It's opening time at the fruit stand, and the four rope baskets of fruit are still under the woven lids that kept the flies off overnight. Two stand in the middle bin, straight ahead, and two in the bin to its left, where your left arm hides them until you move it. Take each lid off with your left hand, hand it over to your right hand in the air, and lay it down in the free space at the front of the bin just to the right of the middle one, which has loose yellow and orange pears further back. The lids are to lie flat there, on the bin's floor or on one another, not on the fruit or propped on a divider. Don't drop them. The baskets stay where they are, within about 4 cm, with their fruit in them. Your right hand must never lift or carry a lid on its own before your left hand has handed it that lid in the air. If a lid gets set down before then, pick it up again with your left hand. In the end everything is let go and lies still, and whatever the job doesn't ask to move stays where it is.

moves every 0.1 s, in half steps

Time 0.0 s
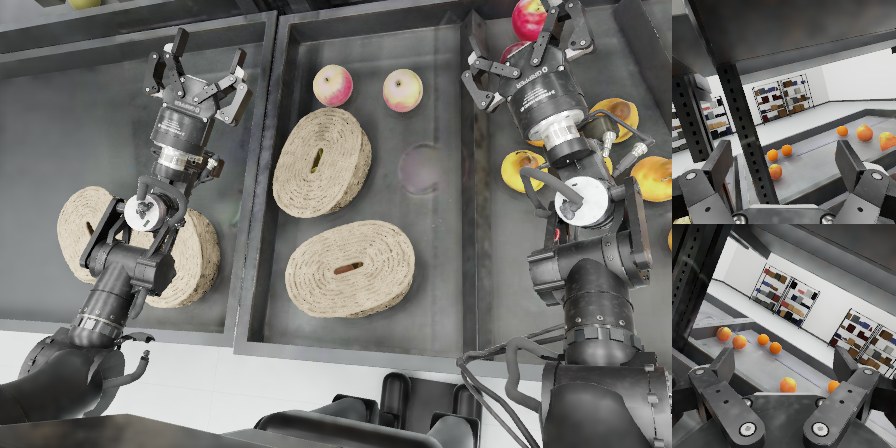C566 R513635361476492597586453518088e521616241 L417624365543477587411473537087e376626248

L506508485491506509500
L513516470480512518500
L518526444478514520500
L524536425478514520500e442500448
L536554402476514521500e441498438
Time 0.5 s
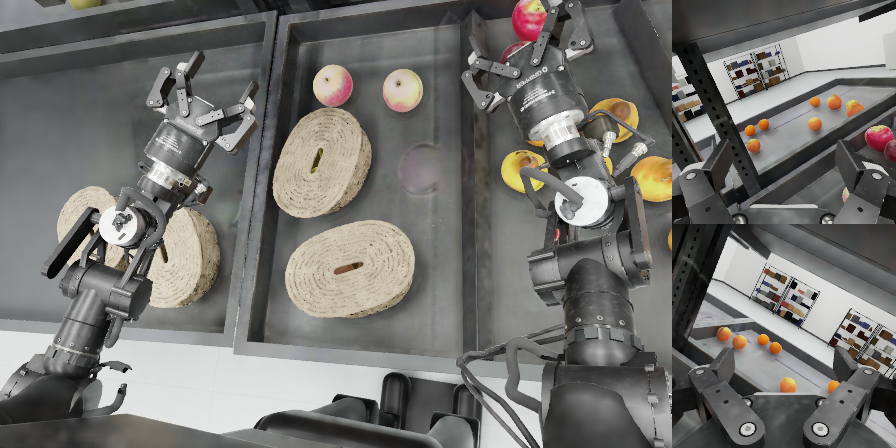C566 R513635361476492597586453518088e521616241 L423630353554499584420469551087e368626239

L538560387478514522500
L542566383478516520500
L540568385476516521500
L540570385476514521500
L540570387476514521500
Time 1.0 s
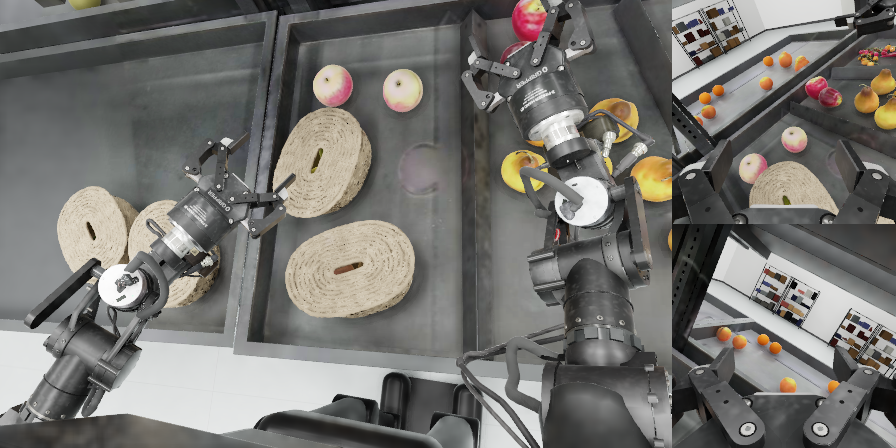C566 R513635361476492597586453518088e521616241 L434646324562527573435467568087e360626224

L541574389476514521500
L539576391476514519500
L539582393476514519500
L538586398476516521500e497498486
L536592406476516519500e504502498
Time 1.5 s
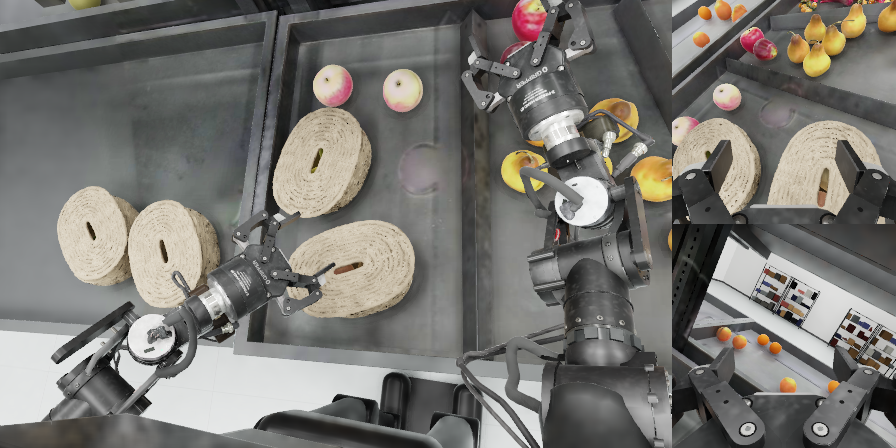C566 R513635361476492597586453518088e521616241 L444668297563553556450472582087e360625217

L531598414478514520500
L525596433478514520500
L521586452476514519500
L511572475478514520500
L510560485480514520500
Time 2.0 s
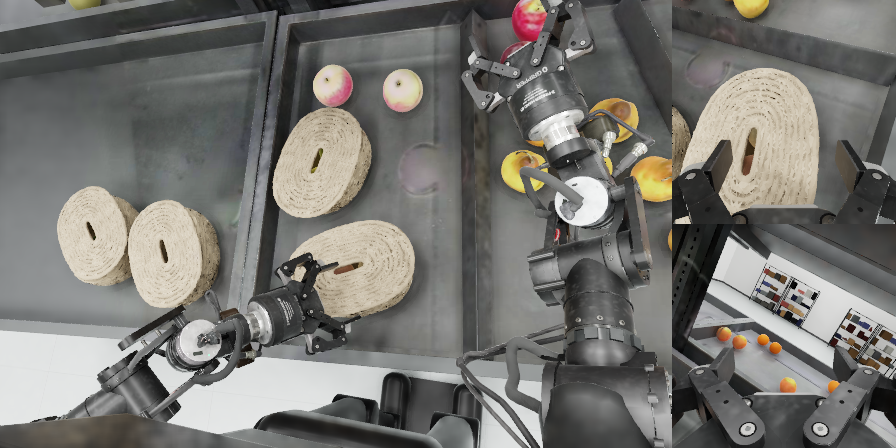C566 R513635361476492597586453518088e521616241 L448691282557575534466484593087e364627222

L506540497480514520500
L504526502478516520500e515498583
L505508510489510511500e506496558
L501498512
hold
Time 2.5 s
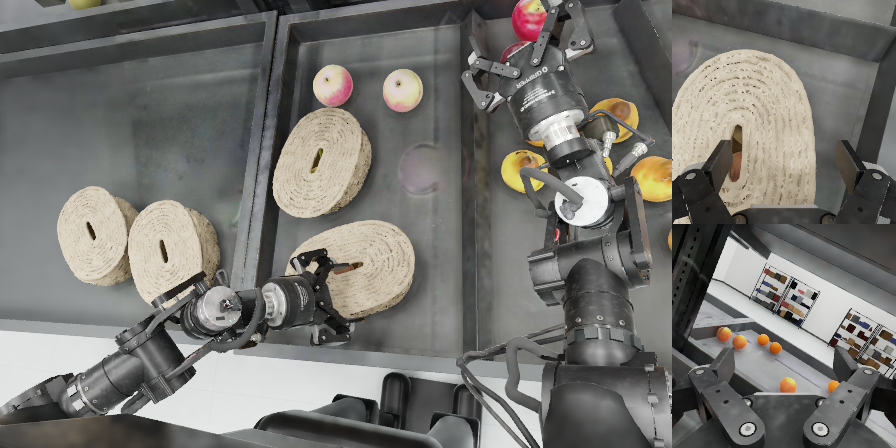C566 R513635361476492597586453518088e521616241 L449695282551584521475491596087e367627234

hold
hold
L498514502
L498524504
L500526504
L502524502
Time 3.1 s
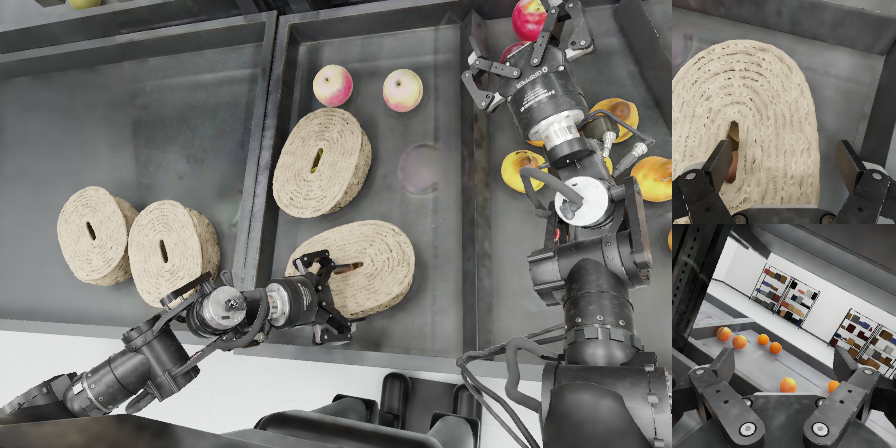C566 R513635361476492597586453518088e521616241 L449700283550584520475491596087e368628235

L502524500
L502522500e501498512
L502514502e497496514
L498506504
L499498506502498500468
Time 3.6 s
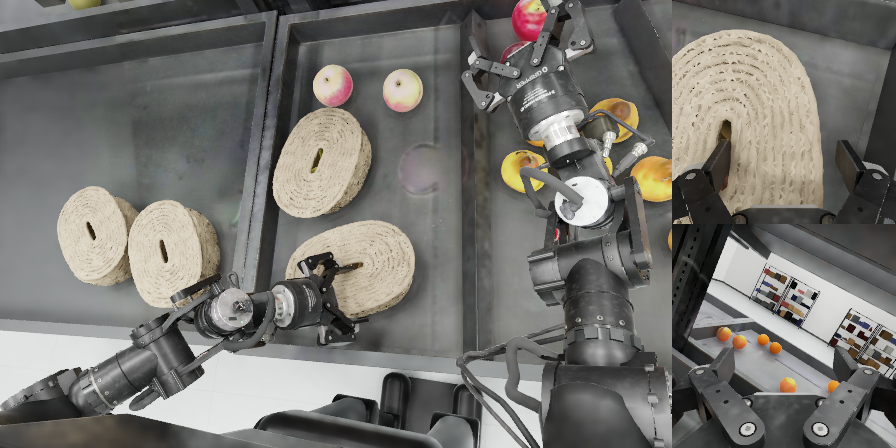C566 R513635361476492597586453518088e521616241 L449703283550584521475491596082e369627236

L499496506500498500468
L498498502500500500478
L498500502500500500486
L498500502500500500486
L500500502500500500486
hold
R496502482503494488460 L500492500
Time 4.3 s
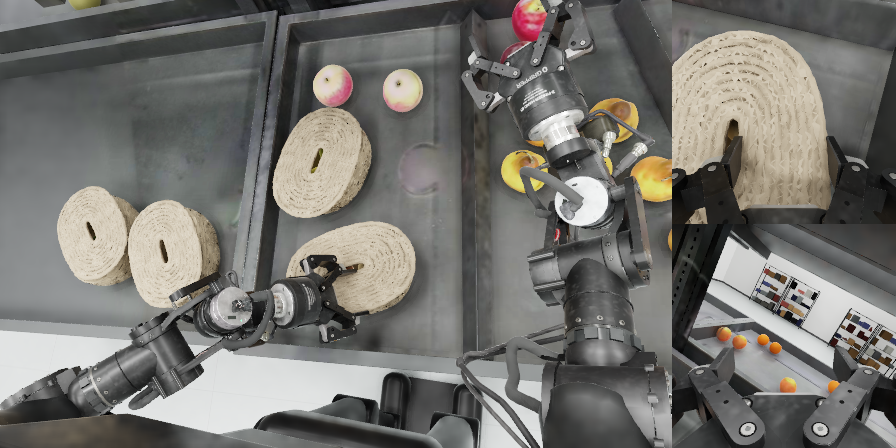C566 R512634360474492596585451519082e522617240 L449703283550584521475491596070e368627236

R494504464505490475460 L500482500
R497512436507488471460 L500466502498496496490
R495518416507488469479 L500454502493494493490
R491526392505488469491 L501440506493494491490
R485528377505488471500e548518382 L501430510493494493490
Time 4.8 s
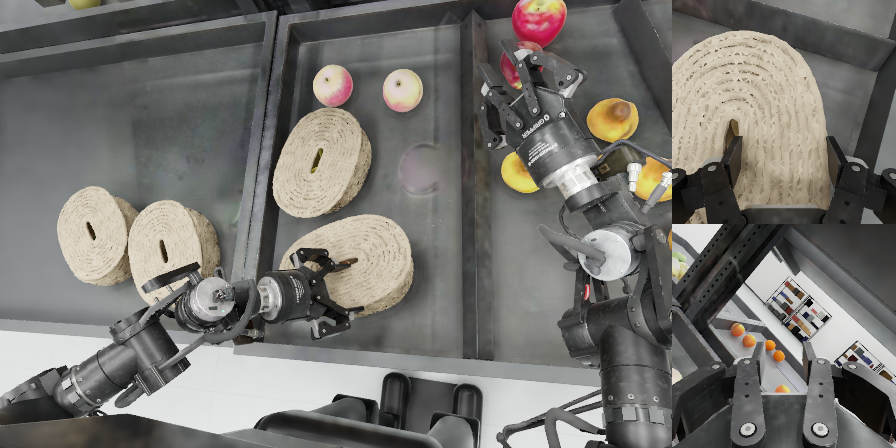C566 R508636341462493592567429523037e529623223 L449692284553582519471497596070e364625238

R482532369505488471500e544508379 L498420518493494495490e435432613
R494526420500494482500 L504446516498496496490e442432617
R490522421502494482500 L485438530498496502490e445410630
R473520394505490473500 L485418548498494500490e462406615
R469532373503488472500 L497402563500494496490e478412595
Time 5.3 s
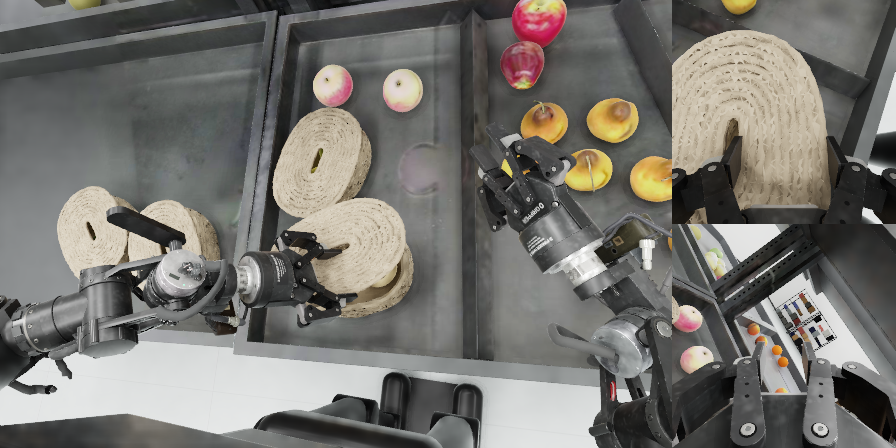C566 R503640316453498588547415524037e534623200 L451675287557581515466507594070e356611259

R463538375503488472500 L509418567501496494490
R455538378505488471500 L517438565499496494490
R436542392505488473500 L524460552495494494490
R424546405503488474500 L525472548497494494490
R415540453503488474500 L525484532495494492490e517478526
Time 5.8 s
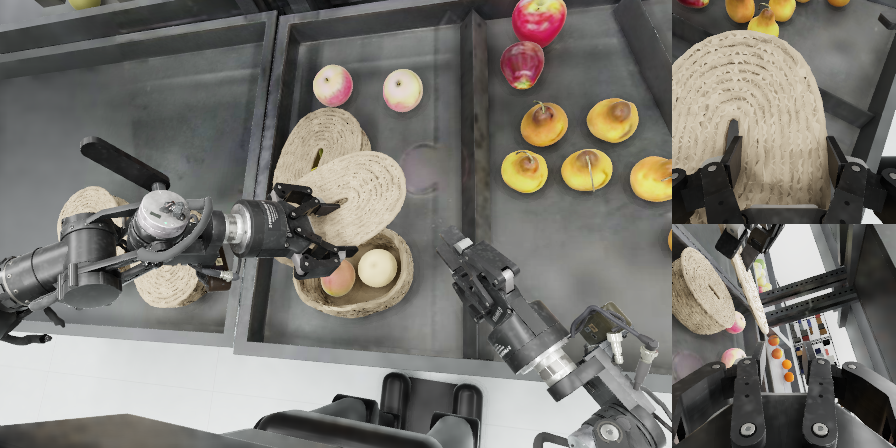C566 R487651290444509582519404523037e532619182 L455663300561578515461512591070e358602269

R413536495505488473500 L522492522493494491490e511476525
R426522528509488473500 L509498513
R444514542509488475500 L503498506
R464504538509488473500
R473502529509488471500 Le500470518
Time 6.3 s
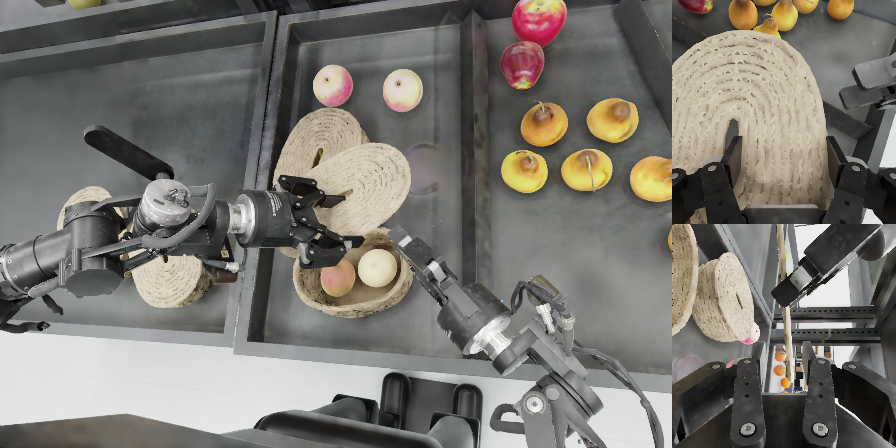C566 R472657295438520576491402518037e529624189 L457663302563576514460516590070e359599272

R486498518506492483500 Le500470518
R495496509 L495496509
hold
L500502496
hold
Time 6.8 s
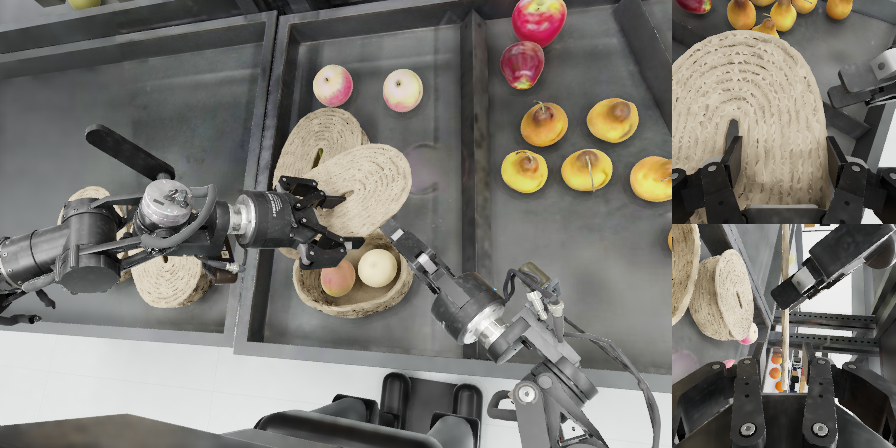C566 R471656297437521575486402515037e529624191 L457662302563576515460515590070e359597274

hold
hold
hold
hold
hold
R487502513
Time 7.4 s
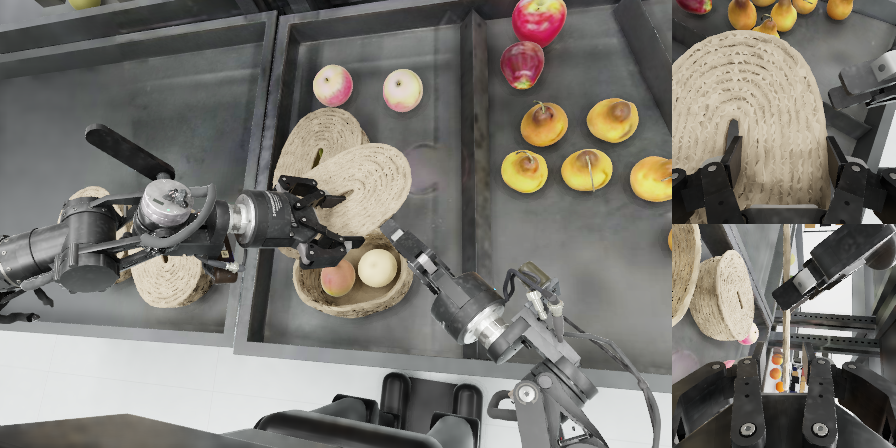C566 R470657297437521575486402516037e529624192 L457662302563576515460515590070e359596274

R477504529498500502500
R468502538498500502489
R468502540500500502489
R479498526502500502480
R490496515502500502486e508500519
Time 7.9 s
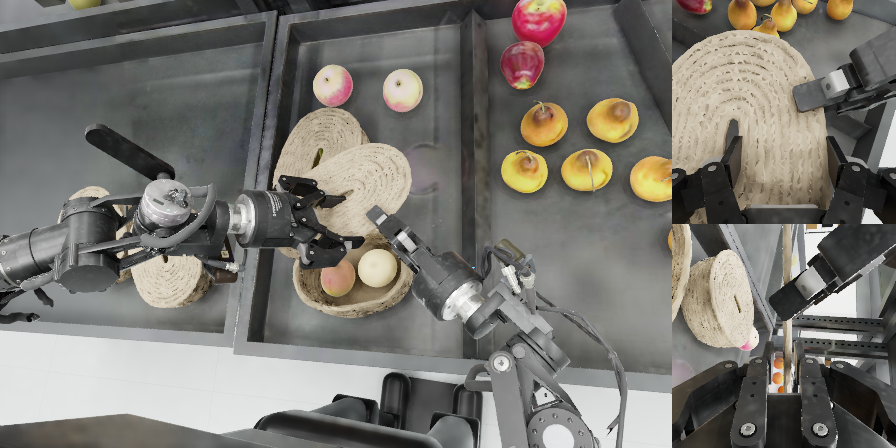C566 R464659304437522574487402517018e526627199 L457662302563576515460515590070e359596274

R495496507502500500479e515496512
R502498502502500498485
R506500501500502500493
R504502502500502500494
R504502502500502500494
R504502502
R504502502
R504502502
R504502502
R504502502
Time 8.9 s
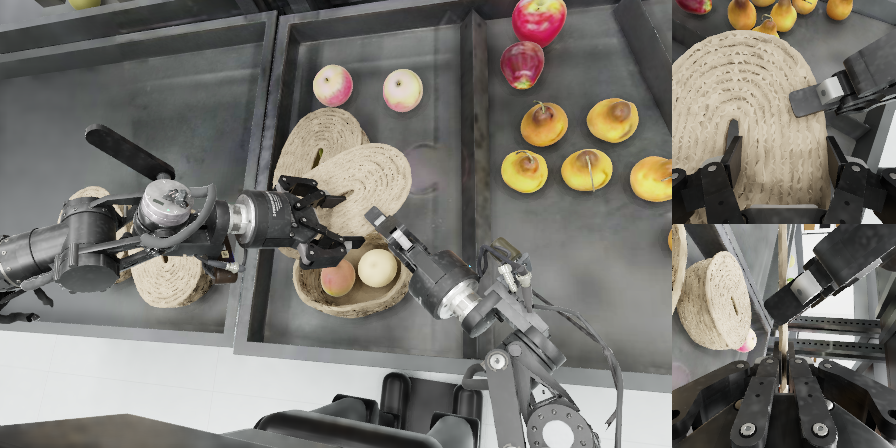C566 R464658304437521574487402516007e527626200 L457662302563576515460515590070e359596274

R504502502 L500500500500500500514
R504502502 L500500500500500500508
L500500500500500500505
R496496498
R496496498
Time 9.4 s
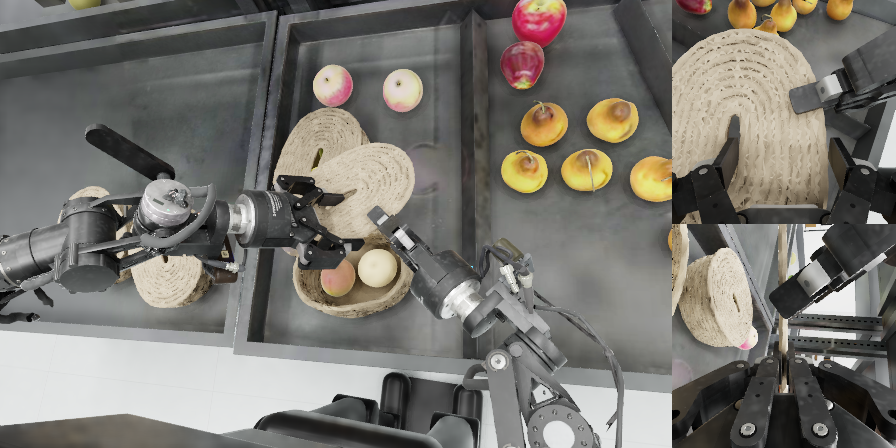C566 R465659304437521575486402516007e527626200 L457662302563576515460515590078e359596274

hold
R498504498 L498490502
R500512498 L496480504
R522514496494508497494 L481474514504488502510
R540510496489516495494 L466474522506476501510e474470499
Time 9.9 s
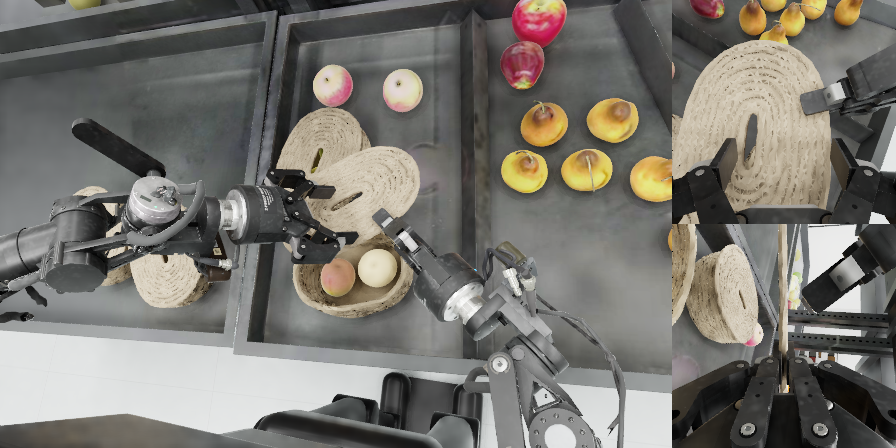C566 R467660304440524577486403520007e528626198 L455658304562576520454514588083e357594274

R570512493487520495494 L448486538504472502507e468462499
R589518489485520495494e535480468 L434494563506472503500
R611522486487520493494e543474467 L428510582504472504500
R621524483487518491494 L427526588504472504500
R622530479485520492494 L429540594504470504500
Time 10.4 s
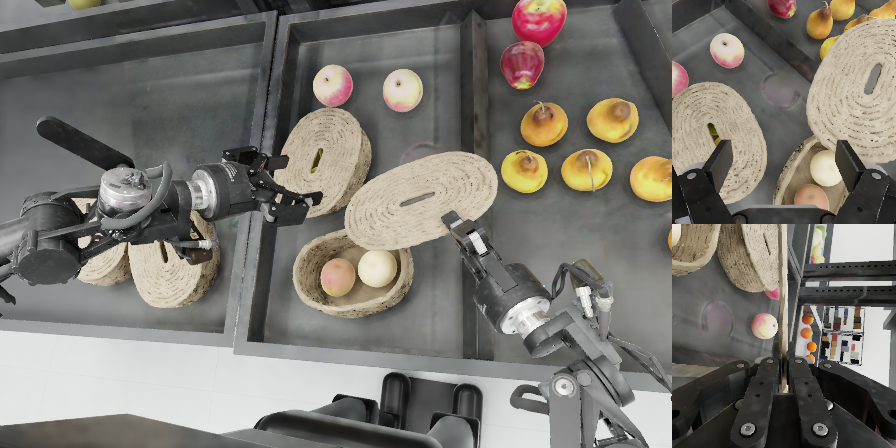C566 R493665301456536583487407533007e535621191 L438660323552576538433509574087e352590273

R620530477485520492494 L433548591504472502500e506506501
R620534475485520494494 L441558587504472502500e519516504
R620536475487518493494 L444566584504472504500
R618546474487518491494 L453578573502472502500
R616550474485520492494 L455588567502472502500
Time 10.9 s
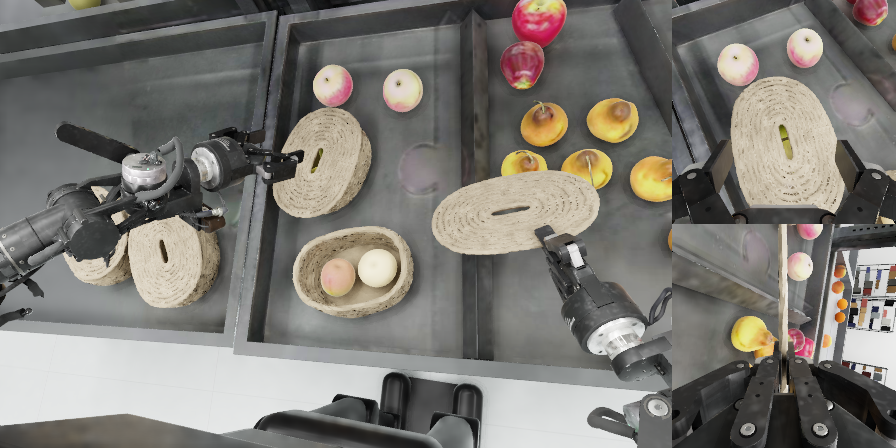C566 R523674296474548584488412546007e541616186 L423676346539575554416505554087e358596273

R606562473485520494494 L469588550502474504500
R600572475487520493494 L479584534502474504500
R577578482487520493494 L492572517504472502500
R555576490487520495494 L497562506504472502500
R526566497494512499494 L506546497500486500500
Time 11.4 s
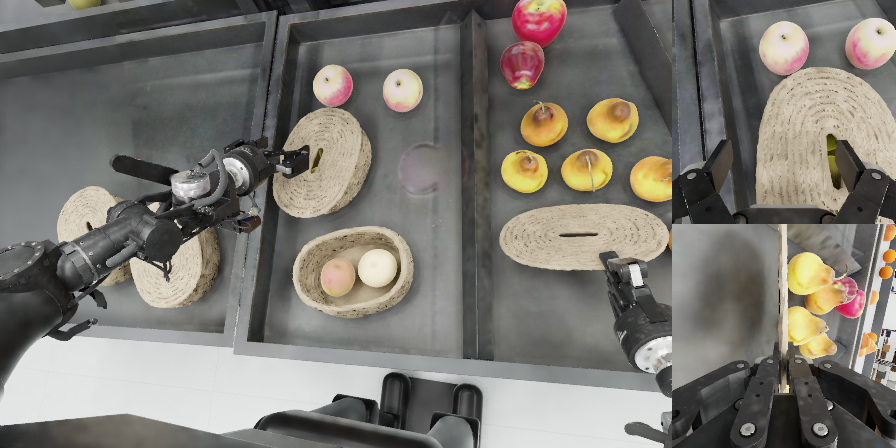C566 R544693290491559580492419558007e540617189 L418693354523573564406501533087e373607272

R512558501 L506532495
R502542504 L502516500
R498526504 L502508498
R496514504498500500514
R496512498494500501509
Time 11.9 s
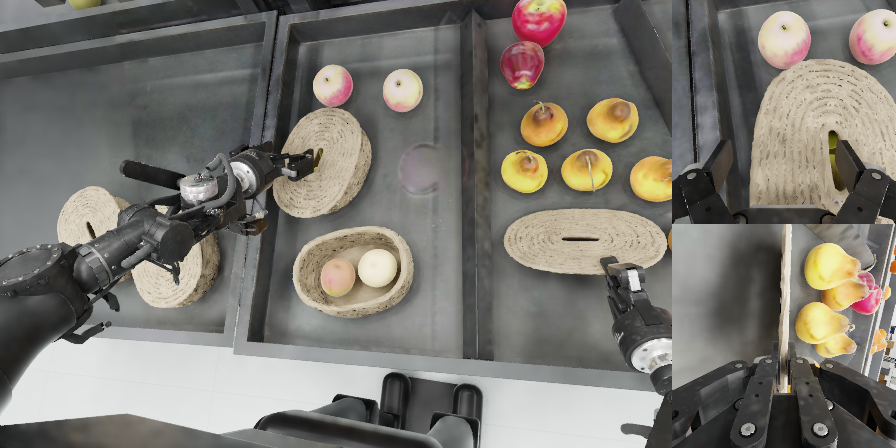C566 R545701290492560580493420559012e538620194 L418696354523573564405502532087e376609271

R496518498494500501522
R496526498492500499516
R496534502490500499526
R497536506492500499518
R495534511494500501523
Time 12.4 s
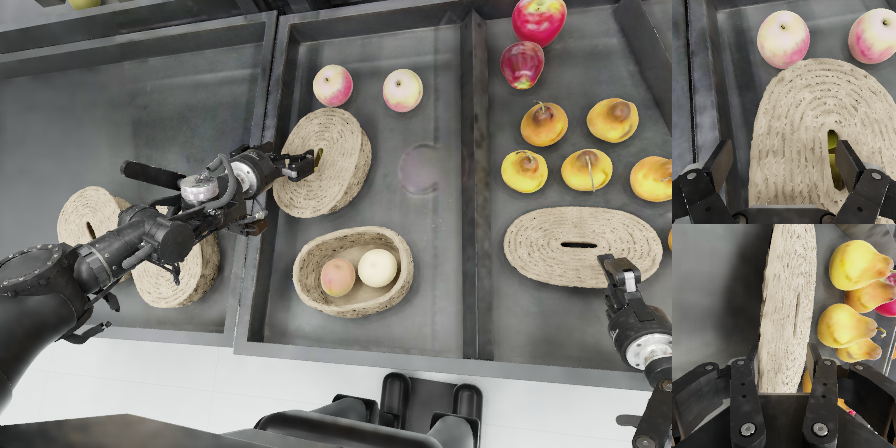C566 R546709289493566575492425565047e537621199 L418696353523573564405502532087e376609271

R493532513494500501515
R495526509494498501515
R494518503494498501508
R499508488490500499505
R499504476486500497500
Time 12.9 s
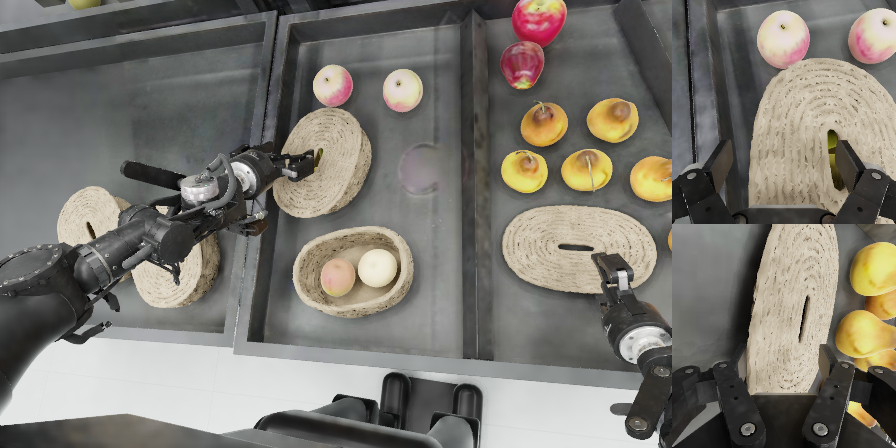C566 R545714289492572569492430571065e537622202 L418696353523573564405502532087e376609271

R507482471486500497500
R507464473486500497500
R508432477498500498489
R506408479506500499489
R506420481510500501480
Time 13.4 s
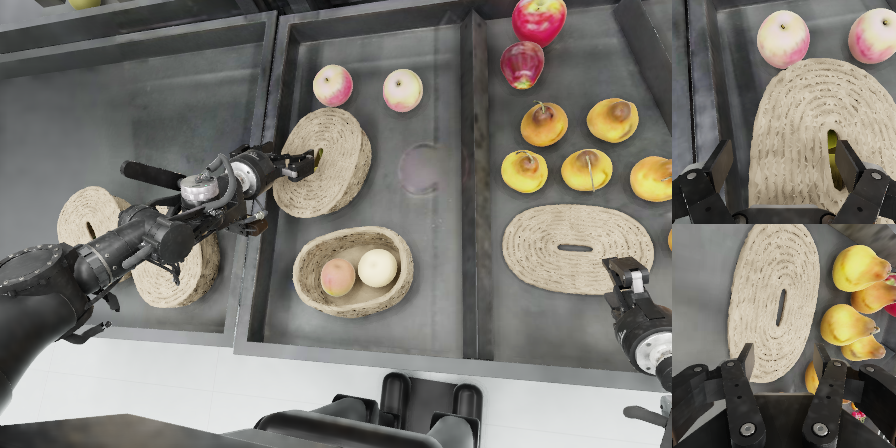C566 R545698285493573568492432573054e541617190 L418696353523573564405502532087e376609271

R503436492516500500485
R501470494510500499491
R501494494
R502502496
hold
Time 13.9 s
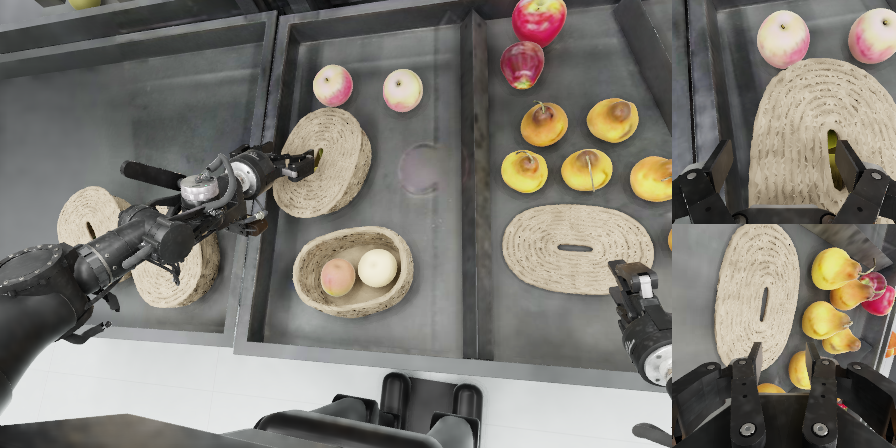C566 R546693284493569572492428569042e542614185 L418696353523573564405502532087e377609271

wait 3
L500512498
L498524498
L500526496
L502524498
L502514500
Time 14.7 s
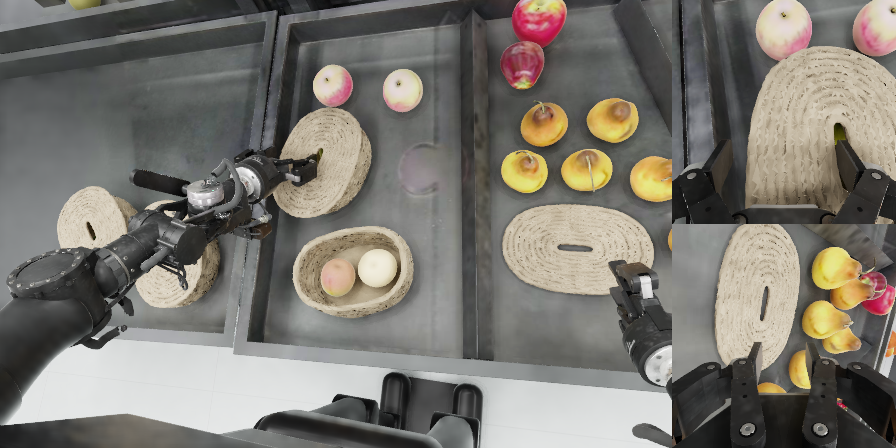C566 R546693284493569572492428569042e542614185 L418701353523573564405502532087e382611270

L500506500
L502500500500502500468
L506496499500502500468
L504496500500500500478
L498498502500500500486
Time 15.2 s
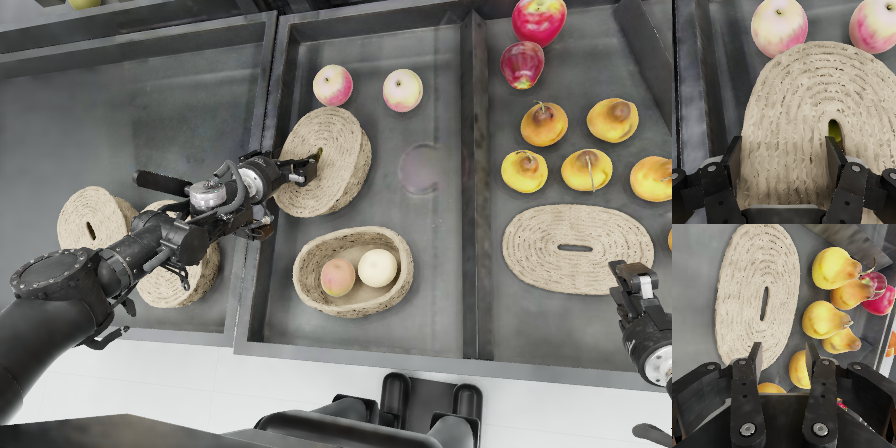C566 R546693284493569572492428569042e542614185 L419702353524573563406502533070e383611270

L496498502500500500486
L498498502500498500486
hold
hold
R494480501506492503494 L502488500
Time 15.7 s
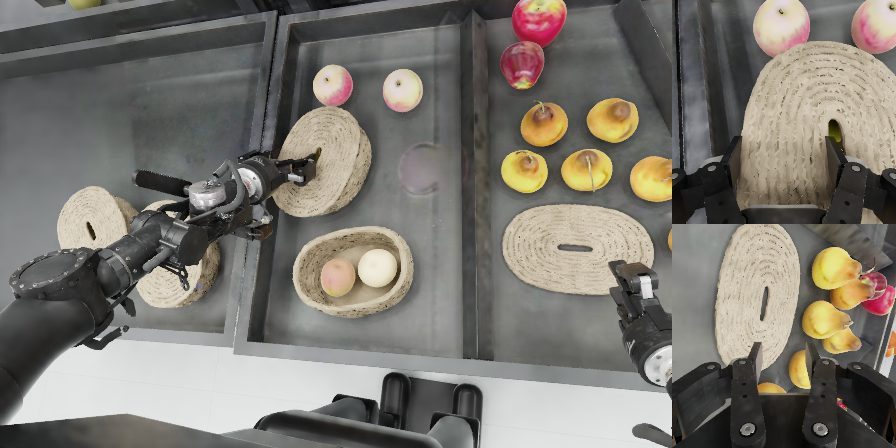C566 R545692284491568572491427568041e542614184 L419701353523574563406502533070e381611270

R488462499513486507494 L502478500
R469446495515484506500 L500458500500508496490
R447436491515484506500 L500444498497514492490
R413430491515482506500 L499426494497516492490
R392430489515482506500 L508414485499516492490
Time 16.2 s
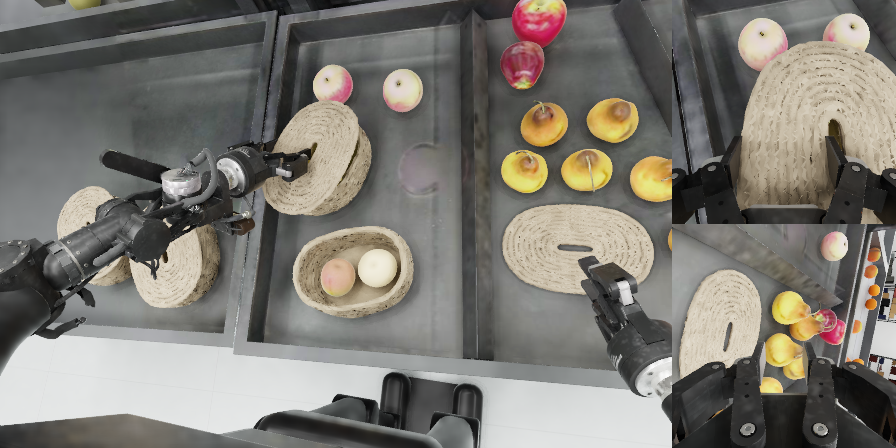C566 R530676283476557579486418555037e544610178 L421688350534574558410508543070e367605272

R378438491515482506500 L523406467499516492490
R372444491513484509500 L533406450497516492490
R369448498515484510500 L549422434497516490490
R367452502515484508500 L557438426497516490490
R366456510515484508500 L558462424495518492490
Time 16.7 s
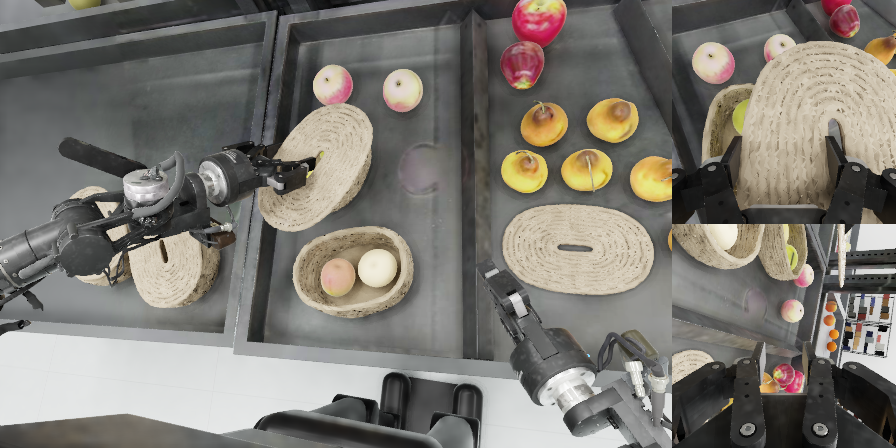C566 R497663282460545580483411541037e537612174 L433669334548572550418516555070e355597271

R365458516517484510500 L555476430497518492490e488512485
R380466527517484510500 L548488441497516492490e495516486
R393472531517484510500 L541496445495516490490
R413484537517484508500 L530498461495518490490
R428490538517484508500 L519502474495516492490
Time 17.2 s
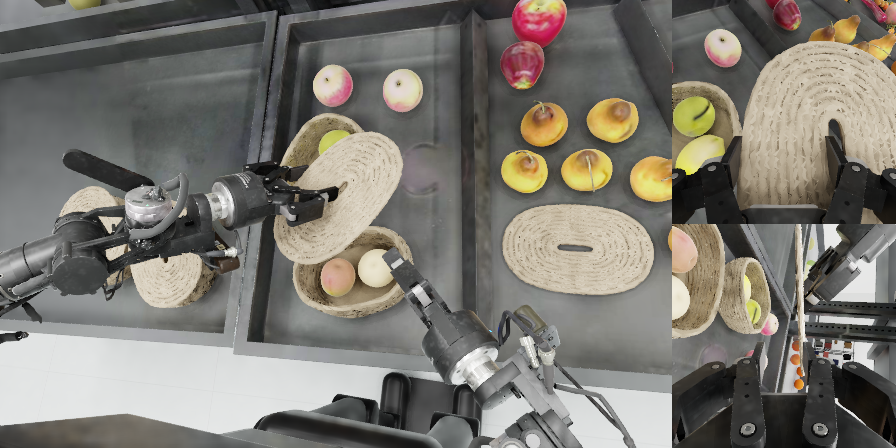C566 R470657287445530578484405525037e530620181 L444666321561569538430524567070e353598269

R451496535517484506500 L505502491498508496490
R467498530517482508500
R486500520509490505500 L498500502
R497500510
R496498502
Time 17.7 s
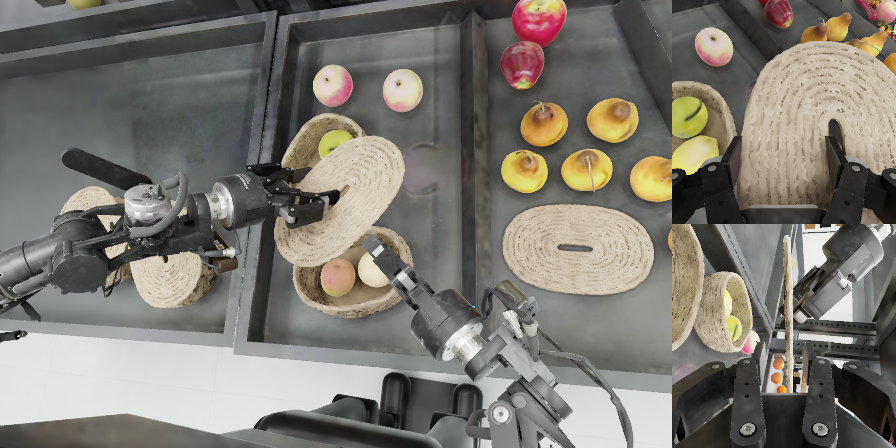C566 R464657292437521575486402516037e529624190 L445666320563569537432526568070e353598269

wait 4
R486500516500500496500
R473500533499500494500
R468498540502500498489
R470504539502500500489
R480504524500500500480
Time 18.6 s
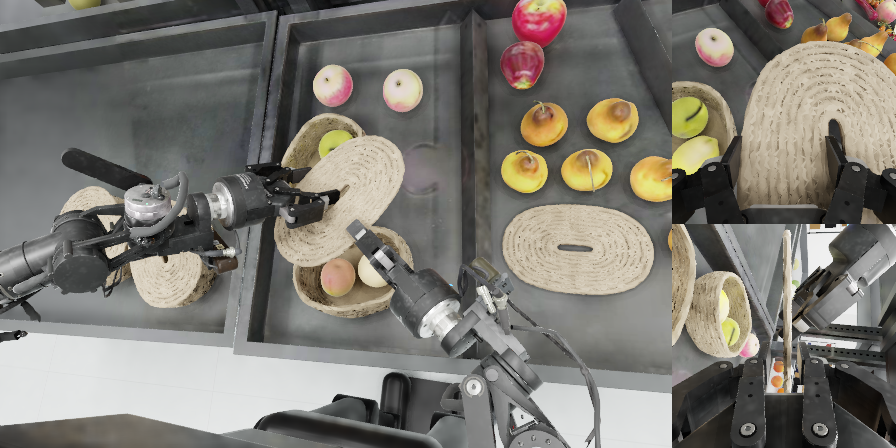C566 R458658299438523575484403516025e525627196 L445666320563569537432526568070e353598269

R489498513500502500485e510500521
R498500504500502500478e518496514
R506502501502500498485
R506502501502500498493
R506502501500500498493
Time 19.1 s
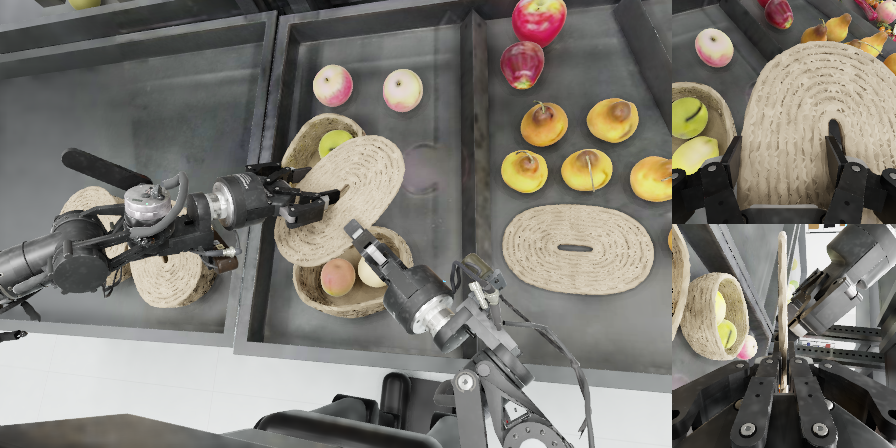C566 R456658300438523575484403516007e526627198 L445666320563569537432526569070e353598269

R506502501500500500493
R506502501
R506502501
R506502501
R506502501
R506502501
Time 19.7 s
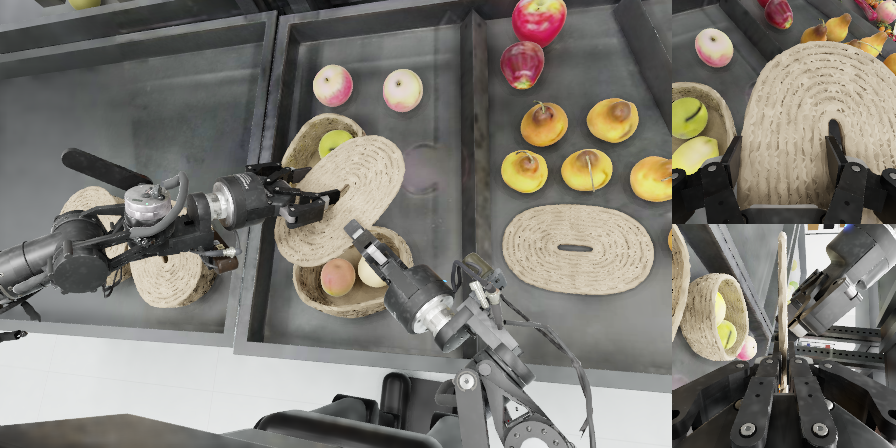C566 R456658300437522575484403516007e526626199 L445666320563569537432526569070e353598269

R506502501 L498500502500500502514
R506502501 L498500502500500502508
R506502501 L498502500500500500505
hold
hold
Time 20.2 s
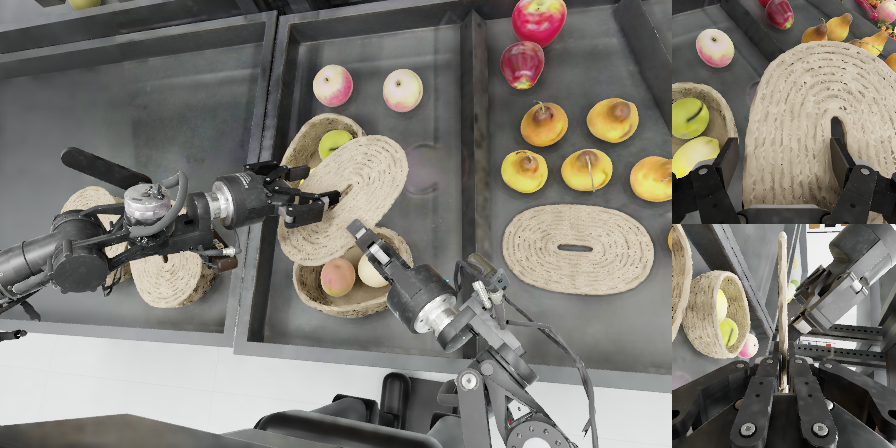C566 R457658300438523575484403516007e527626198 L445666321563569537432525569078e353598269

hold
R500506500 L498490500
R500512498 L496478502
R524514496494512497493 L475472511500486504510
R544510495487522495493 L455472515503472506510
R575514490485526495493e522486463 L428480508501470506507
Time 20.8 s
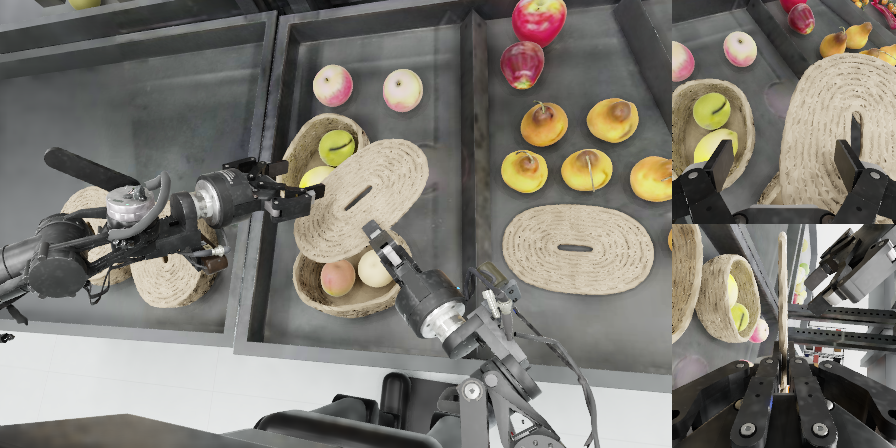C566 R465661300447528580485404523007e527625194 L437662322555571545423522559086e349595267

R597518488485526495493e534478462 L408486506499470506500
R621526483483524494493 L383494512499468508500
R631528480483524494493 L370500512501468508500
R636536476483524492493 L362508510501468510500
R634538476483526494493 L364512508499468510500
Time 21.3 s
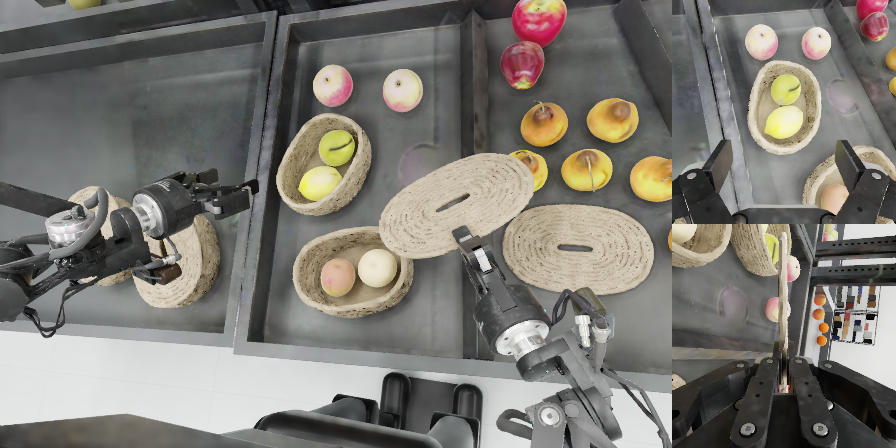C566 R497667296468541585488409540007e535619185 L407661325535574557408516535087e336589257

R632544474483526494493 L364514510499468508500
R630550474483524494493 L364516510499468508500e467480453
R624564475483524494493 L362520508499468508500e473484457
R616574476485526494493 L364526504499468508500
R588584479483526494493 L364528504499468510500
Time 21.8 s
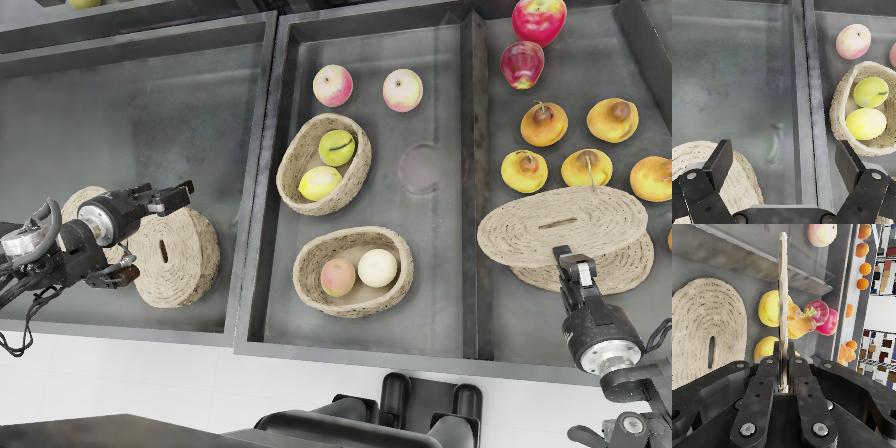C566 R529683290491555583495416554007e539616182 L372666328511576564401509507087e329584248

R565586487483526494493 L366526508499468508500
R530574497492514499493 L370530508501468508500
R510566499 L368532508501468510500
R500548502 L374540505499468508500
R496530504 L376542509501468506500
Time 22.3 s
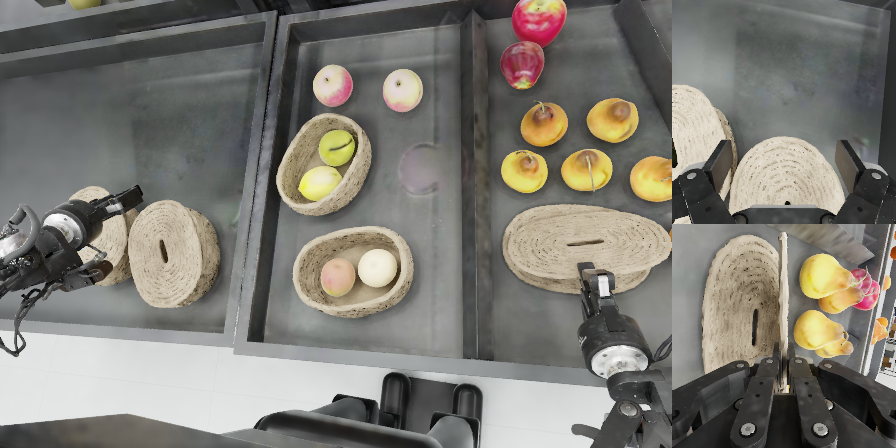C566 R537699289499559581498419559007e535620188 L337675330486576563402500478087e329585245

R492516505500500500514 L380550509501468506500
R494510501496500500509 L382556508501468508500
R494516499492498501522 L406560506501468508500
R496524500492498501515 L426560508501470506500
R496532502492500501526 L456558507501470506500
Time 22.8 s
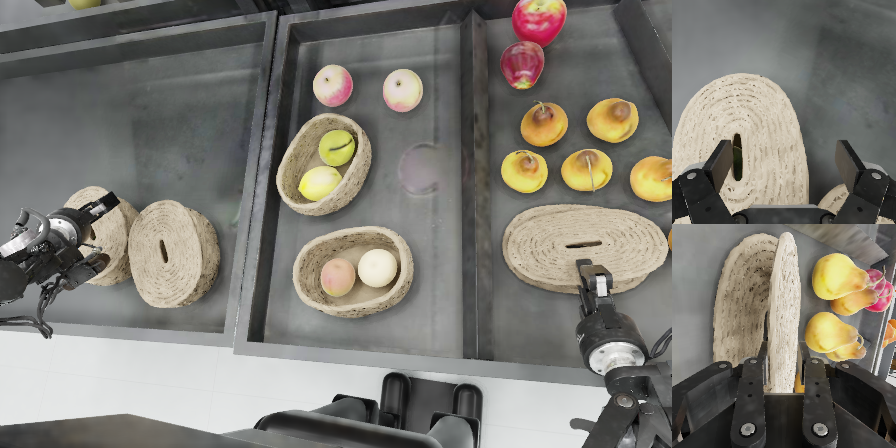C566 R537704288500563578498422563032e534622191 L310689331462574556413492451087e336597249

R492536505490500501518 L472554505501468506500
R491534511492498501523 L497544506502482502500
R494530515494498501515 L505530508
R493524507494500501515 L507514505
R492518501494500501508 L506504503
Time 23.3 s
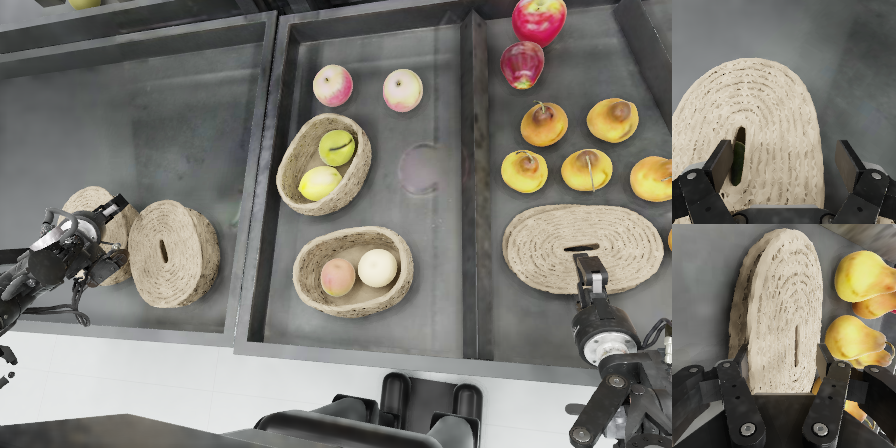C566 R537711289500568573499427568063e533623196 L307697331455573551419491442087e345605254

R492512485488498501505 L505500506
R493504475484498500500 L504500504
R499482472486500499500 L504500504
R501466474486500499500
R502432478496498498489
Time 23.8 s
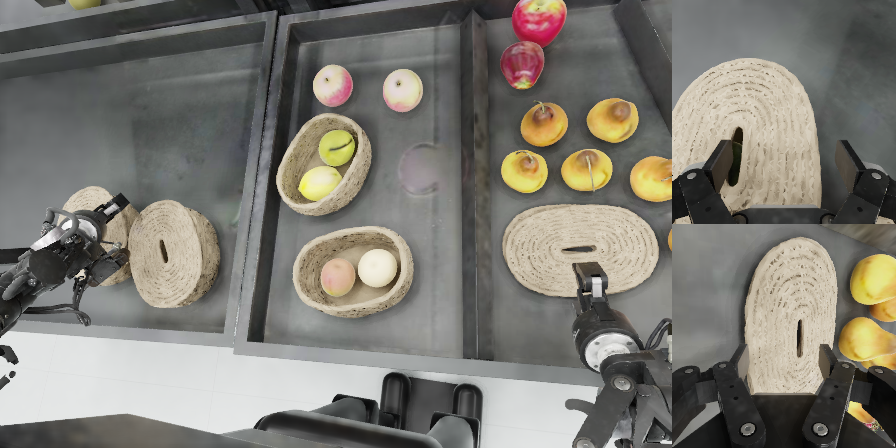C566 R536707284499576565499435576064e536621191 L308697331455573552419491442087e345605254

R500406482506498499489
R500420484512500499480
R501438490516500500485
R499470494508500501491
R499494494
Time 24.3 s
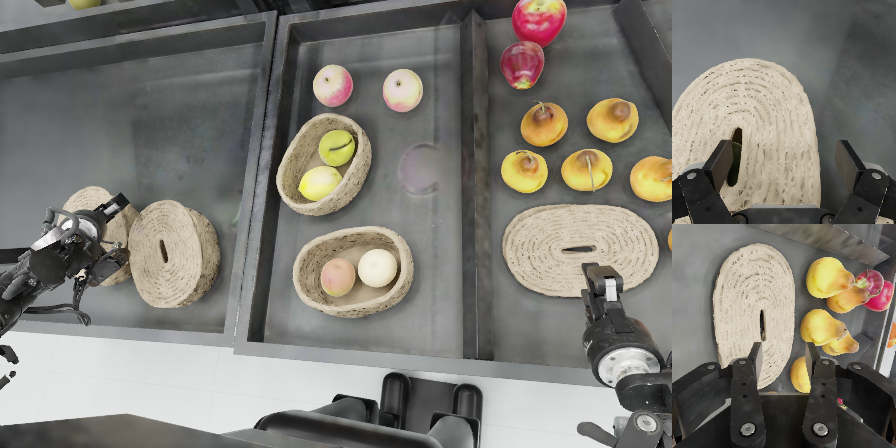C566 R536691283499569572499428569042e539615181 L308697331455573552419491442087e345606254

hold
hold
hold
L500512502
L500524504500496500500
L504528502
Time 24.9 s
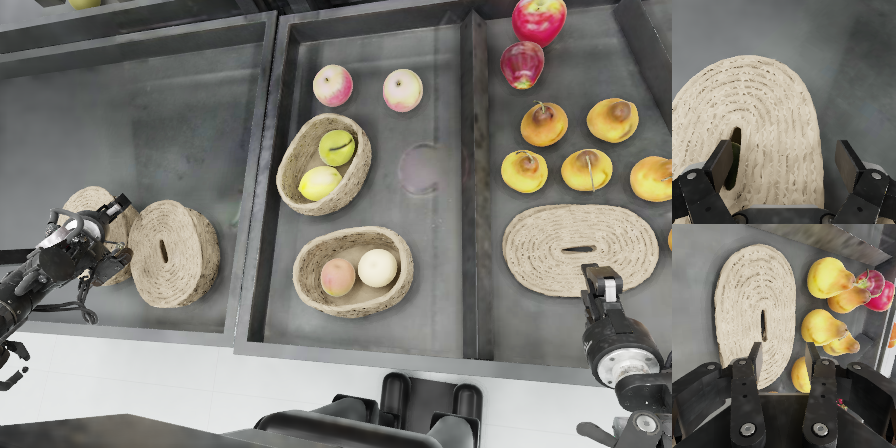C566 R536691283499569572499428569042e539615181 L307700332454572551420491441087e348608256

L508526503
L504516500
L502506500
L498500498498500498468
L496498496498500500468
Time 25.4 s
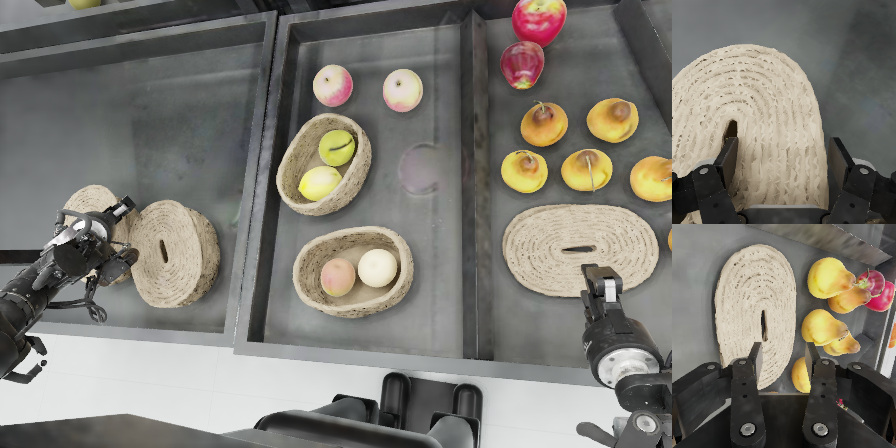C566 R536691283499570572499428570042e539615181 L308702332454573551420491441074e353610258

L496496498500500500478
L496498496500500500486
L495500494500500500486
L496500496500498500486
L496500496
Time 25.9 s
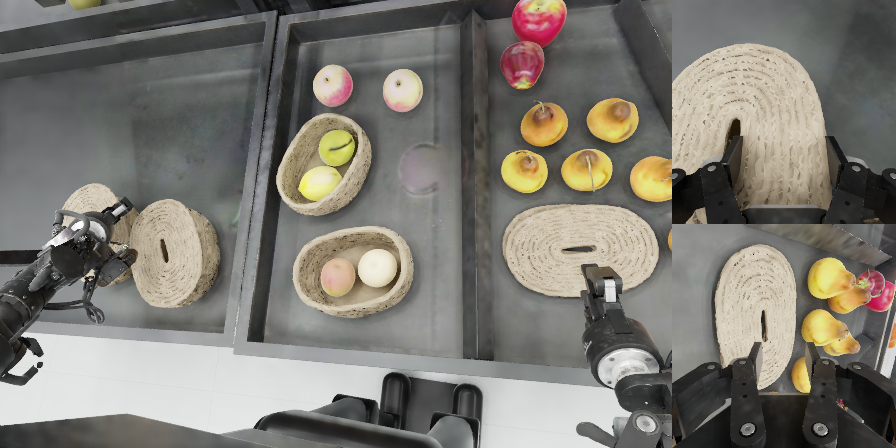C566 R536691283499570572499428570042e539615181 L308702332454573551420491441070e352609257

hold
hold
hold
R500492500504494502494 L500490498
R498482500508490503494 L502478498
R496472498510488503500 L510458499502516498490
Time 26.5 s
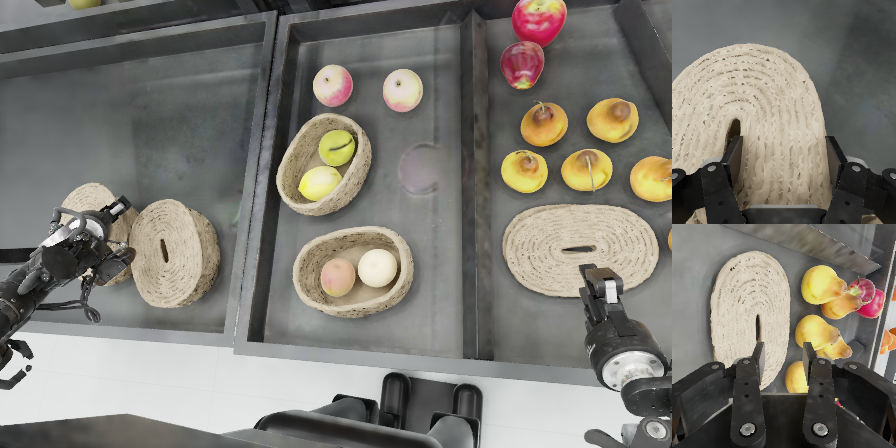C566 R535688283494567574496425567037e540614180 L309699332456573552419492442070e347606255

R490464499510488503500 L518442498502530496490
R478456500510488503500 L533432487500534498490
R468452499510488503500 L554430482500534496490
R460454498510488503500 L584432479500534496490
R458458498508490503500 L598434478502534498490
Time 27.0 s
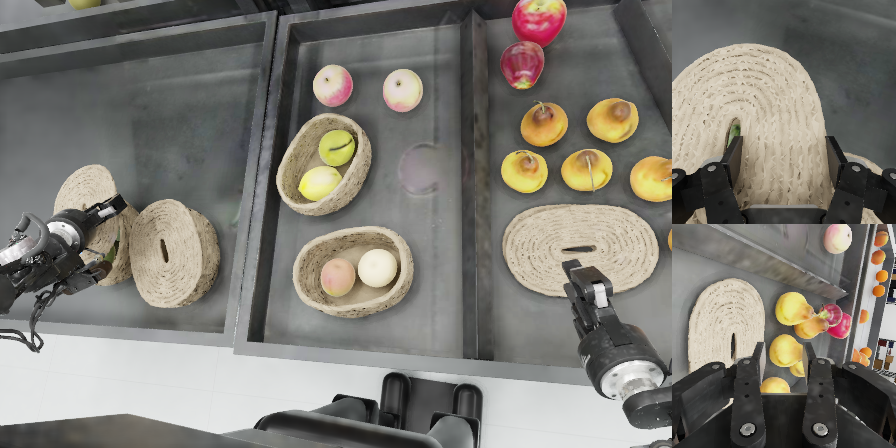C566 R527677283484559579492420559037e543610176 L325682330477574563405497469070e331591245

R452462501508488503500 L614446476501536494490
R450464501510488503500 L614454474499536494490
R448466501511488505500 L620462473500536496490
R446468502511488505500 L622466473502534496490e493490489
R444468504511488505500 L626470475501534494490e497502492
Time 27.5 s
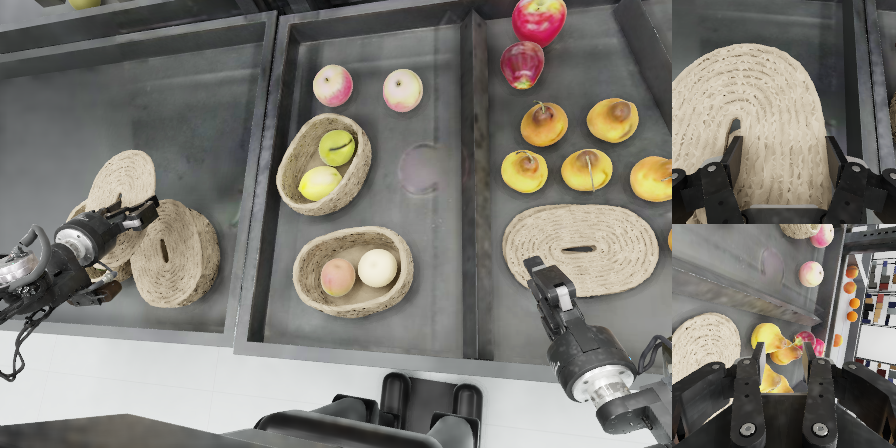C566 R514669283474552581488415551037e542609174 L357671324502574567400502501070e327583242

R442470506509488505500 L626476473501534494490
R443472508511488505500 L628478475501534494490
R441472510511488505500 L632480474499534492490
R441472510511488505500 L634480476501536492490
R441472512511488505500 L634482478503536494490
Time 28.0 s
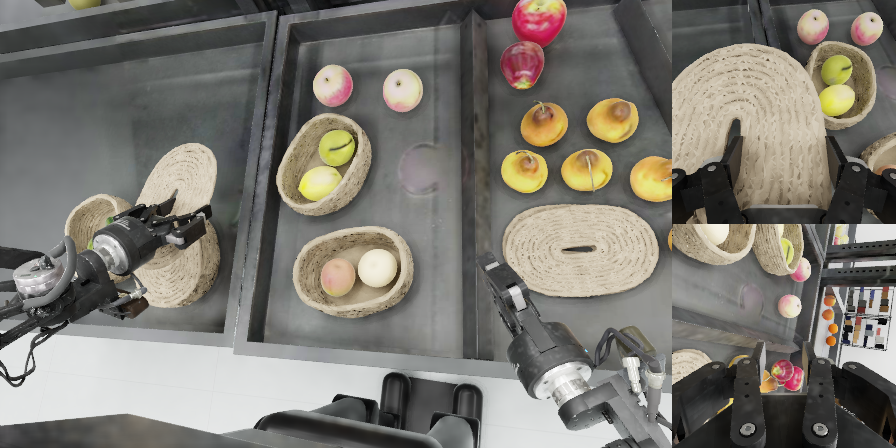C566 R499663284463545582485411542037e541611176 L389666317526573563405506531070e329587245

R439476514511488507500 L636484476501536494490
R440476518513488507500 L638484475501536492490
R442480520513488505500 L636484476503534492490e537550528
R442480522511488505500 L638486473501534492490e543554530
R440482524511488505500 L640488471501536492490
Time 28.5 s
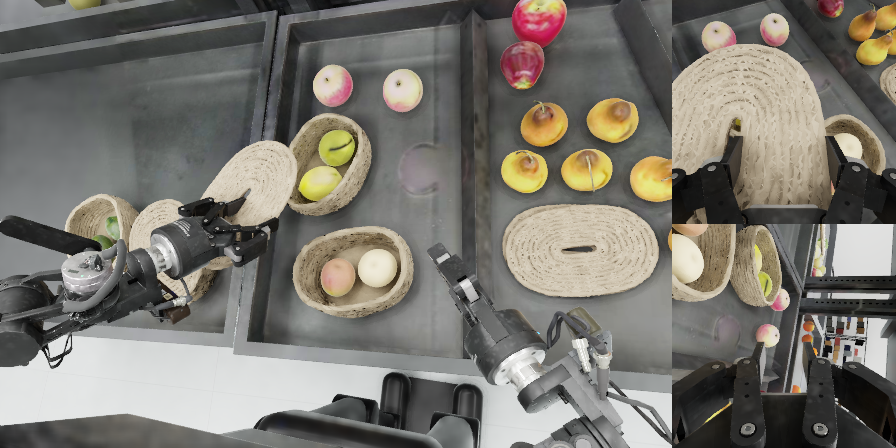C566 R484658288453536580484407532037e538616180 L423663310548571552420510559070e338597253

R441484528511488505500 L638488475503536492490
R449490529511488505500 L624492475501536492490
R455492531513490505500 L612492478501536492490
R465496530511490505500 L591494484503534494490
R469496527511488507500 L579494486503534494490
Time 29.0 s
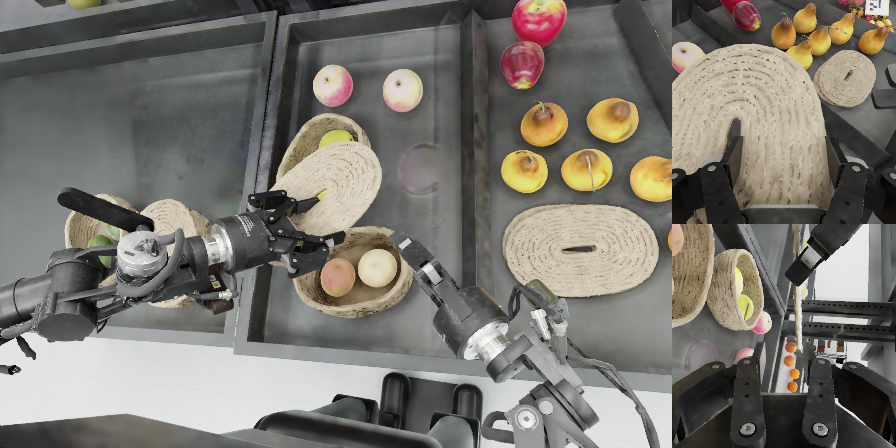C566 R473657294443527578485404522037e535621189 L451662304566566535444514581070e350603263

R480496522513488505500 L555496488501534494490
R486498516511488505500 L539496492501534494490
R493498511506492503500 L516498502502520498490
R497498506 L505498506
R496498502
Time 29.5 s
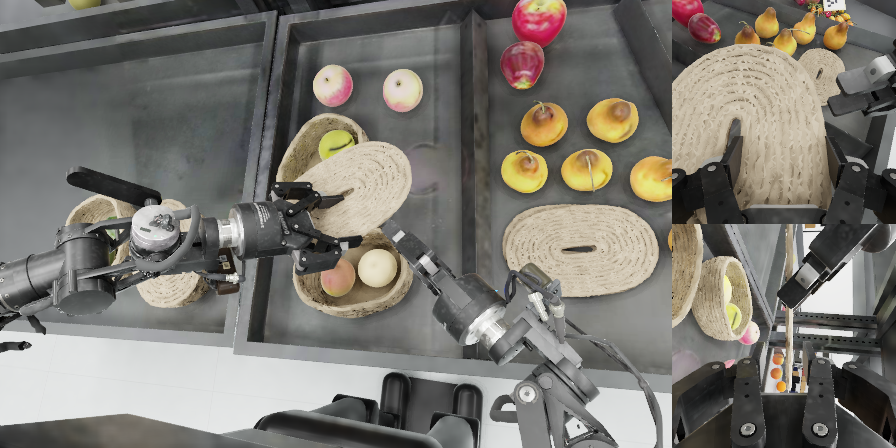C566 R471657296437521575486402516037e535622194 L457661303573564522460515590070e353600268

hold
R498496502
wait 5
R490502517
R477502533
R468504538500500500489
R468506538500500500489
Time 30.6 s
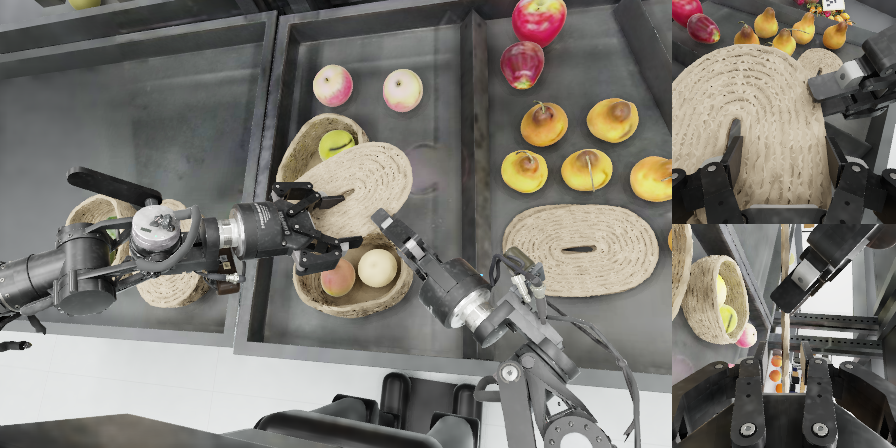C566 R466658302437521575486402516030e532624199 L457661303573564522460515590070e354600268

R478506524500500500480
R489502511500500500485
R498502502500500500478
R500502500500500498485
R500502498500500498493
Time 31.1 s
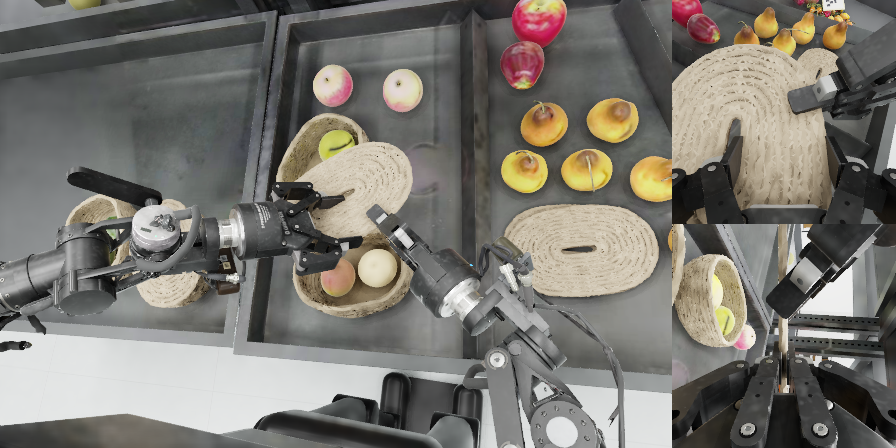C566 R464658305437520575487402515007e530625202 L457661303574564522460515590070e354600268

R500502498500500500494
R500502498500500500494
hold
hold
L500500500500500500514
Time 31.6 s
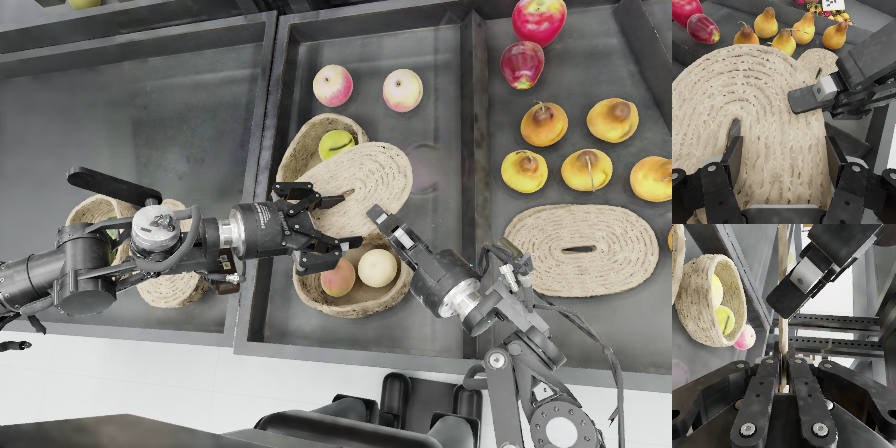C566 R464658305437520575487402515006e530625202 L457661303574564522460515590071e354600268

L500500500500500500508
L500500500500500500505
hold
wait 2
R502506500 L498490502
R504514498 L496480504
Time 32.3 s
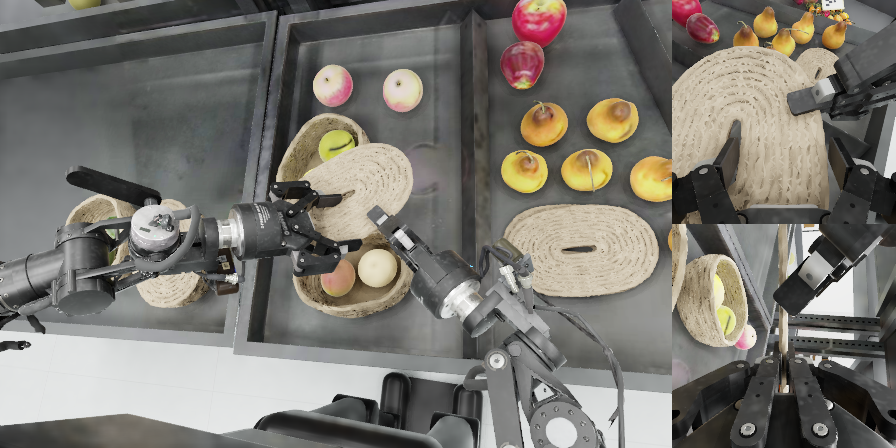C566 R465659304437521575486402515006e530625201 L457660303573564522460515590077e352600267

R522514496494508497494 L475472509498484502510
R542510496489516495494 L455474509496468502510
R572508494487520495494 L426486500492464503507
R589516489485520495494 L403496496490464505500
R609518485487520493494 L379506501492464505500
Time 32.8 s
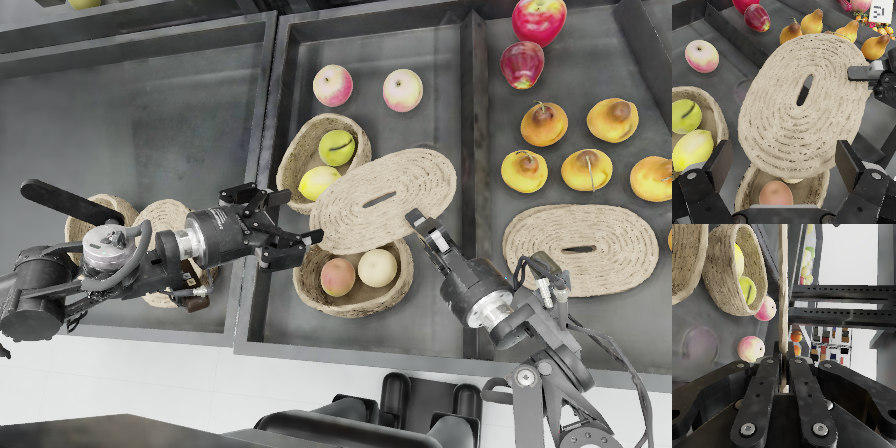C566 R480662303450531581486405527006e533623194 L440656305563567539436517575087e342597259

R619522480487520493494 L369512500492464503500e429454439
R624524475487520493494 L359522499491462507500e437448438
R622524473485520492494 L361524498491462507500
R619528469485520492494 L363528496492462505500
R617528470487520493494 L363532494493462507500
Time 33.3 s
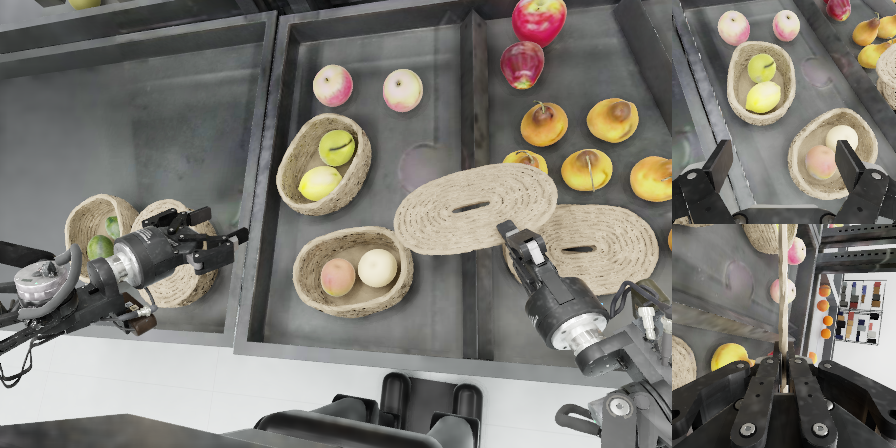C566 R511668297467543584487410541006e541616186 L405660307544572553414518547087e329585245

R617536468485520494494 L364538492491464507500
R615540466485520494494 L365538496490464505500
R609554464485520494494 L365542496490462505500
R603564467487520493494 L367544496493462507500
R580572474487520493494 L373550493492464505500
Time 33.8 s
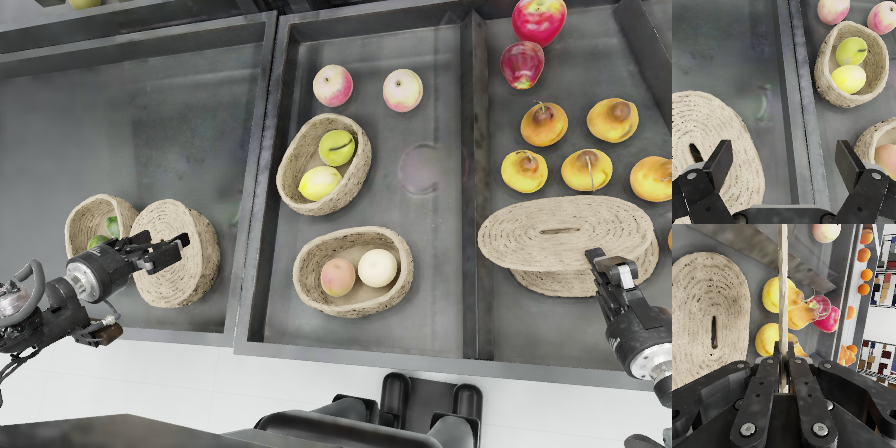C566 R539682288485555582491417554006e544612183 L371670306522577560402516514087e325577237

R558574482487520493494 L375554493492464505500
R527564493494510499494 L377560495492462505500
R512556501 L385566496492462503500
R505538506 L407568496492464503500
R501524506 L425568496492464503500
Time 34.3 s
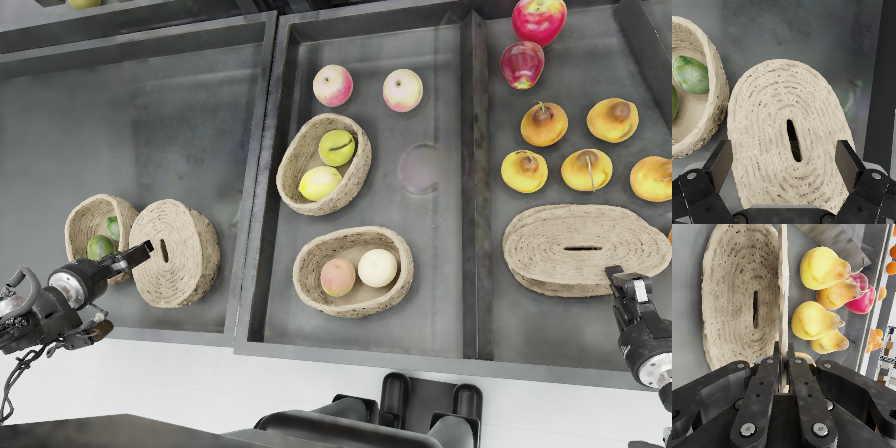C566 R545696286492559580492419558006e541616188 L341686306497582558403512479087e325583235

R498512504500500500514 L456564499492462503500e519566494
R498510500496502500509 L474558501494462503500e524568497
R498518498492502501522 L498546496496480498500
R498524500492500501516 L504532498
R498532504492500499526 L504516502
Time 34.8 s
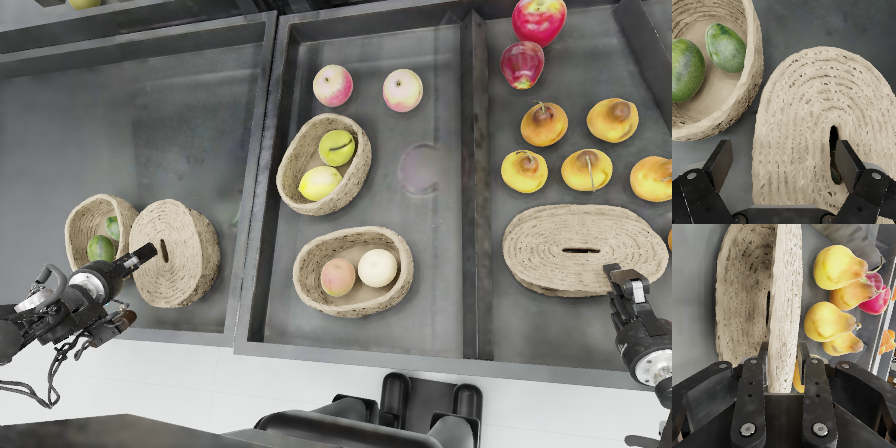C566 R546701285492563577492423563032e540618191 L335697305485584553409508460087e329594235

R497536506492500499518 L506506499
R495534511494500501523 L506502501
R495532515496500500515 L504502500
R495524511496500500515 L504502500
R494518503494500501508 L504502500
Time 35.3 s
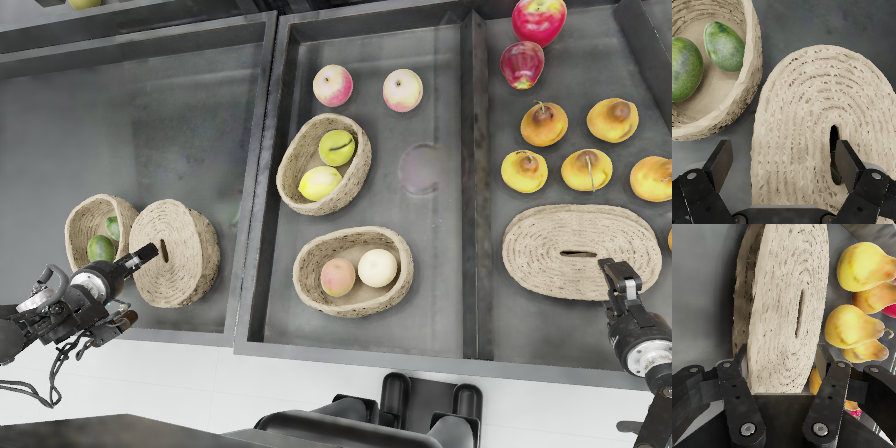C566 R546709286493568573492427568062e539620196 L335698305485584553409509460087e330594236

R499510486488500499505 L504500500
R499502476486500499500
R505478475486500499500
R507464475486500497500
R508430481498500498489
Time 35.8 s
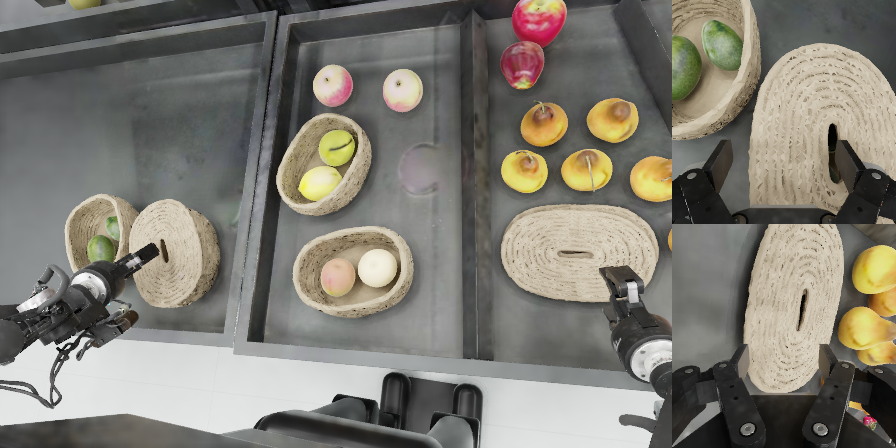C566 R545704282493576565492435575064e542617191 L336698305485584553409509460087e330594236

R506406479506500499489
R504418483512500499480
R501436492516500500486
R502468496510500501491
R504492496
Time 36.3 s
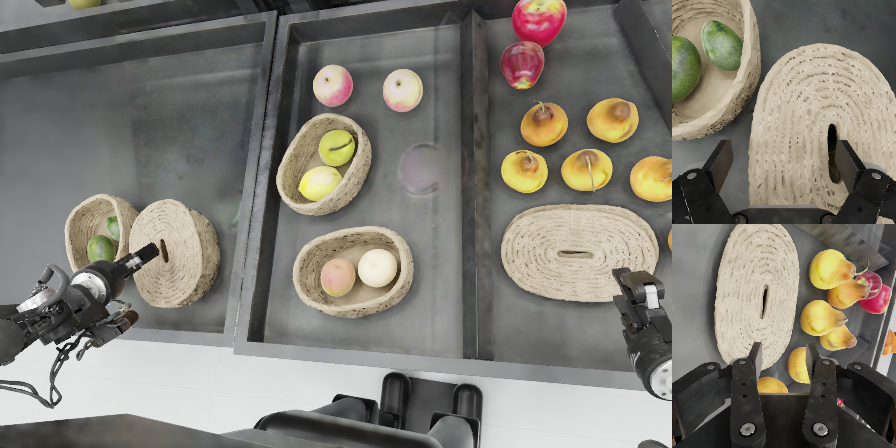C566 R545689280493569572492428569042e545610181 L336698305485584553409509460087e330595236

hold
hold
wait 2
L500514500
L500526500
L504528498
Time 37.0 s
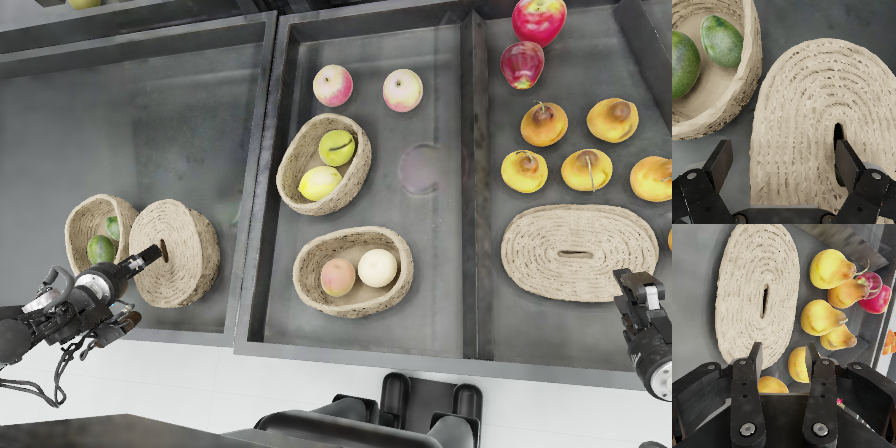C566 R546689280493569572492428569042e545610180 L335701305485584552409508460087e331596236

L504524500
L502516502
L502508502
L504500502502502500468
L506496503502502500468
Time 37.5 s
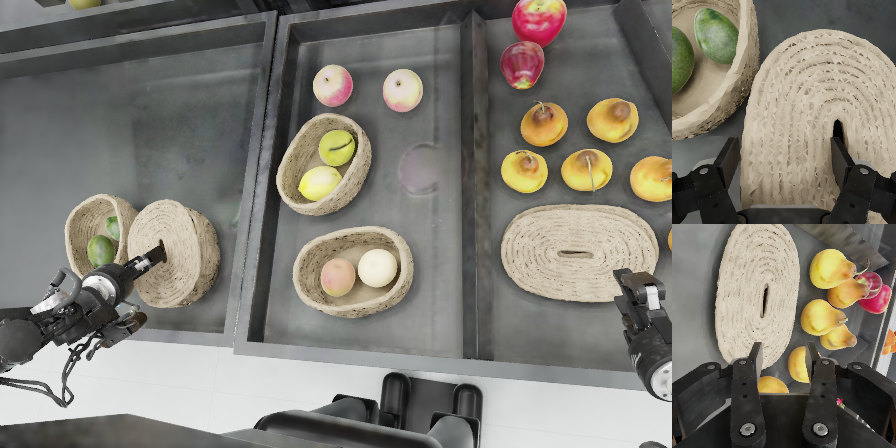C566 R546689280493569572492428569042e545610180 L336703306485583553408509461074e332599236

L504498500500500500478
L500500498500500500486
L500500500500500500486
L500500500500500500486
R498488500504494504494 L500490500
R494474501509488505494 L502478500
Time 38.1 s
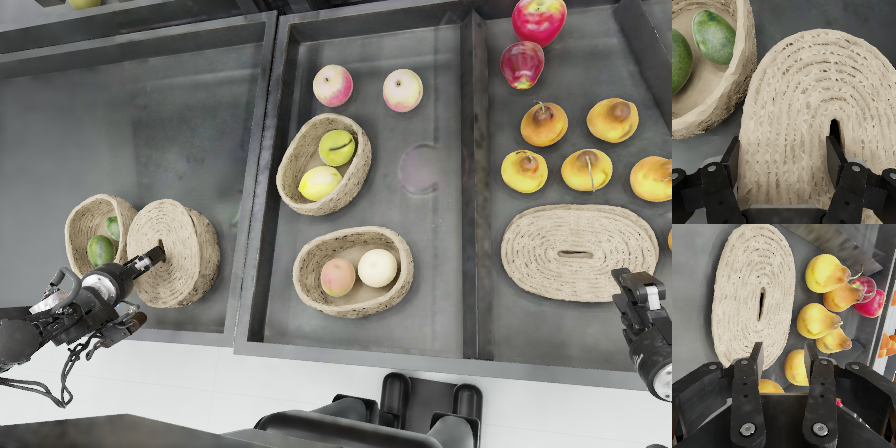C566 R545687280489567573491426567039e546609180 L337702306486584553408509461070e331597236

R482462498510488503500 L508456501500512498490
R467454495511488505500 L517440504499524494490
R441448496511486505500 L533428511501528494490
R429448495511488505500 L550422513502528496490
R417452497513488507500 L582424518501530494490
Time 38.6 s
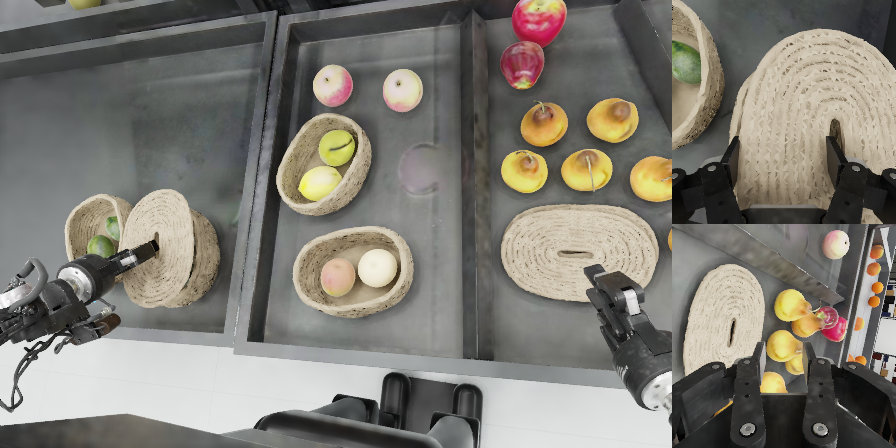C566 R532674280478559578487419557037e546605175 L347686307501584554403513482070e326585236

R415458497513486505500 L601426526501530494490
R409462497511486507500 L618438528501530494490
R410464501511488507500 L622448529503530494490
R408468504511488507500 L630458529503530492490
R404468504513488507500 L634464528503528492490
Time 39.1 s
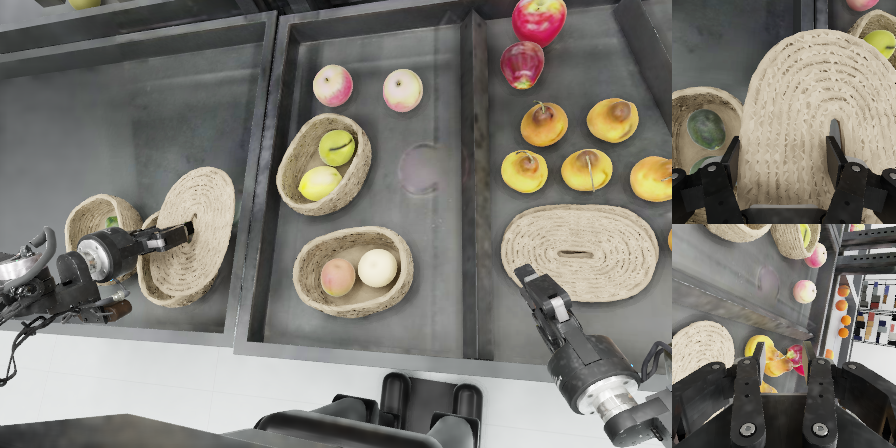C566 R510665280466550580483413547037e543606172 L376674312519584550402518508070e328585242

R404468508513488507500 L638470528503530492490
R405470510513488509500 L639474524501530492490
R407472516513488509500 L639478524501530492490
R405474518513488509500 L641480523501530490490
R406474524513488507500 L639484522501530492490
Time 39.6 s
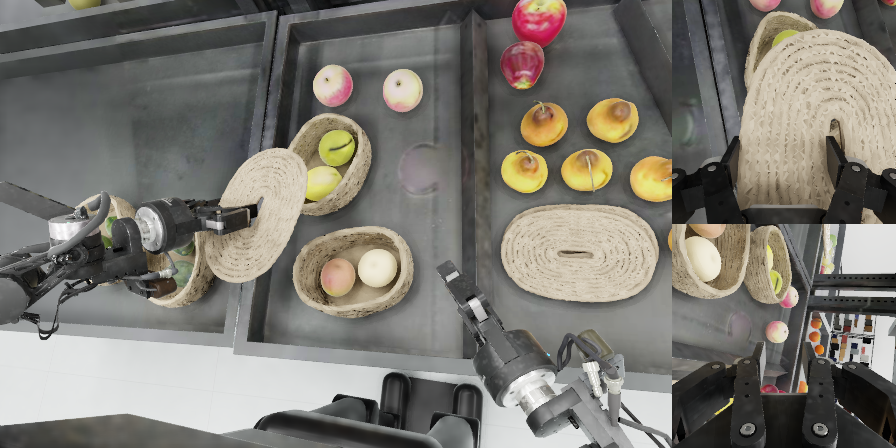C566 R486659282454539580483408535037e537613175 L410669316537583542409524533070e338595255

R406478528513488507500 L639486522503530492490
R417484531513488507500 L629488519503530492490
R425488534513488509500 L616490514501530492490
R439492535513488507500 L596492510501530492490e554488557
R451494533513486507500 L581492510501530492490e548476553
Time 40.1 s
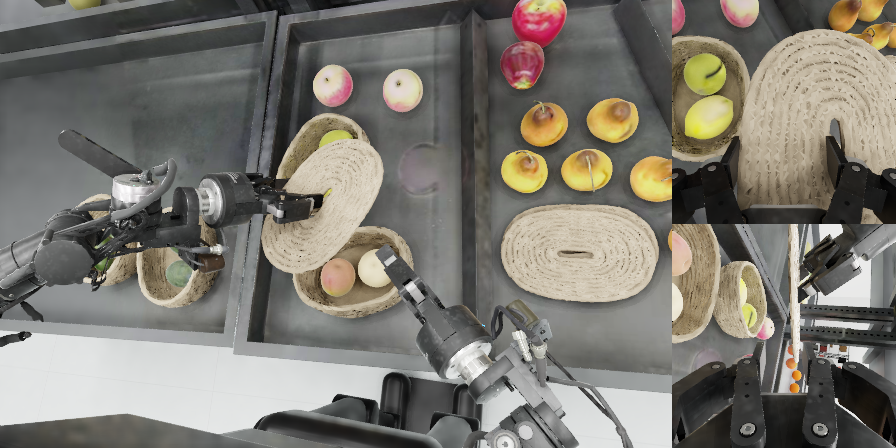C566 R468657289444528578484404523037e531621184 L438668319553580530423530557070e353599268

R467496528513486507500 L556492512501528494490
R476498523513488505500 L541492510501528494490
R485500512508492503500 L519496506502516498490
R492498505 L507496505e505486512
R496498500 Le501488508
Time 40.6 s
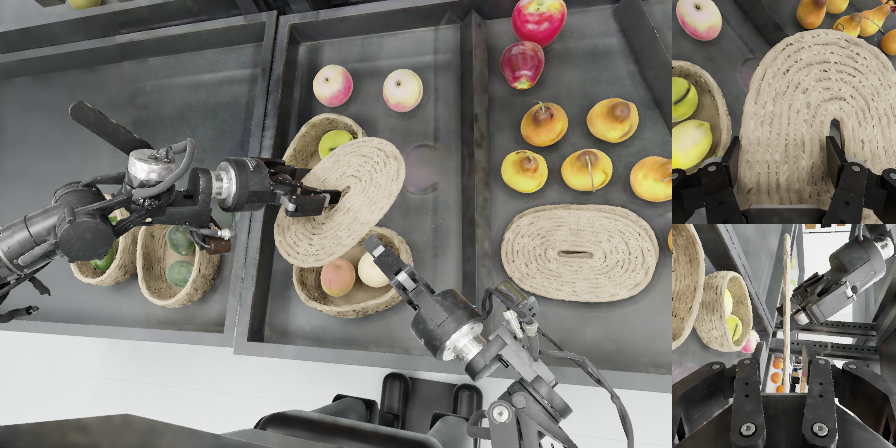C566 R464657292437521575486402516037e531623190 L445668320559578522433531568070e358595274

R496498500 L500498504
R496498500 L500498502
R496498500
R496498500
hold
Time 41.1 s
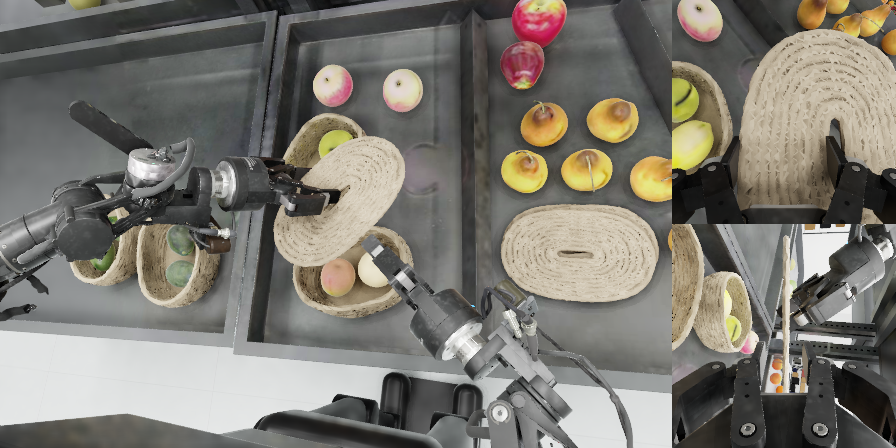C566 R464657292437521575486402515037e530623191 L445668320559578522433531568070e358594274

hold
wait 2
R486502516500502500500
R471506531502504502500
R466506540502502502489
R470506539500500500489
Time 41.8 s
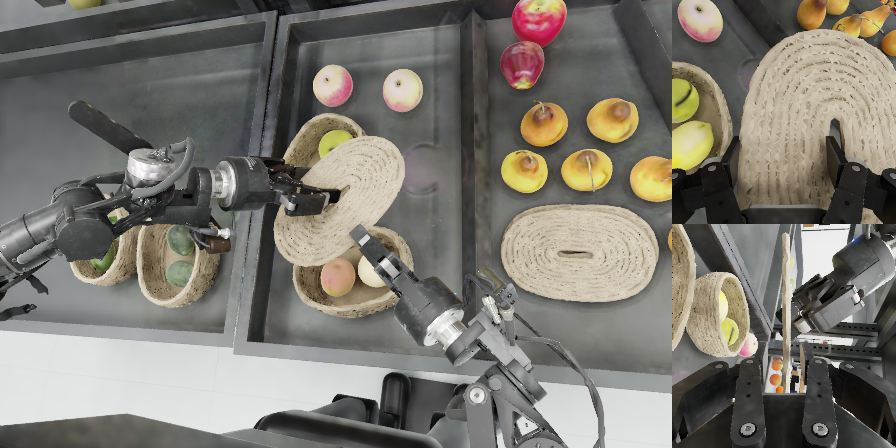C566 R459659298438520576487402515030e526626195 L445667320559578522433531568070e358594274

R483502526500500500480
R491498513502500500485
R498500504500500500478e516496514
R500500500500500500485e519494512
R504500500502500498493
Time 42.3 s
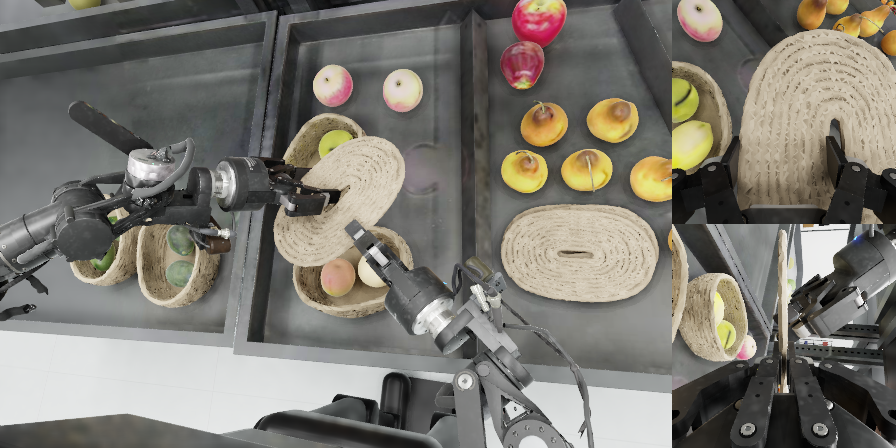C566 R456659300438520576487402515007e527626199 L445668320559578522433531568070e358594274

R504500502502500500493
R504500502500500500493
hold
hold
hold
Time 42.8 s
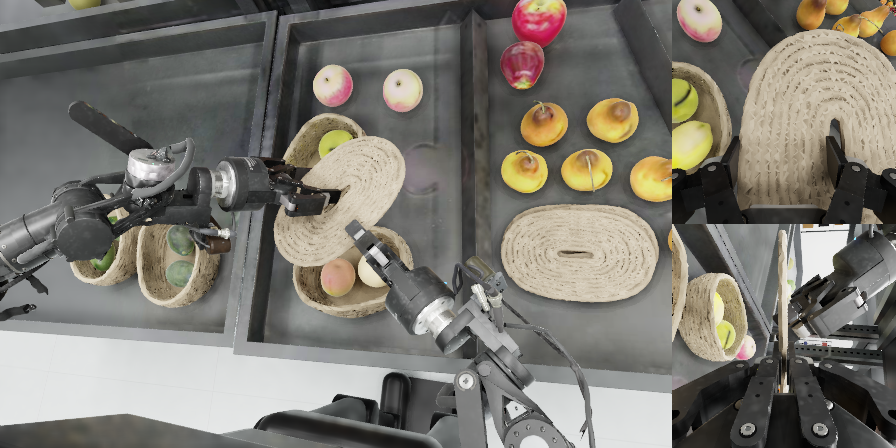C566 R456658300438520575487402515007e527626199 L445667320559578522433531568070e358594274

hold
L500500502500500500514
L500500500500500500508
L498500500500500500505
hold
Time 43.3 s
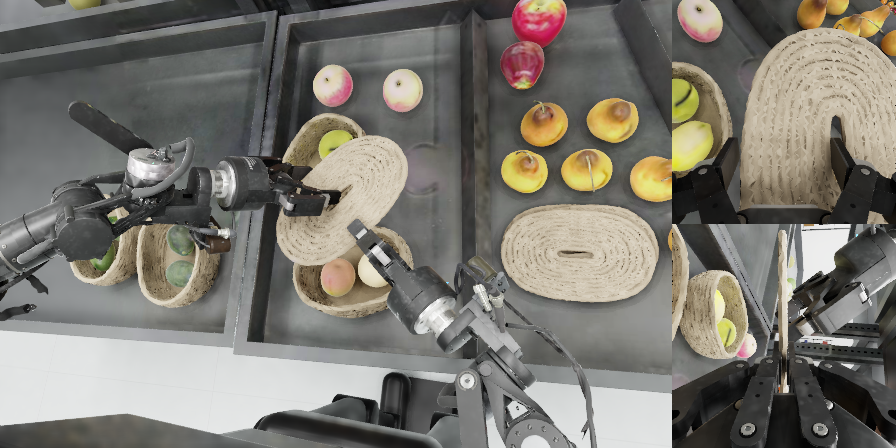C566 R457659300438520576487402515007e527626199 L445667320559578522433531568078e357594275

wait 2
R500506498 L500488502
R500514498 L498478504
R522514496494512497493 L485458510500500500510
R542510494487522495493 L473446511500500500510e475446509
R575512488485526495493e522486459 L457446517502498500507e466436506
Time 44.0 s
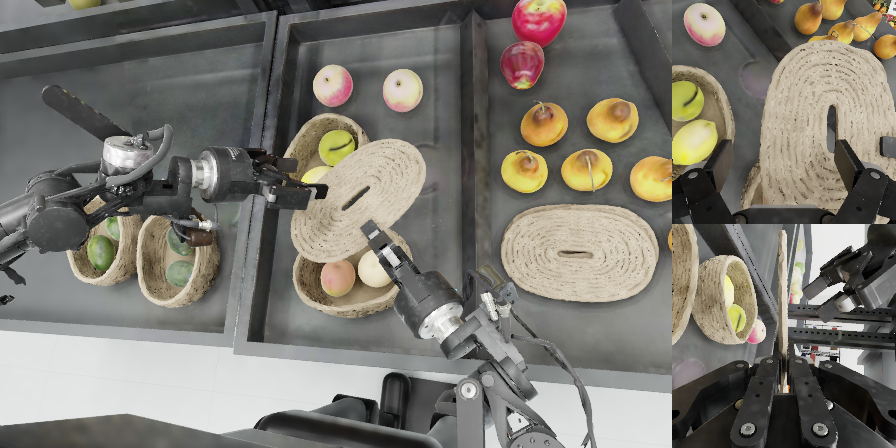C566 R464661300447526581487403522007e527625195 L441659321559578521434532567086e354588275

R599520484483524494493e534478460 L448450520
R621524481483524492493 L455466515
R630524476483526494493 L467480508
R634528472483526494493 L484490504e494470503
R634530470483524492493 L494496503e503470510
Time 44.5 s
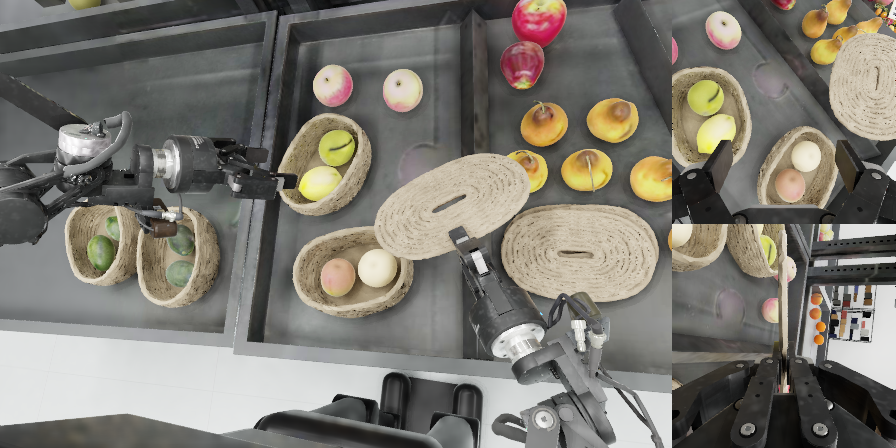C566 R496666296468540586490408538007e536619185 L433654323559578522433532567087e349579274

R631536466483524492493 L500496504
R629540466483526492493 L500496502
R625556465481526494493
R619568465481524494493 Le505482508
R591578470483524492493 Le507478509
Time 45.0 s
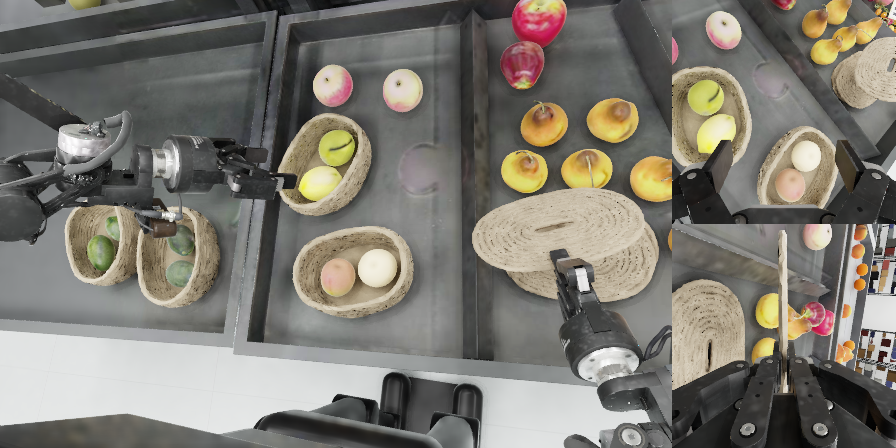C566 R528679288491554584495416554007e540614180 L433653323559578522433532567087e349576275

R568582477483526494493 L500496504
R533574488490516499493
R514566497
R502546500
R500530502
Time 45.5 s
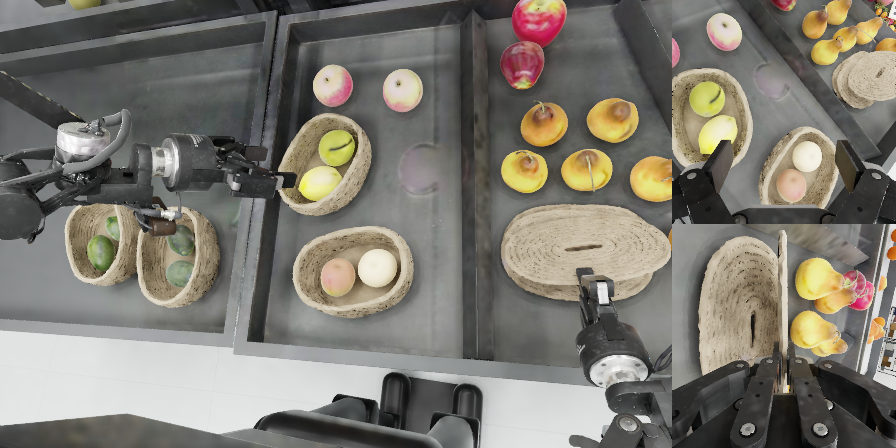C566 R536695286500559581499419559007e536618184 L433653323559578522433531568087e350575276

R496516500500498500514 Le507480507
R496510498496498500508 Le507480507
R496518496492500501522 L500496502
R496524498492500499516
R496532500490500499526
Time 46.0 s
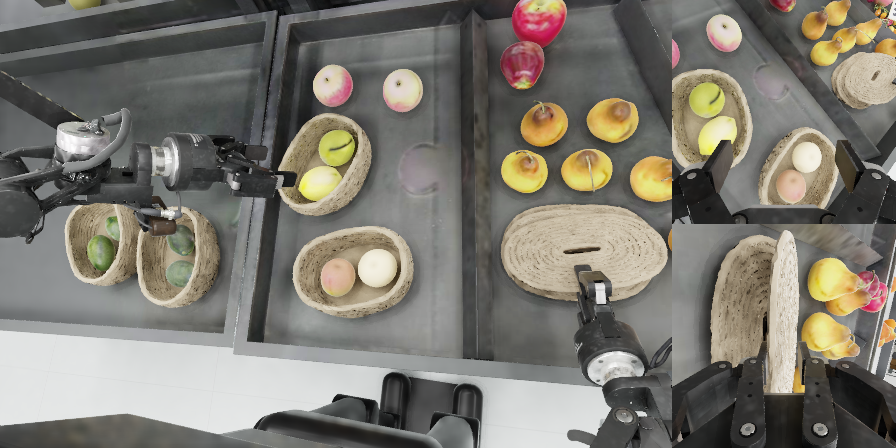C566 R536700285500563578498422563032e536619186 L433653323559578522433531568087e350573277

R496536504490500501518
R497534508494500501523
R495534511494500501515 Le507486505
R494526505494498501515 Le507484505
R494518499494498501508
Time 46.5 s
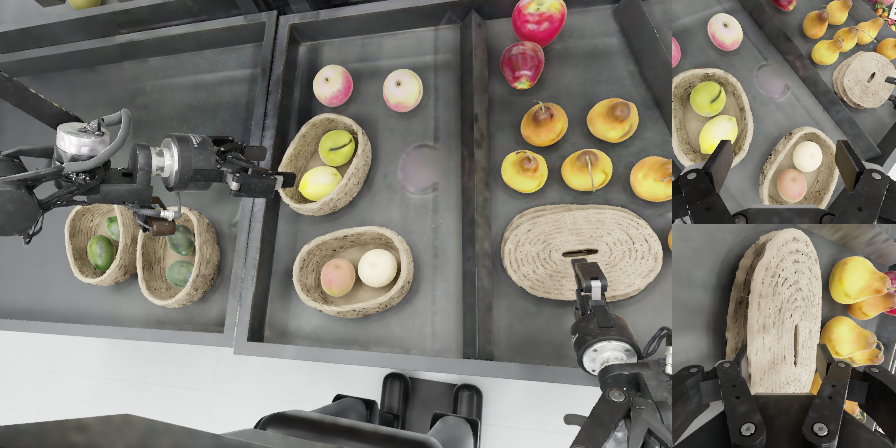C566 R536708287500568574498426568063e535621191 L433653323559578522433531567087e351571277

R496512482488500499505
R495506472484500500500
R499482470486500499500
R503466470486500499500
R503434476496498500489
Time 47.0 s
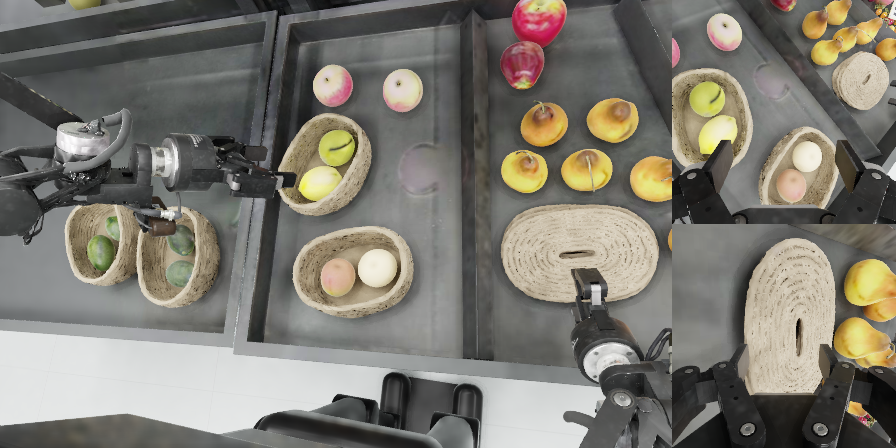C566 R535703281499575566499434575064e538619187 L433653323559578522433531567087e351571277

R504410479506498499489
R504420483512500499480
R501438488514500499485 Le507490505
R501470492508500499491 Le506490503
R501494494
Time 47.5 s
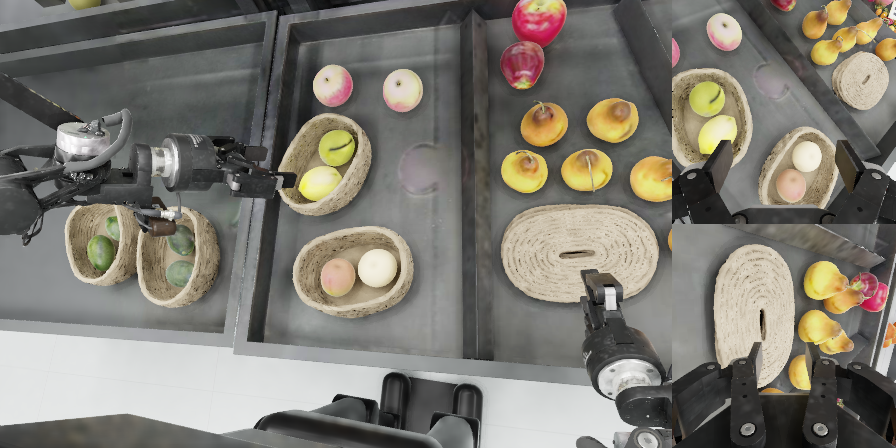C566 R535687280499569572498428569042e541612178 L433653323559578522433531567087e352570278

R502502496
hold
hold
hold
hold
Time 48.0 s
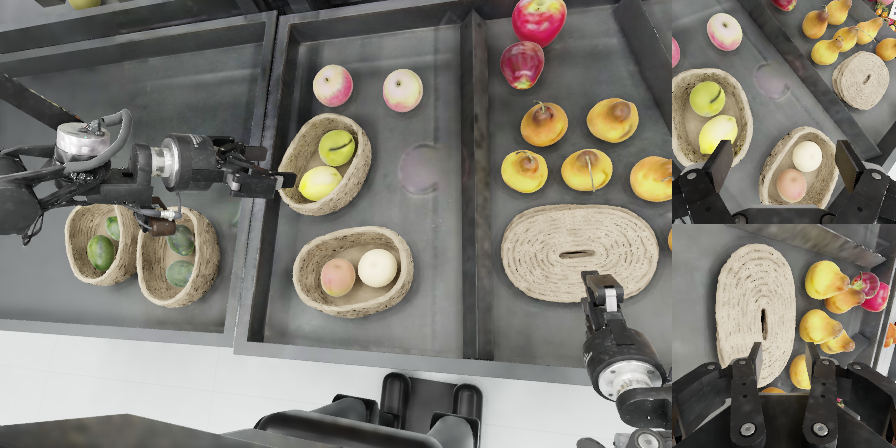C566 R535687279499569572498428569042e541612178 L433653323559578522433531567087e352569278

hold
hold
hold
hold
hold
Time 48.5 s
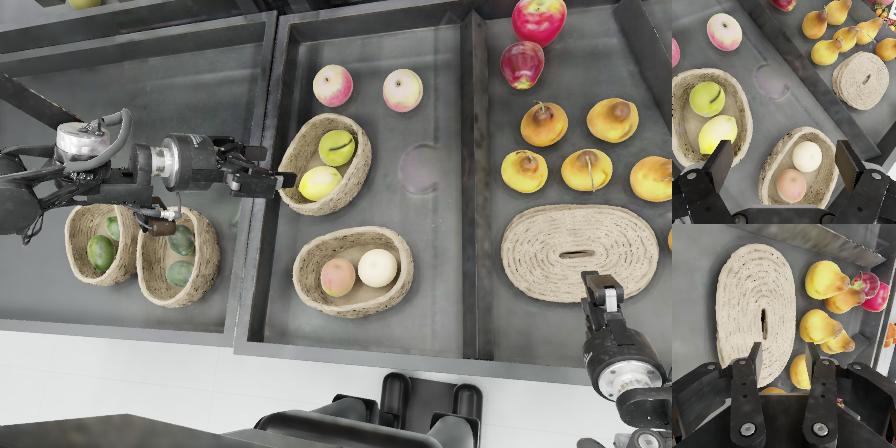C566 R535687279499569572498428569042e541612178 L433653323559578522433531567087e352569278

hold
hold
hold
hold
hold
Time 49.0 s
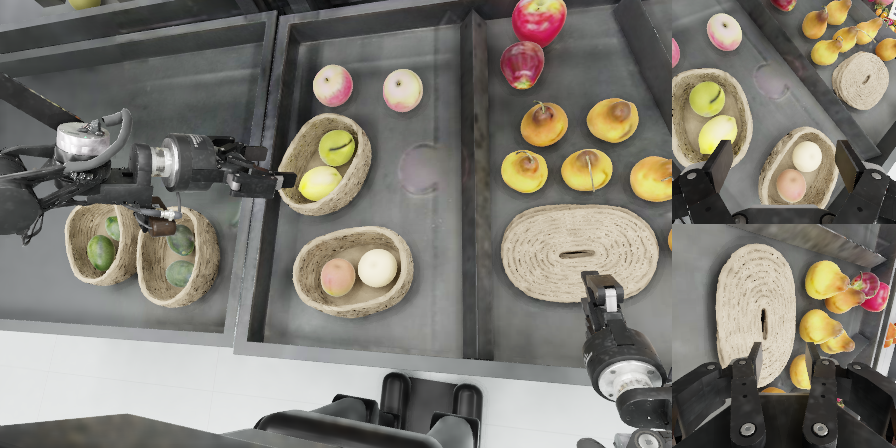C566 R535687279499569572498428569042e541612178 L433653323559578522433531567087e352569278

hold
hold
hold
hold
hold
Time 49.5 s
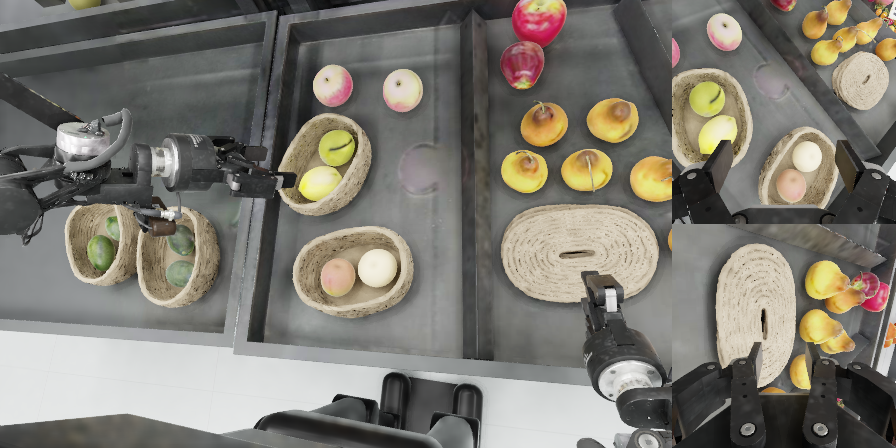C566 R535687279499569572498428569042e541612178 L433653323559578522433531567087e352569278

done
